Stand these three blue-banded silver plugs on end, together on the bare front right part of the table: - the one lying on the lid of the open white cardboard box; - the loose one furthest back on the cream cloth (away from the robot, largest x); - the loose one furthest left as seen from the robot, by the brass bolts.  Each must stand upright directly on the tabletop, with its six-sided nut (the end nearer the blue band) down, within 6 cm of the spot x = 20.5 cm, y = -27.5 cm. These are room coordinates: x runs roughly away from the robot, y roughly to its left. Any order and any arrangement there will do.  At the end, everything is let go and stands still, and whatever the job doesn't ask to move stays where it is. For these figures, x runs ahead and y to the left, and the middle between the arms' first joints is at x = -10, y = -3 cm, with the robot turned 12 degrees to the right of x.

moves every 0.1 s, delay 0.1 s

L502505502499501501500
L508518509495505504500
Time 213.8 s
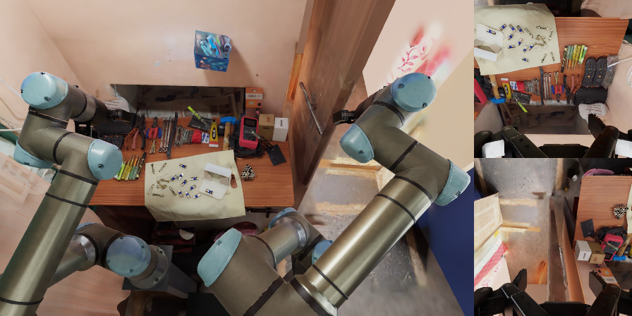C558 R588667384503588547400502502088 L401670388501589546400500502088

L518538518489510508500
L527559524483515512500
L533576524478519515500
L536590521474523517500
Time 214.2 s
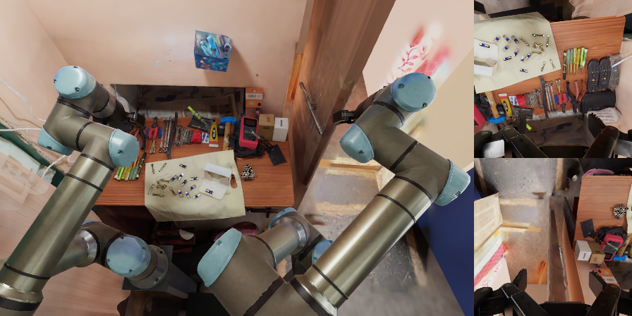C558 R588667384503588547400502502088 L408685394496595532402491515088

L537599514472526518500
L535605505470528518500
L530604495470529518500
L524600486469528518500
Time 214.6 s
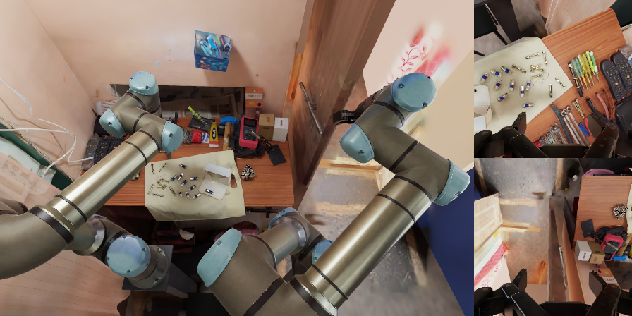C558 R588667384503588547400502502088 L421720399481598501416483551088

L518591479471526516500
L512580476473523514500
L506565476477519511500
L502548480483515509500
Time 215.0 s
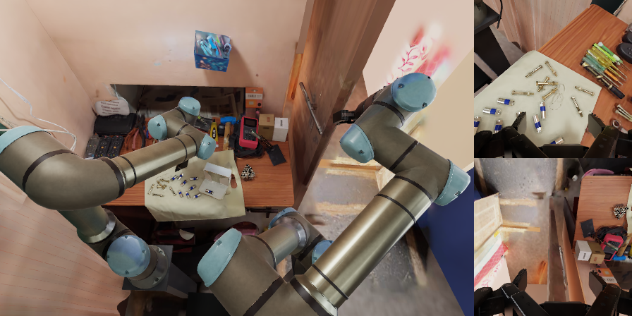C558 R588667384503588547400502502088 L427752392459588476439493579088

L500529486489509506500
L499513494495504503500
L499504498
hold
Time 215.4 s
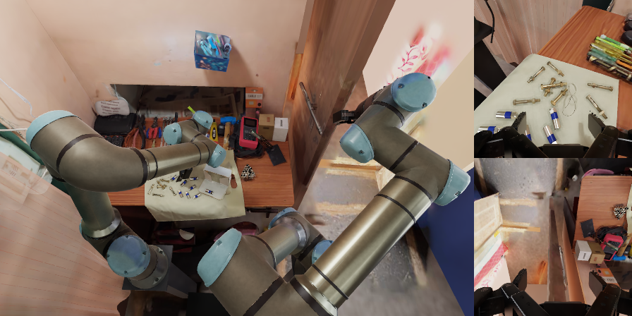C558 R588667384503588547400502502088 L428762388451582470448500585088

hold
hold
L500501500500500500460
L499501499500501500460
L498502499500501500460
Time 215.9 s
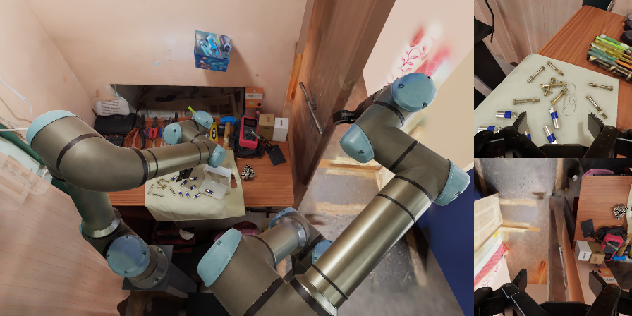C558 R588667384503588547400502502088 L428762388451582470448500585078

L498501499500501500461
L499501499500500500477
L499501499500500500486
L499502499
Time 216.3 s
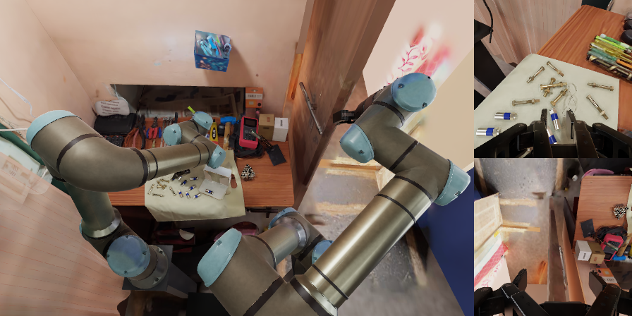C558 R588667384503588547400502502088 L427763388450582470449500586030

L498502499
L498502498
L498502498
L498502499
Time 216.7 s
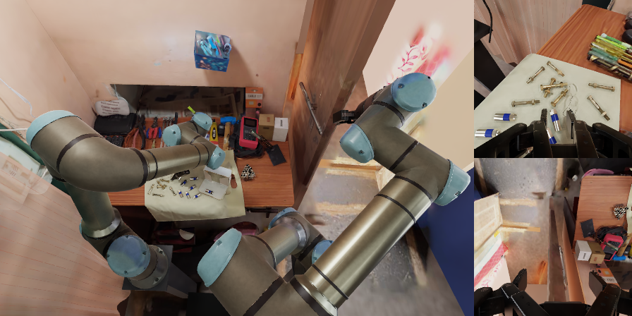C558 R588667384503588547400502502088 L427764387451582470449500586030

L498502499
L498502499
L498502499
L498502499
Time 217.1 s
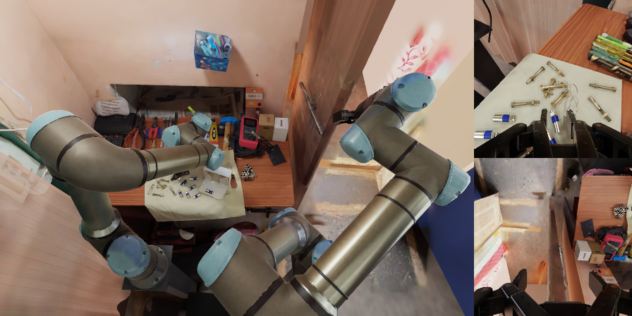C558 R588667384503588547400502502088 L426764387451582470449500586030

L498502499
L498502498
L498503499
L498503499
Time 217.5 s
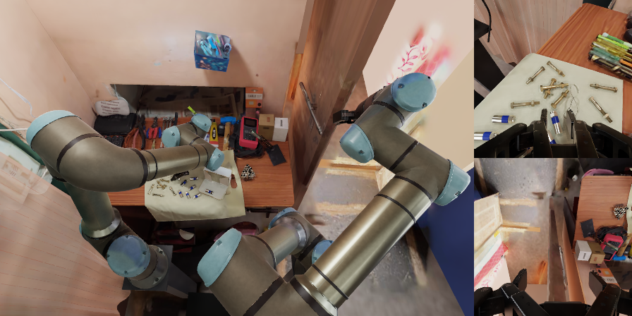C558 R588667384503588547400502502088 L426765386451582470449500586030

L499502500
L498502499
L499502499
L498503499
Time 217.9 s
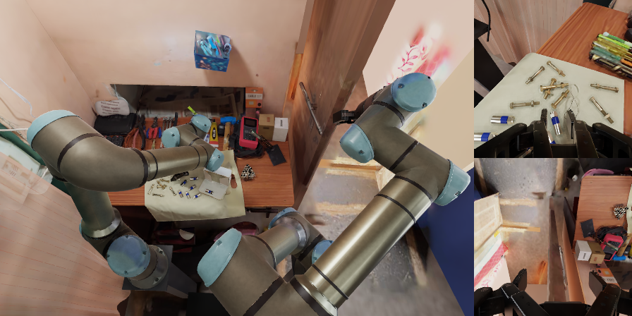C558 R588667384503588547400502502088 L426766386451582470449500586030

L499503499
L499502499
L499502500
L499502500
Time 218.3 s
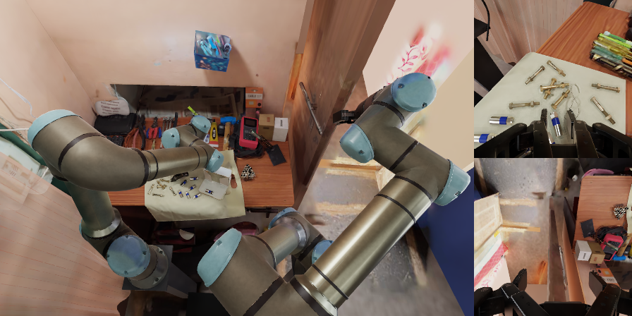C558 R588667384503588547400502502088 L425766386451582470449500586030

L499502500
L499502499
L499502500
L499502500
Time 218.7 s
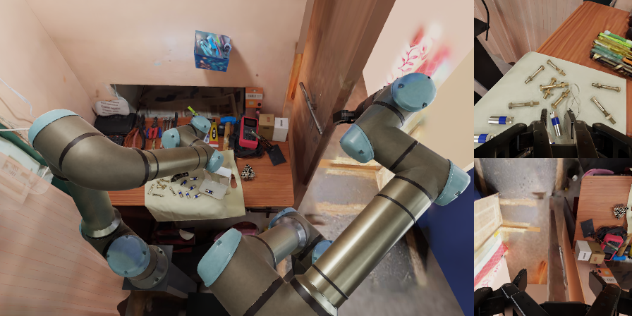C558 R588667384503588547400502502088 L425767386451582470449500586030

L499502500
L499503500
L499503499
L499502499
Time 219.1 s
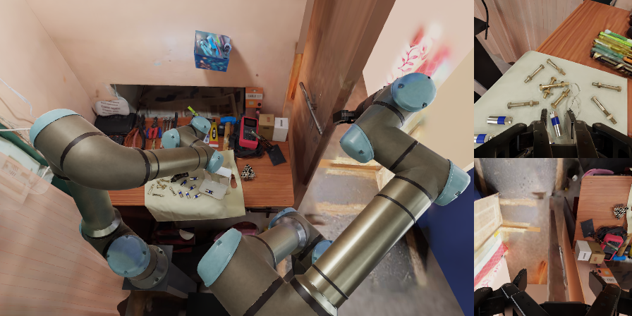C558 R588667384503588547400502502088 L425768386451582470449500586030

L499501500
L499502500
L499502500
L499502500
L499502500
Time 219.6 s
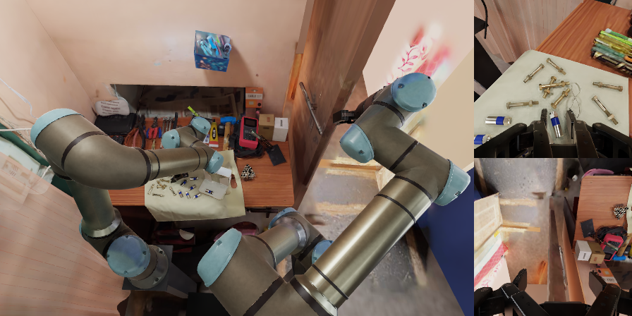C558 R588667384503588547400502502088 L425769386451582470449500586030

L499503500
L499503499
L499502499
L500500500
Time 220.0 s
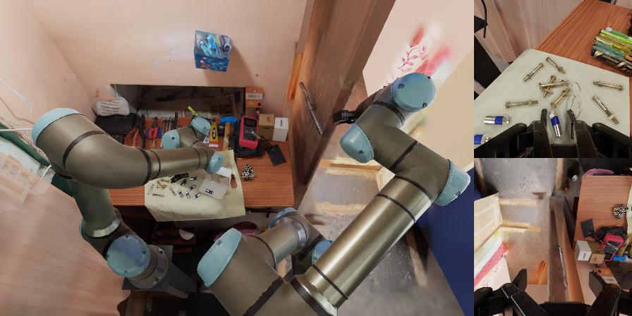C558 R588667384503588547400502502088 L425769386451582470449500586030

hold
L500499500
hold
L500498500500500500470
L500498500500500500470
L501498501500500500471
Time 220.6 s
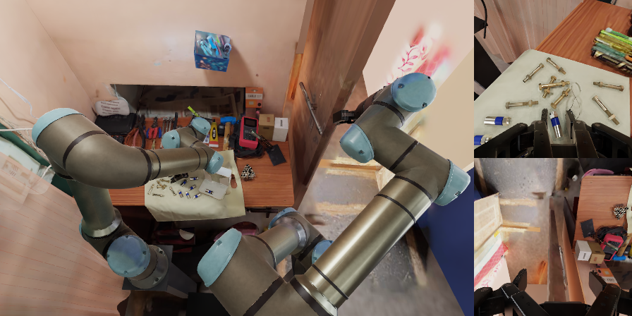C558 R588667384503588547400502502088 L425769386450582470449500586021

L501499501500500500488
L501499501501500500490
L500500500500500500490
L500493500500500500490
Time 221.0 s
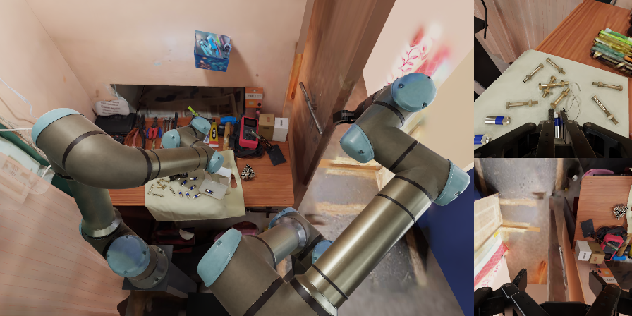C558 R588667384503588547400502502088 L425769386450582470449500586011

L500485501
L508472502504500496490
L516464502508501493490
L534460501514501488490
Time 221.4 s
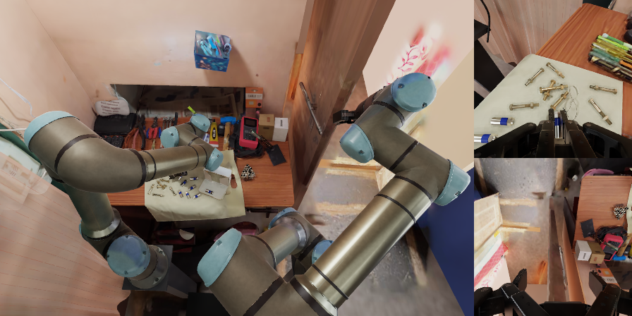C558 R588667384503588547400502502088 L426763387452583472449499586011

L545461499516502487490
L554463499518502485490
L554463498517502485490
L554463499518501485490
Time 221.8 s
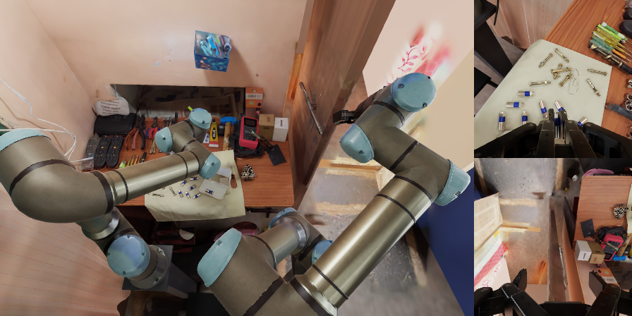C558 R588667384503588547400502502088 L442749387466594491450490586011

L554462499517501485490
L554463499518502485490
L554463498517502485490
L535476498511501491490
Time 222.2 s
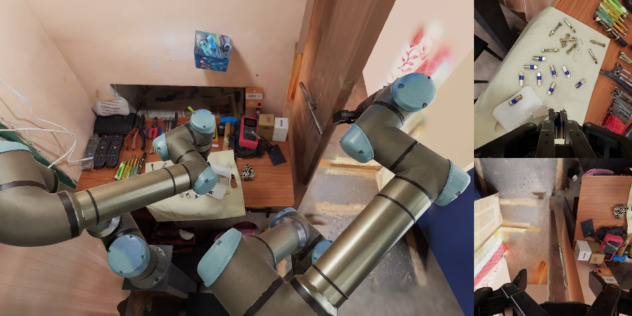C558 R588667384503588547400502502088 L462735387484598513449480584011

L515489499505500496490
hold
hold
hold
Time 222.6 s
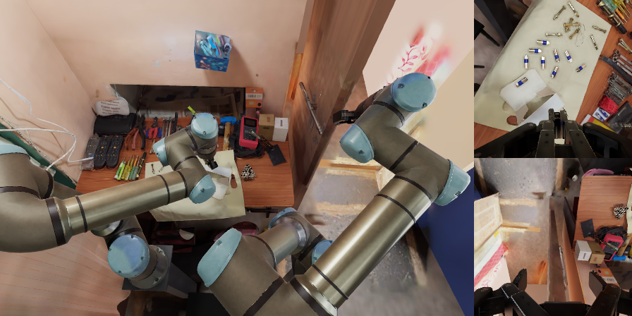C558 R588667384503588547400502502088 L468731387490597521448477582011

hold
L501500501
L506503503501500499490
L513506505502501497490
L521509508502501496490
L527512509503501495490
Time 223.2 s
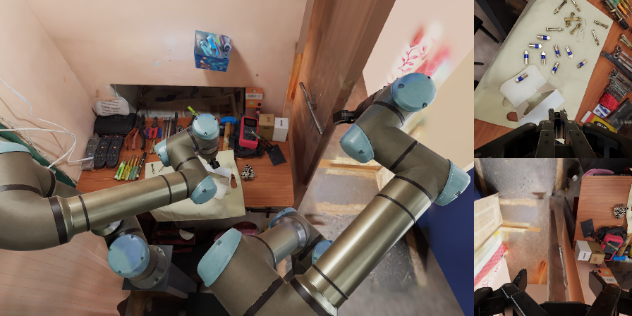C558 R588667384503588547400502502088 L471732388492597522448477582011

L534515511504500494490
L539516511505500492490
L542519512505501491490
L545521511505501491490
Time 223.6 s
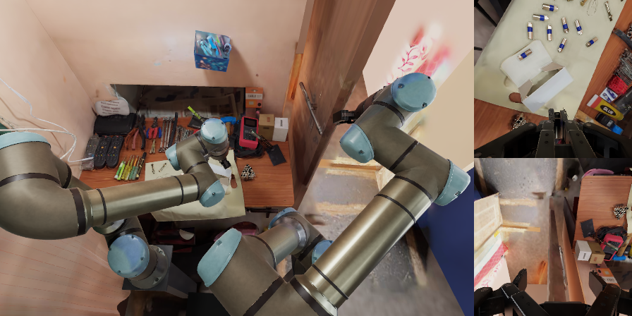C558 R588667384503588547400502502088 L483737392500596528446477581011

L548523510505501490490
L549523508506501489490
L549523507506501488490
L548524504506501487490
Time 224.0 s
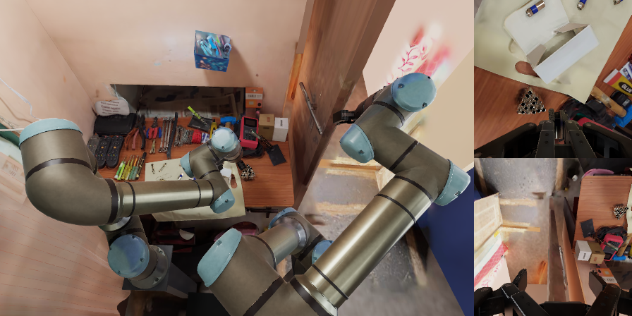C558 R588667384503588547400502502088 L500745396514593535444478580011

L547524502505501487490
L545523499505502487490
L543522497505501487490
L539521494505501486490
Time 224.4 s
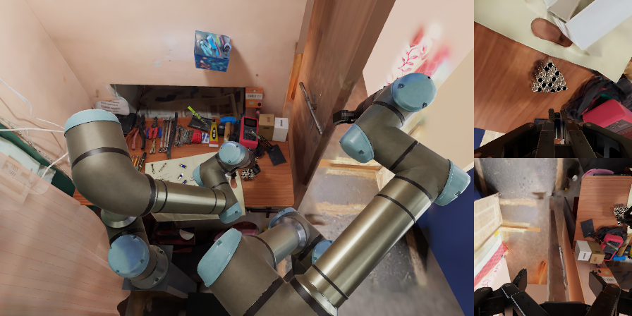C558 R588667384503588547400502502088 L518753397529586541442482580011

L535520492504501486490
L531518491504502486490
L528516489504502487490
L523515488503501487490
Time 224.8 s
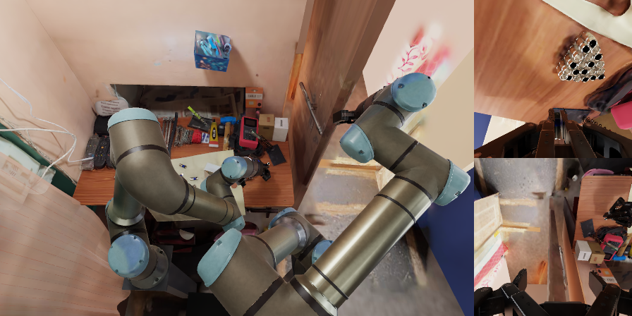C558 R588667384503588547400502502088 L530759395545577545441487580011

L520513487503501488490
L516512487502501488490
L513510487502502489490
L509508488501501490490
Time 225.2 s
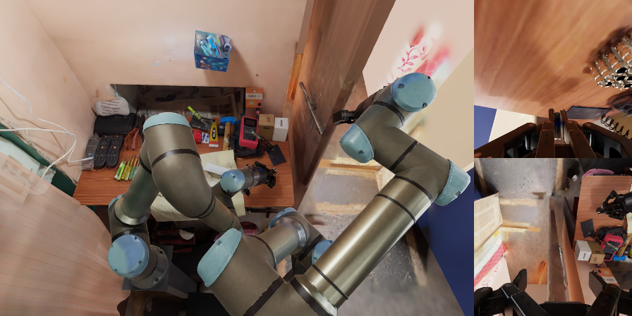C558 R588667384503588547400502502088 L538764391557567548441494580011

L507507488501501492490
L505505490501501493490
L503504492501501494490
L502503494501501496490
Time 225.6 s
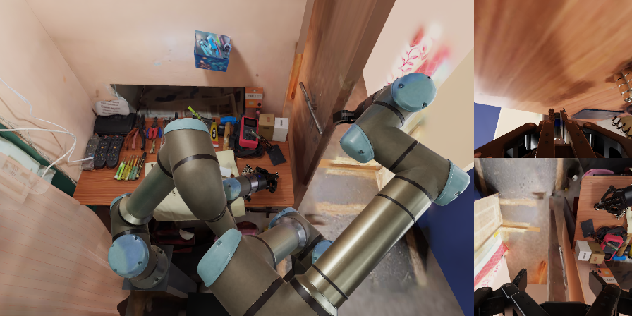C558 R588667384503588547400502502088 L540765387564560548441499581011

L501503496
L500502498
hold
hold
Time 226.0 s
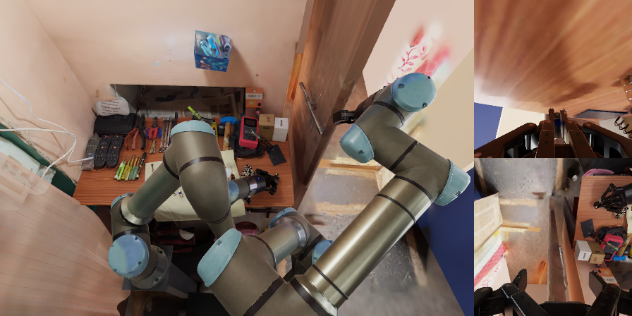C558 R588667384503588547400502502088 L541766385566558548442500581011

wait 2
L500502500
L500502500
L500503500
L501502501
L501503501
L501502501
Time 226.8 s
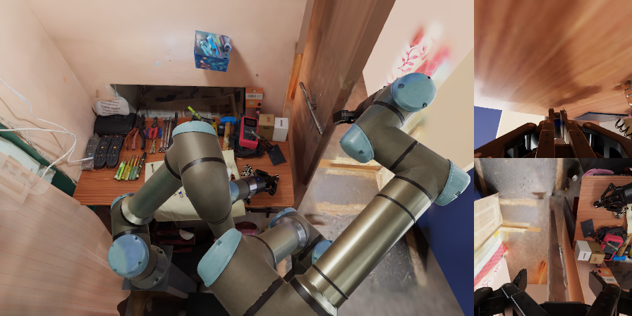C558 R588667384503588547400502502088 L541767385566558548442499581010

L500503500
hold
L500502500
hold
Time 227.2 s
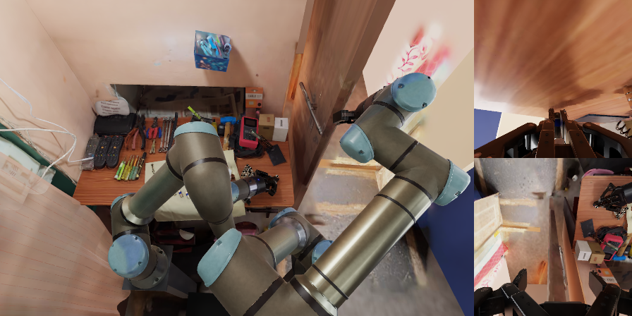C558 R588667384503588547400502502088 L541768385566558548442499581010

L501502500
L501502500
L501502500
L500501501
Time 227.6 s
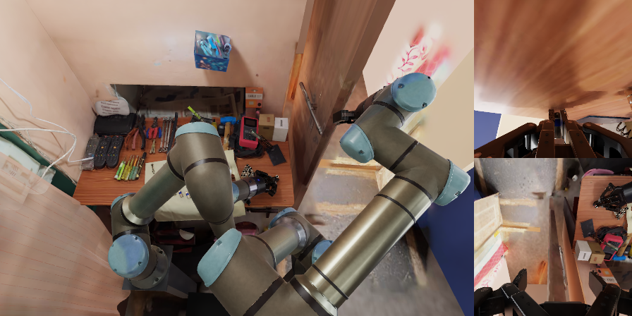C558 R588667384503588547400502502088 L541769385566558548442499581010

L500501501
L500502500
hold
L501502500
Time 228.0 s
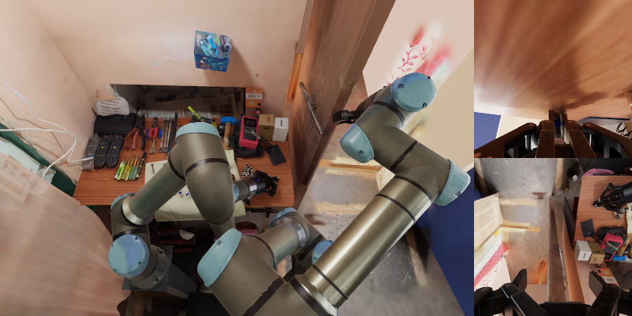C558 R588667384503588547400502502088 L540769385566558548442499581010

hold
L501502500
L500500500
hold
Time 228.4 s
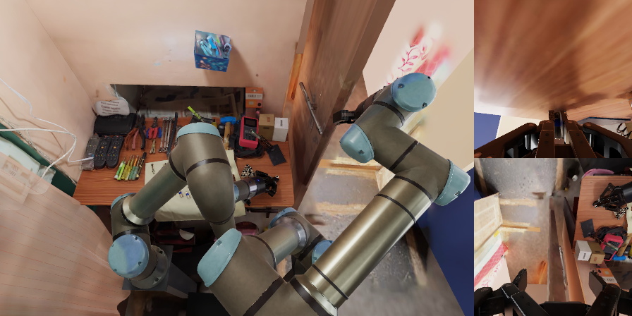C558 R588667384503588547400502502088 L541769385566557548442499581010

L500499500
L500498500
hold
hold
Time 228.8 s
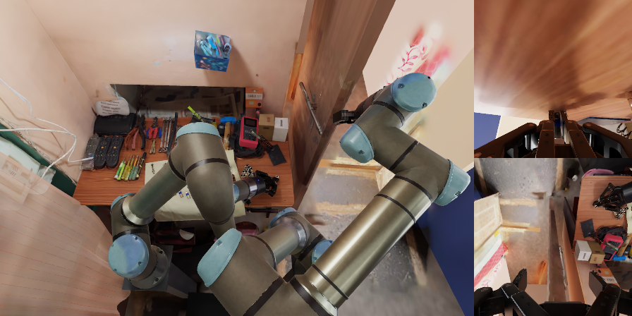C558 R588667384503588547400502502088 L541769385566558548442499581010

hold
hold
L500499500500500500516
L500499500500500500516
L500500500500500500516
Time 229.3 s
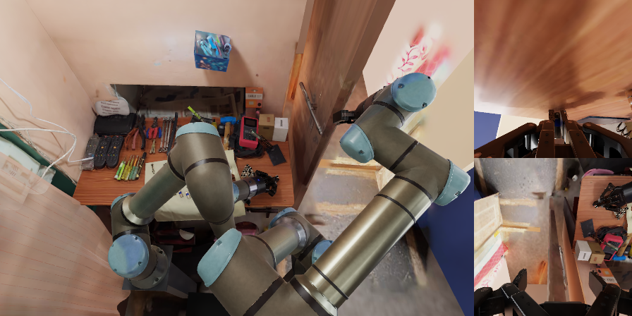C558 R588667384503588547400502502088 L541769385566558548442499581016

L500500500500500500506
L497495498
L493489496
L484477498496497500500
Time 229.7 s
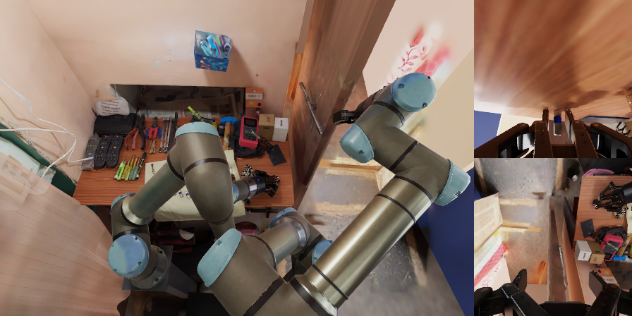C558 R588667384503588547400502502088 L540768385566558548442499581026

L476469501492494501500
L467462515486490502500
L463461526484488503500
L461460535482486503500
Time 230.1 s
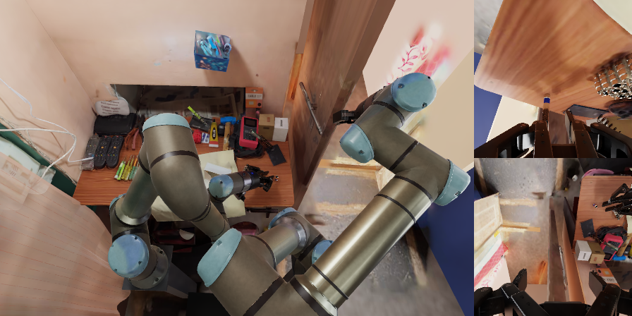C558 R588667384503588547400502502088 L531757387561565546435507576026

L462460534482486503500
L462459534481487503500
L462460533482487503500
L461459534482487503500
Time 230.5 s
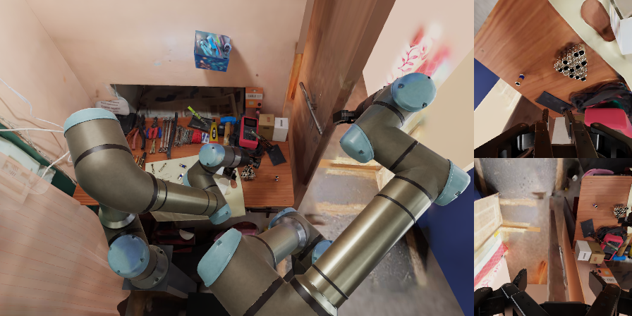C558 R588667384503588547400502502088 L516743399551577539423521561026

L461460534482486503500
L475473522488491501500
L490488510495496500500
hold
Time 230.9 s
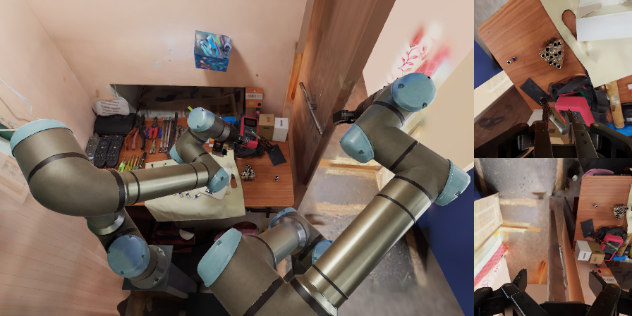C558 R588667384503588547400502502088 L505731408544585530415529544026

hold
hold
L495505502498498501500
L480517506491493501500
L458533511480485502500
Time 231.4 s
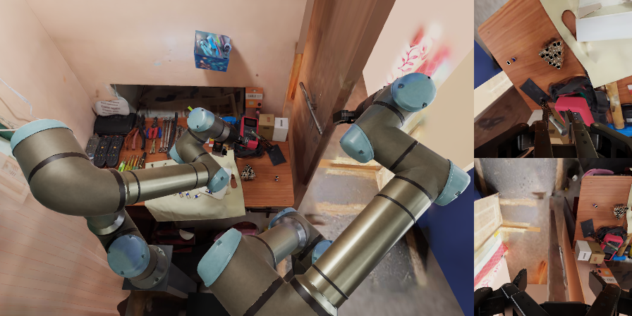C558 R588667384503588547400502502088 L503732409543585529414529543026

L436546513470476502500
L420552509462468502500
L410552502457461500500
L407546495453457498500
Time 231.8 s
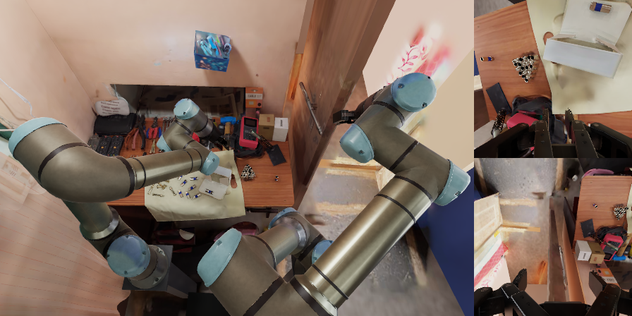C558 R588667384503588547400502502088 L480748411536593507407536502026

L410538489452454495500
L418527486454454494500
L429517485457455493500
L442509488463461493500
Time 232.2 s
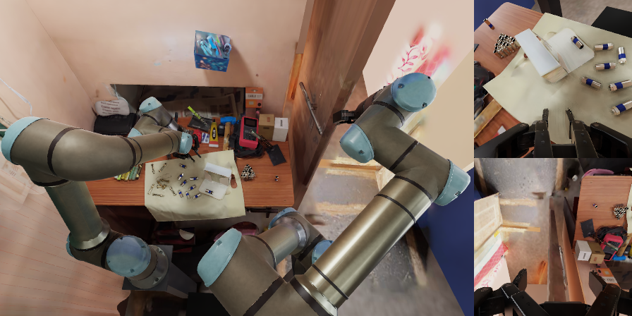C558 R588667384503588547400502502088 L449761407548584477429522434026

L457504491472469493500
L473502495483481495500
L488500498492491498500
L497500500498498500500
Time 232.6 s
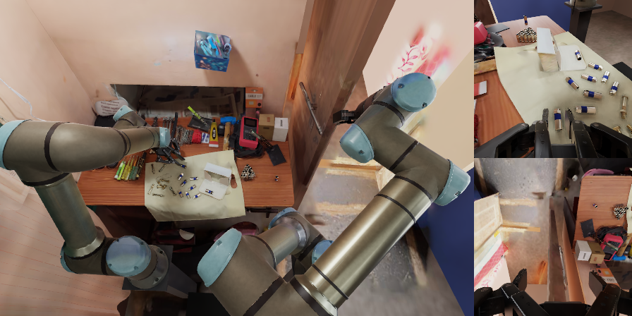C558 R588667384503588547400502502088 L434763403564571471458501409026

hold
hold
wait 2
L502504499500499500500
L503508498500498500500
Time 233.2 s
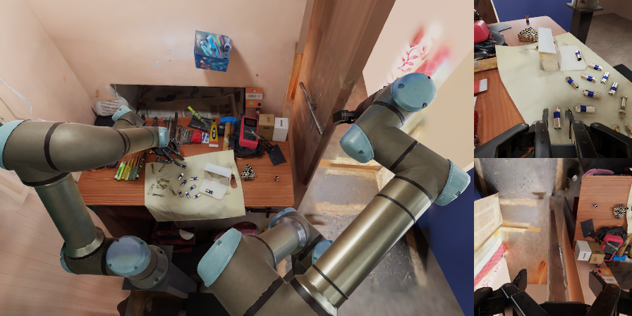C558 R588667384503588547400502502088 L434763403564571471459500409026

L504511497
L504512497
L504510498
L503509498
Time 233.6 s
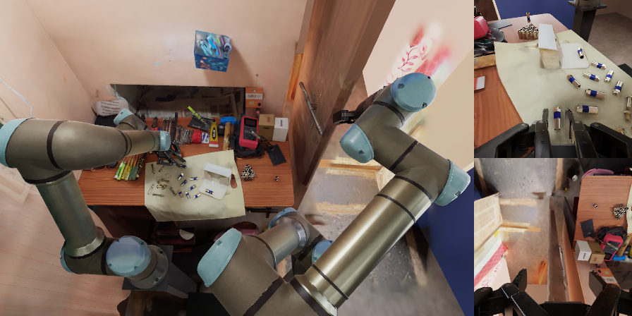C558 R588667384503588547400502502088 L435766403565571472460501408026

L502507498
L502507498
L501504499499500500474
L501502499499500500474
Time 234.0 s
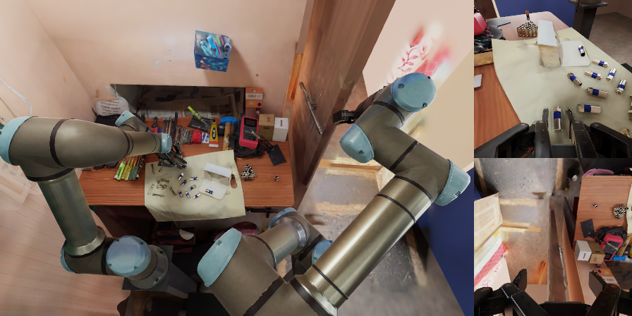C558 R588667384503588547400502502088 L436768402565571472460500408026

L500501500499500500476
L500501500500500500490
L500501500500500500490
L500500500500500500490
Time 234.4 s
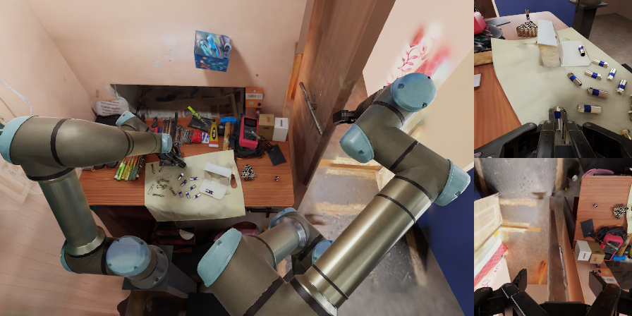C558 R588667384503588547400502502088 L436769402565571472460500408010

L499493500
L499487500
L506472499503503501490
L513464497506507502490
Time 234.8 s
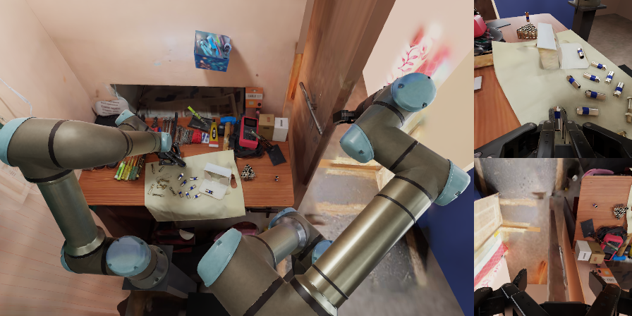C558 R588667384503588547400502502088 L436766402565571472460500408010

L530459492511513504490
L541462487513516506490
L532476490509511504490
L513490496504504502490
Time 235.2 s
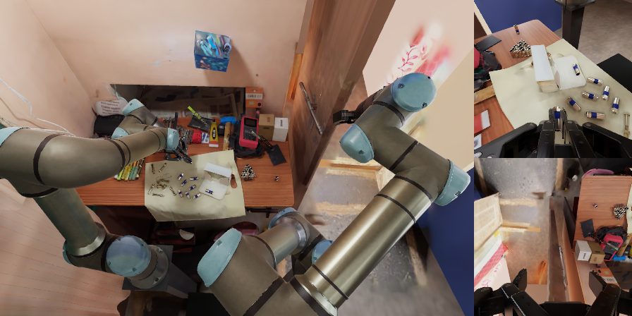C558 R588667384503588547400502502088 L447752399556578472446508416010

hold
hold
hold
hold
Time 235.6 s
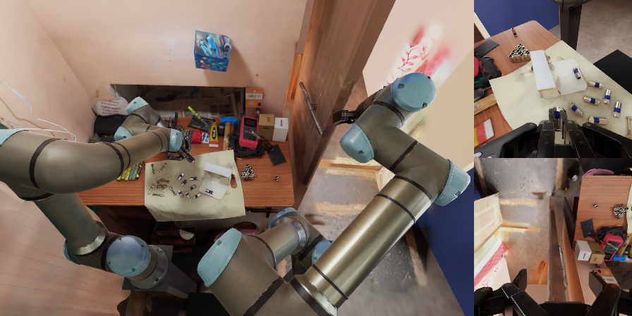C558 R588667384503588547400502502088 L448751399555579472445509417010

L505499497501502501490
L518497489504508504490
L535493477510517508490
L549489467515524510490
L555486460520528511490
L557483457522528510490
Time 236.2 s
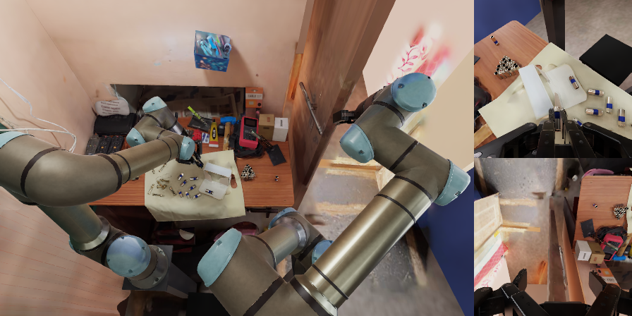C558 R588667384503588547400502502088 L461748390541587473428513432010

L553482457524527508490
L546481462521524504490
L535484469518519502490
L523489480511512501490
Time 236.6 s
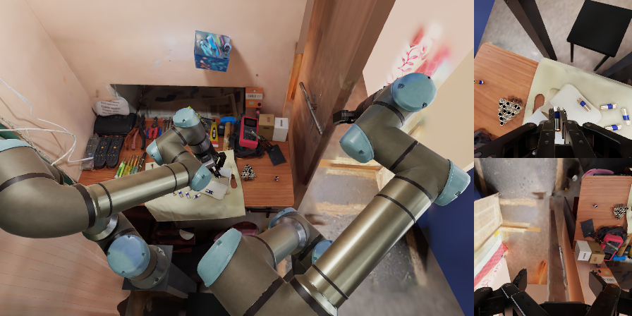C558 R588667384503588547400502502088 L480742376525596488409519464010

L510495490505505500490
L503499498
hold
hold
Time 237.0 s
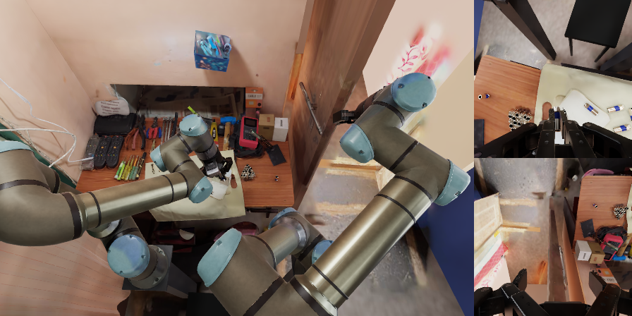C558 R588667384503588547400502502088 L484740373524597493406521472010

hold
L502502501501502500490
L509506504504504500490
L518512509509509501490
L529518513513513501490
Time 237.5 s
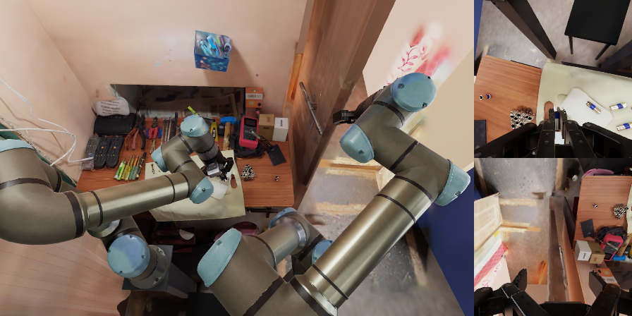C558 R588667384503588547400502502088 L486741374524597495406522476010

L538523515516517501490
L546526515519519500490
L552528514522521500490
L555527510524522500490
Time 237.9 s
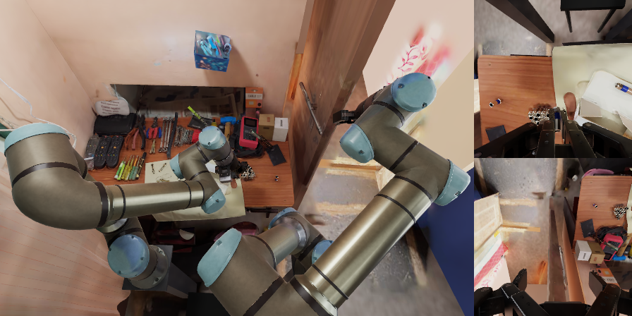C558 R588667384503588547400502502088 L500749380524597511403524501010

L558526506524522500490
L557523500525522500490
L555521495524521499490
L551517489524519499490
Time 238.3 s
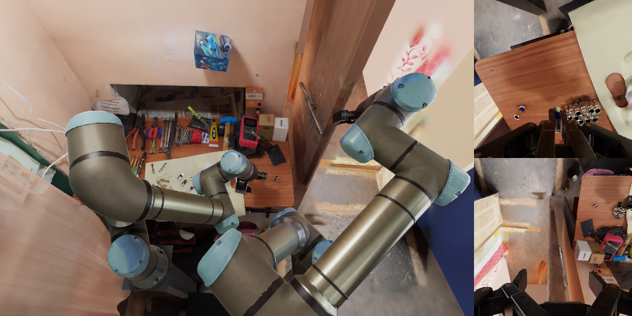C558 R588667384503588547400502502088 L520758382530590533408518534010

L546514486522517499490
L539511484520515499490
L531509484518513498490
L523507485514510498490
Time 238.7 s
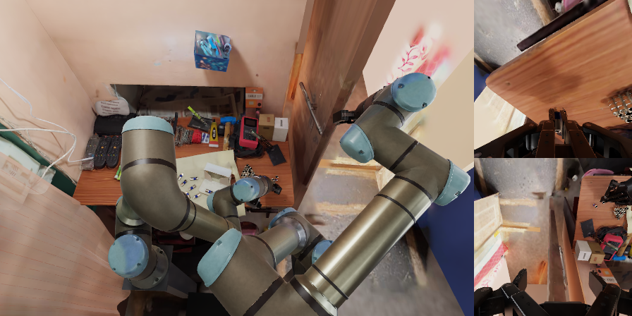C558 R588667384503588547400502502088 L537763378539578548417507556010

L517505487511507499490
L510502492506504500490
L504501496503502500490
hold
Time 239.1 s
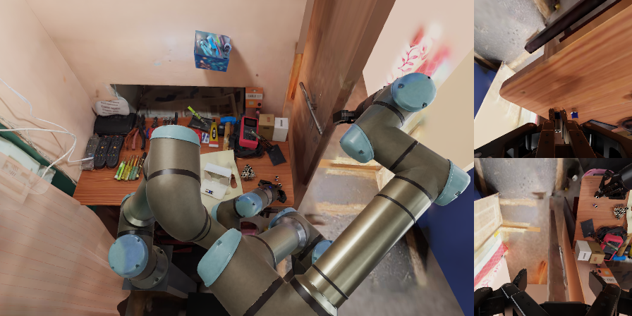C558 R588667384503588547400502502088 L542764374545571554422500563010

hold
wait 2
L501502499
L500502499
L500503500
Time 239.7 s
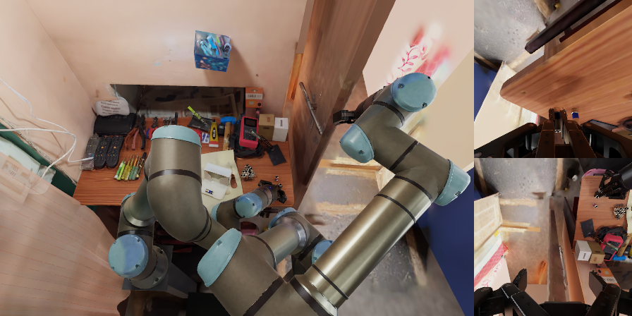C558 R588667384503588547400502502088 L542765374545571554423500564010

L500502500
L500503500
L501502500
L501502500
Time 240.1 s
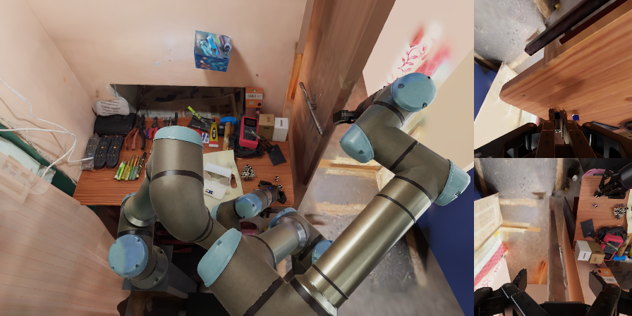C558 R588667384503588547400502502088 L542765374545571554423500564010

L501502500
hold
L501501500
L501501500
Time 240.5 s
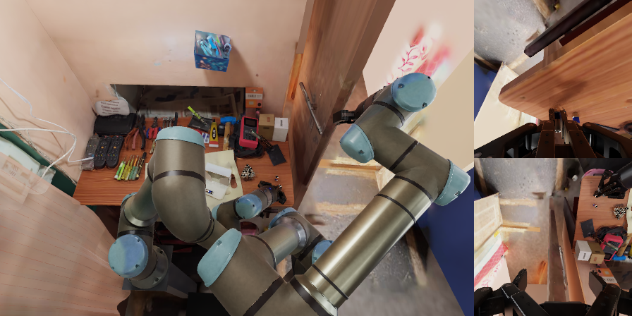C558 R588667384503588547400502502088 L542766374545571554423500564010

L501502500
hold
L501501500
L501501500
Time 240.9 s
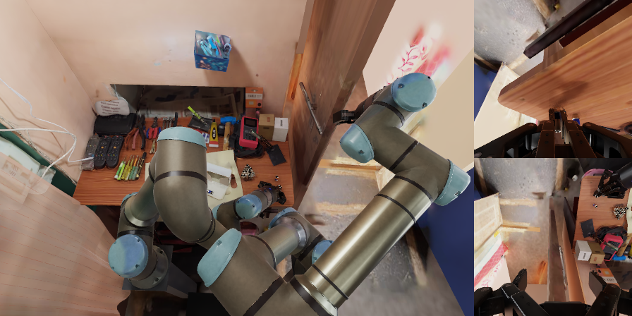C558 R588667384503588547400502502088 L542767374545571554423500564010

L501501500
L501501501
L501501500
L501502500
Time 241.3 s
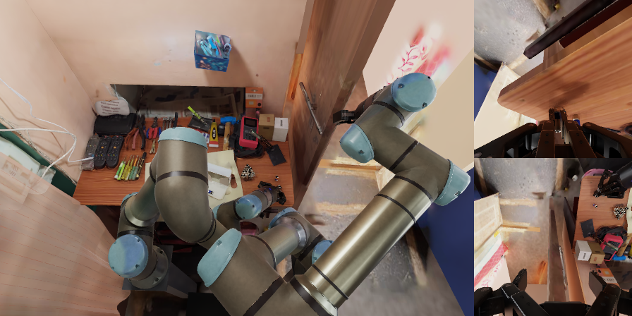C558 R588667384503588547400502502088 L542767374545571554423500564010

L500500500
hold
L500499500
L500498500
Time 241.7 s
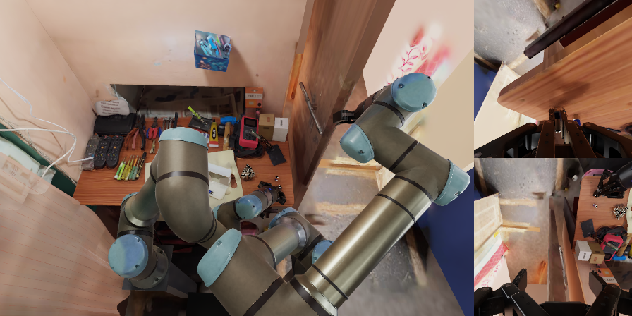C558 R588667384503588547400502502088 L542767374545571555423500564010

L501497500
L501497500
L501498500
hold
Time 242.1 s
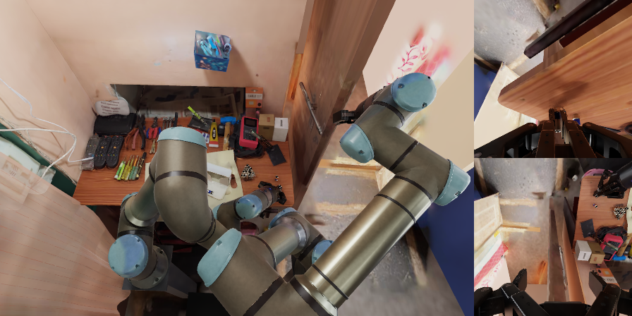C558 R588667384503588547400502502088 L542767374545571554423500564010

hold
L501498500500500499516
L501499500500500499516
L500499500500500500516
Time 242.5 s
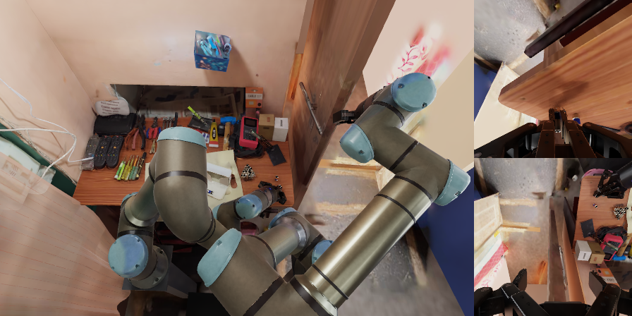C558 R588667384503588547400502502088 L543767374545571554423500564015

L499501500500500500506
L497495497
L495489494
L484479490496497500500
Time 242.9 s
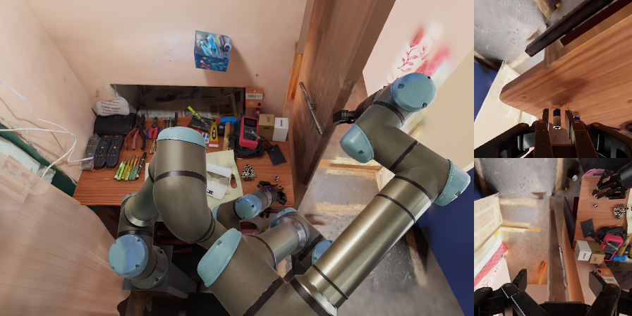C558 R588667384503588547400502502088 L542766373545571554423501564026

L475472489493493499500
L460465492487489497500
L452464496485487496500
L446464500483485496500
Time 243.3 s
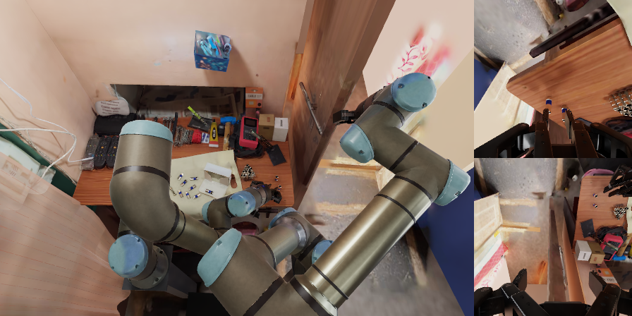C558 R588667384503588547400502502088 L532755370542575551417509556026

L446464500483485496500
L446464500483485496500
L445464500483485496500
L446464499483484496500
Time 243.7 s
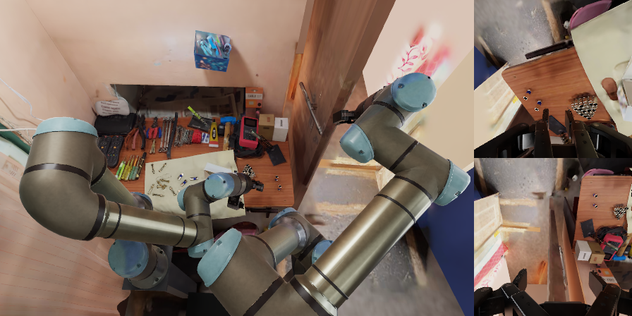C558 R588667384503588547400502502088 L513742369538583541410523536026

L446464499483484496500
L466476500489490497500
L486489501496496498500
hold
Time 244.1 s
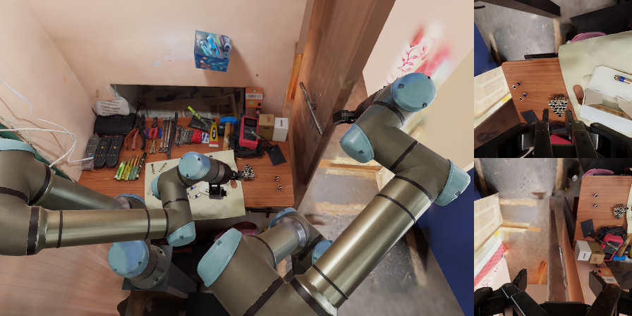C558 R588667384503588547400502502088 L497731368536587532407532516026

hold
hold
hold
L497505500498498500500
L491515503492492499500
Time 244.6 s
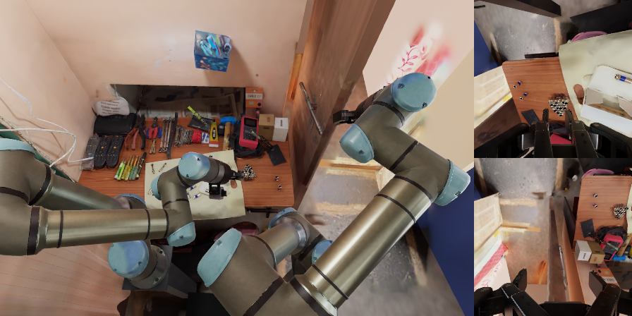C558 R588667384503588547400502502088 L497731368536587533407533516026

L483528505483484498500
L474540507474475496500
L467546507468468494500
L462548506463462491500
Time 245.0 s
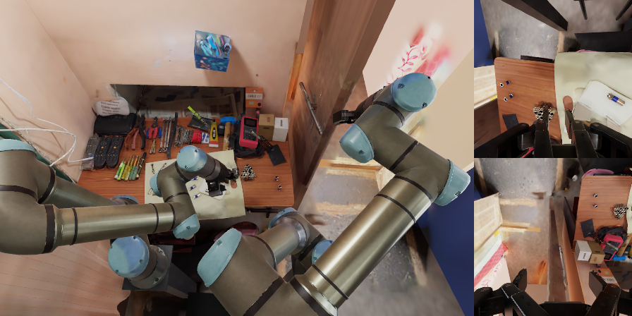C558 R588667384503588547400502502088 L491742370534592520408537488026

L460544504461459490500
L461538501460458489500
L463529500461458488500
L467521500464461488500
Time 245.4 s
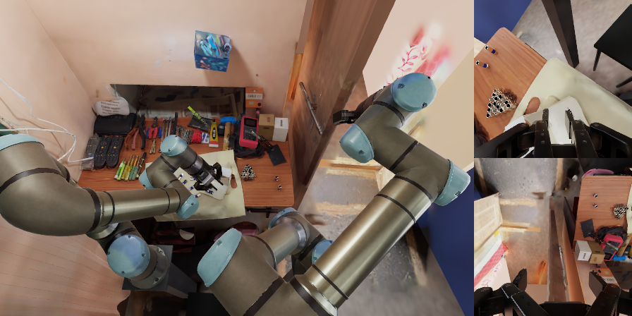C558 R588667384503588547400502502088 L477757371544590494435527429026

L472513501469466489500
L479507501476475491500
L487503501485484493500
L494501500493493497500
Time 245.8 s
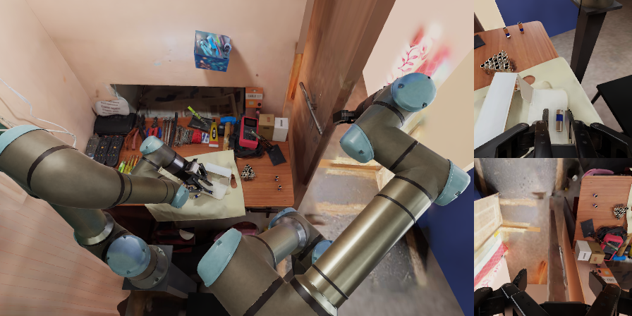C558 R588667384503588547400502502088 L467761371560578484471503404026

hold
hold
hold
hold
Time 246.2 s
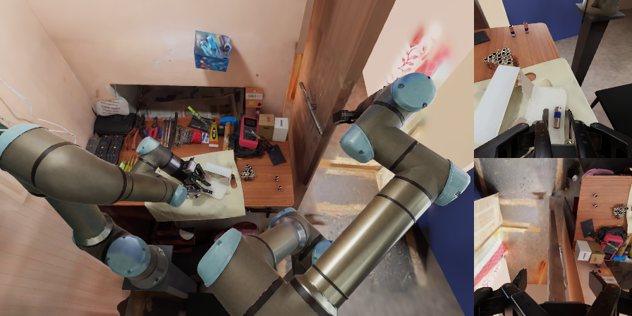C558 R588667384503588547400502502088 L466762371562577483474500403026

L502503500500501500500
L503507499500502500500
L503511499
L503511499
L503510499
L502509498
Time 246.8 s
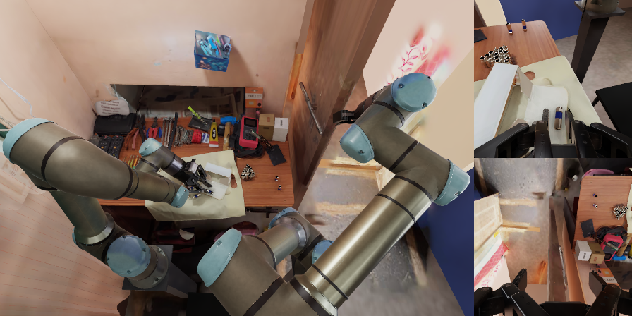C558 R588667384503588547400502502088 L468765371562577482473500404026

L501508498
L501507498
L500504498500500500474
L500502499500500500474
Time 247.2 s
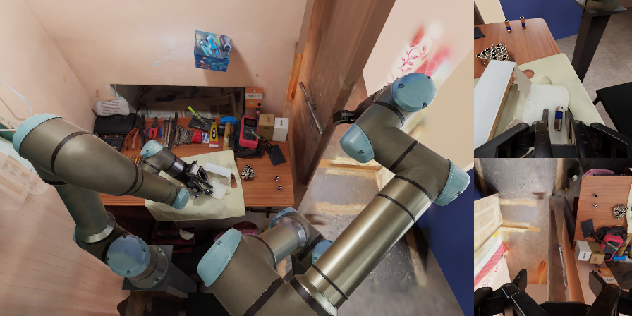C558 R588667384503588547400502502088 L468767370562577482473500404025

L499501499500500500476
L500501500500500500490
L500501500500500500490
L499501499500500500490
L499494500
L498487500
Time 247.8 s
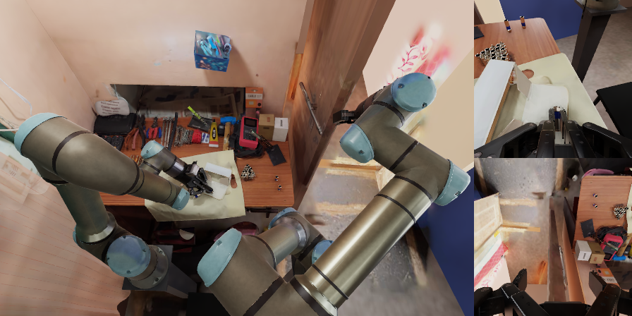C558 R588667384503588547400502502088 L468767370562577483473500404010

L505472497503504501490
L512463494507507502490
L528458486513512503490
L537460481515514503490
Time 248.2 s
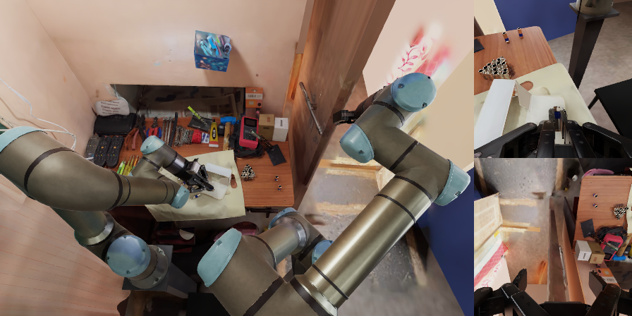C558 R588667384503588547400502502088 L471757368560579483467505406010

L545460476517516504490
L544460477516515504490
L529474486511510503490
L512489494504504501490
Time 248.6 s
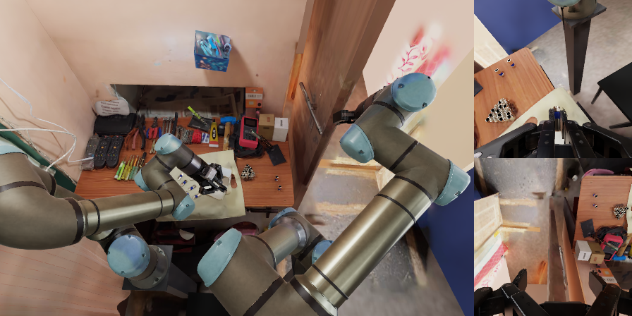C558 R588667384503588547400502502088 L486743361553584489450520416010

hold
hold
hold
hold
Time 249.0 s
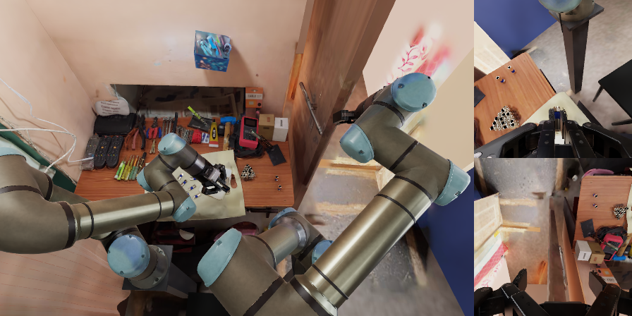C558 R588667384503588547400502502088 L487742360552585489448521417010

L501502501501501500490
L504506504505504501490
L509511508510509501490
L515515512516514502490
L520519516520518502490
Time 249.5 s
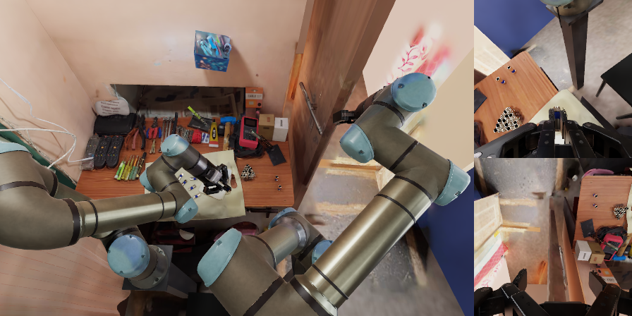C558 R588667384503588547400502502088 L489744362551586493443527423010

L525521518524521504490
L529523520527524504490
L533522520530526505490
L536523519532528505490
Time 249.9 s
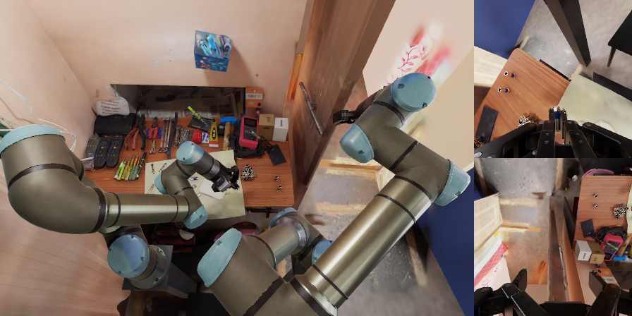C558 R588667384503588547400502502088 L498752369546589507424543452010

L538521517534528507490
L538519514534528507490
L538515511534527508490
L536513508533527509490
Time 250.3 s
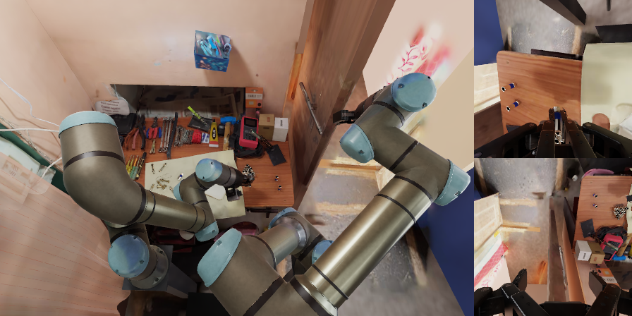C558 R588667384503588547400502502088 L511760376544585528411546500010

L534511504532525509490
L530508502530523509490
L527506499528520508490
L523504497526517508490
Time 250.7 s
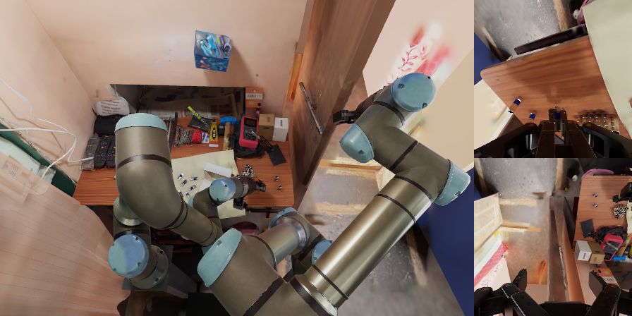C558 R588667384503588547400502502088 L523763378546576546413526543010

L519503495522514507490
L514501495518511506490
L510500496513508505490
L506500497508505503490
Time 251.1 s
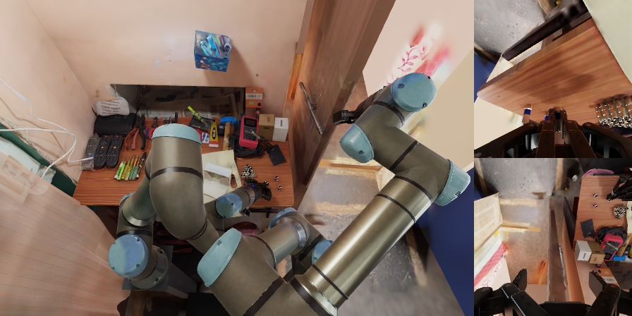C558 R588667384503588547400502502088 L529764376548567557421505561010

L503500499504502501490
hold
hold
hold
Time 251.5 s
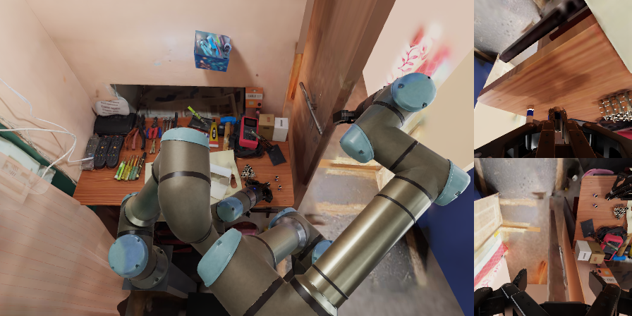C558 R588667384503588547400502502088 L530764376549564559423500563010

hold
L501501499
L501502500
L501503500
L500503500
L500503500
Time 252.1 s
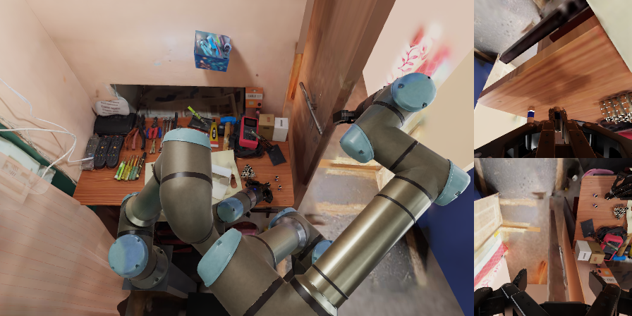C558 R588667384503588547400502502088 L530765376549564559423500563010

L500502500
L500502500
L500502500
hold
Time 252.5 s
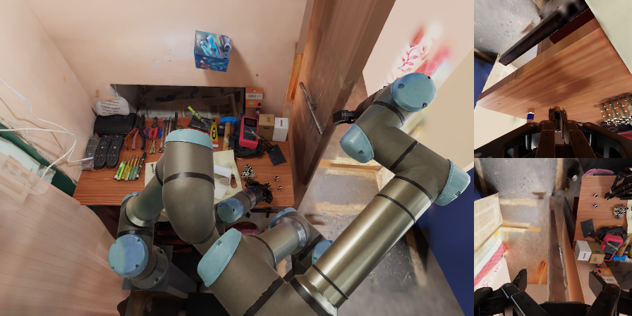C558 R588667384503588547400502502088 L530766376549564559423500563010

L500502500
hold
L500502500
hold
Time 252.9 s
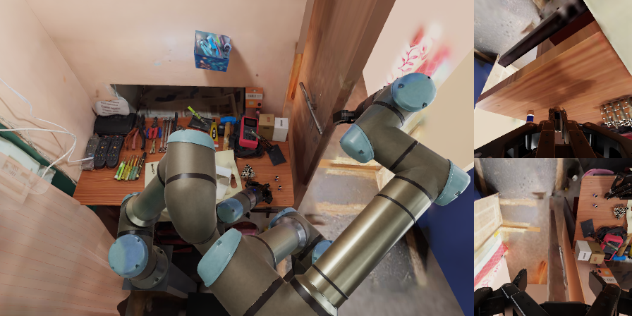C558 R588667384503588547400502502088 L530766376549564559423500563010

L501502500
hold
L501502500
L500501500
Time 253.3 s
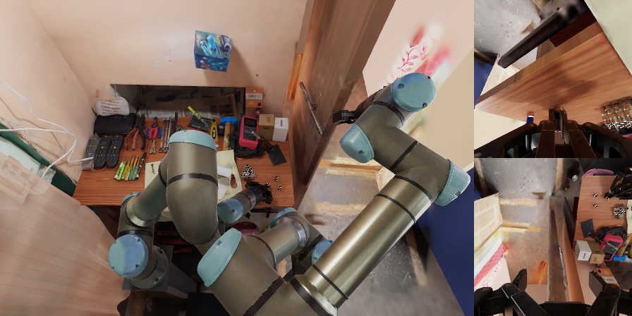C558 R588667384503588547400502502088 L530767376549564559423500563010

L500502500
hold
L500502500
L500500500
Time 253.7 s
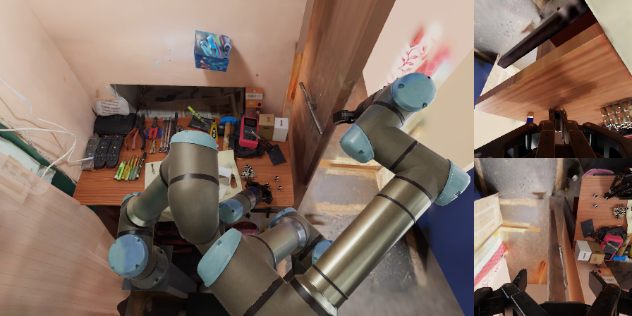C558 R588667384503588547400502502088 L530767376549564559423500563010

hold
L500499500
hold
hold
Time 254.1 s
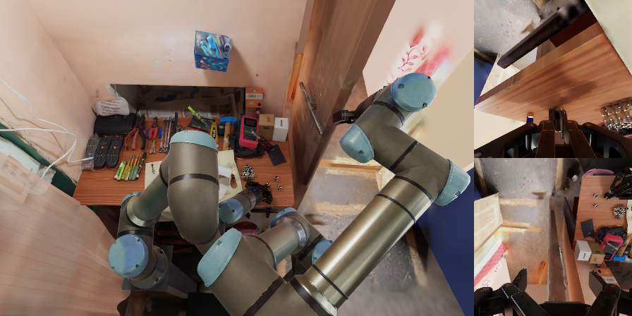C558 R588667384503588547400502502088 L530767376549564559423500563010

hold
hold
L500499500500500500516
L500499500500500500516
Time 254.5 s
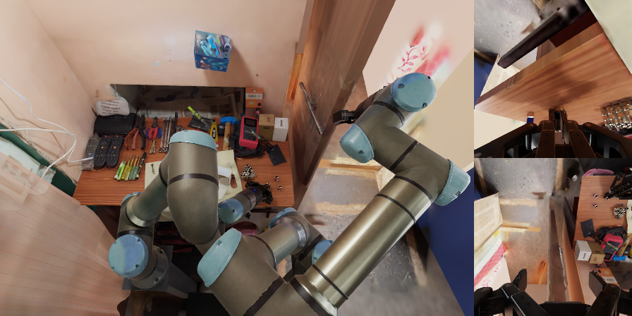C558 R588667384503588547400502502088 L530767376549564559423500563010

L500499500500500500516
L500500500500500500506
L497495497
L494489494
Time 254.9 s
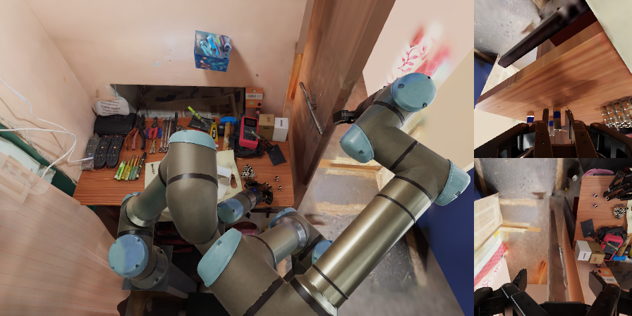C558 R588667384503588547400502502088 L530767376549564559423500563026

L487476486
L484467481
L481461477500500499531
L482461477500500499531
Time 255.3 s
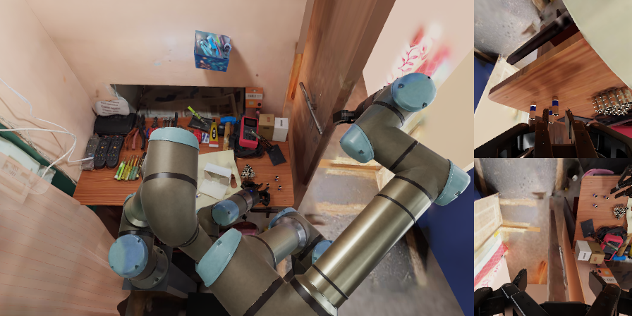C558 R588667384503588547400502502088 L526758371548564559423500563027

L485470482500500500540
L489477487500500500540
L494490494500500500534
L498495497500500500521
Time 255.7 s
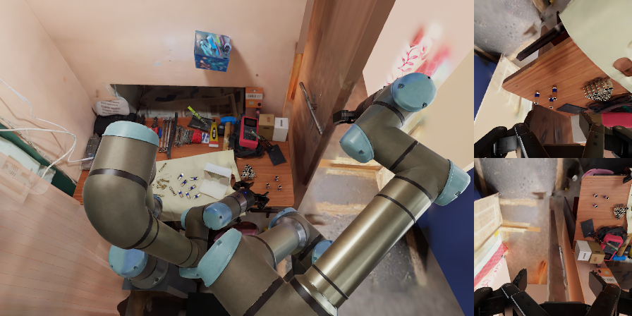C558 R588667384503588547400502502088 L521748365549564559423500563073

L500501500500500500509
hold
hold
hold
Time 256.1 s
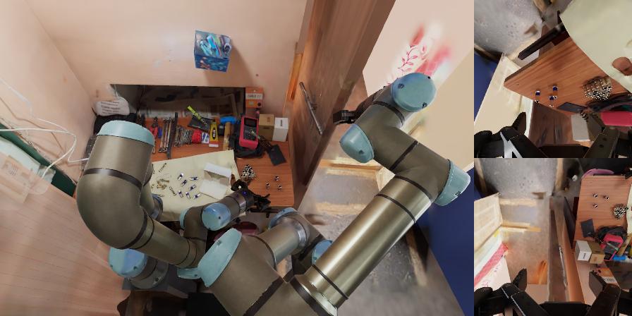C558 R588667384503588547400502502088 L521747364549564559423501563088

hold
hold
hold
hold
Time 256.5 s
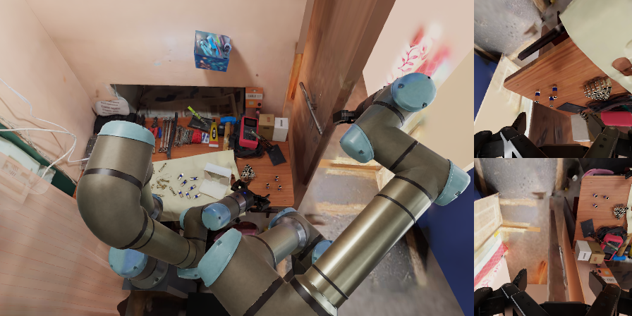C558 R588667384503588547400502502088 L520747364549564559423500563088

hold
hold
hold
hold
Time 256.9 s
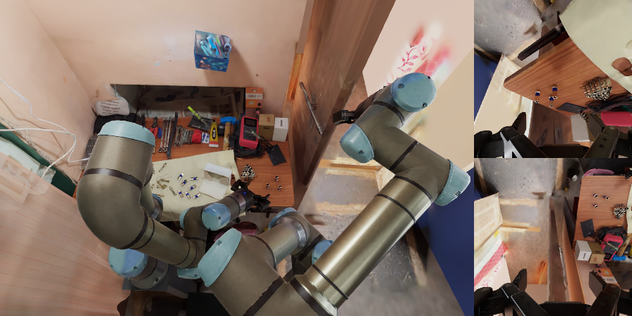C558 R588667384503588547400502502088 L520747364549564559423500563088

hold
hold
hold
hold
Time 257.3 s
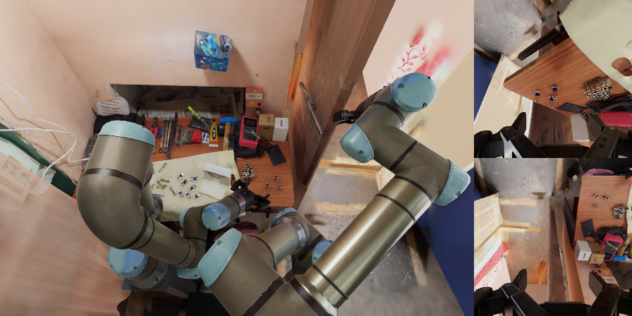C558 R588667384503588547400502502088 L520747364549564559423500563088

done
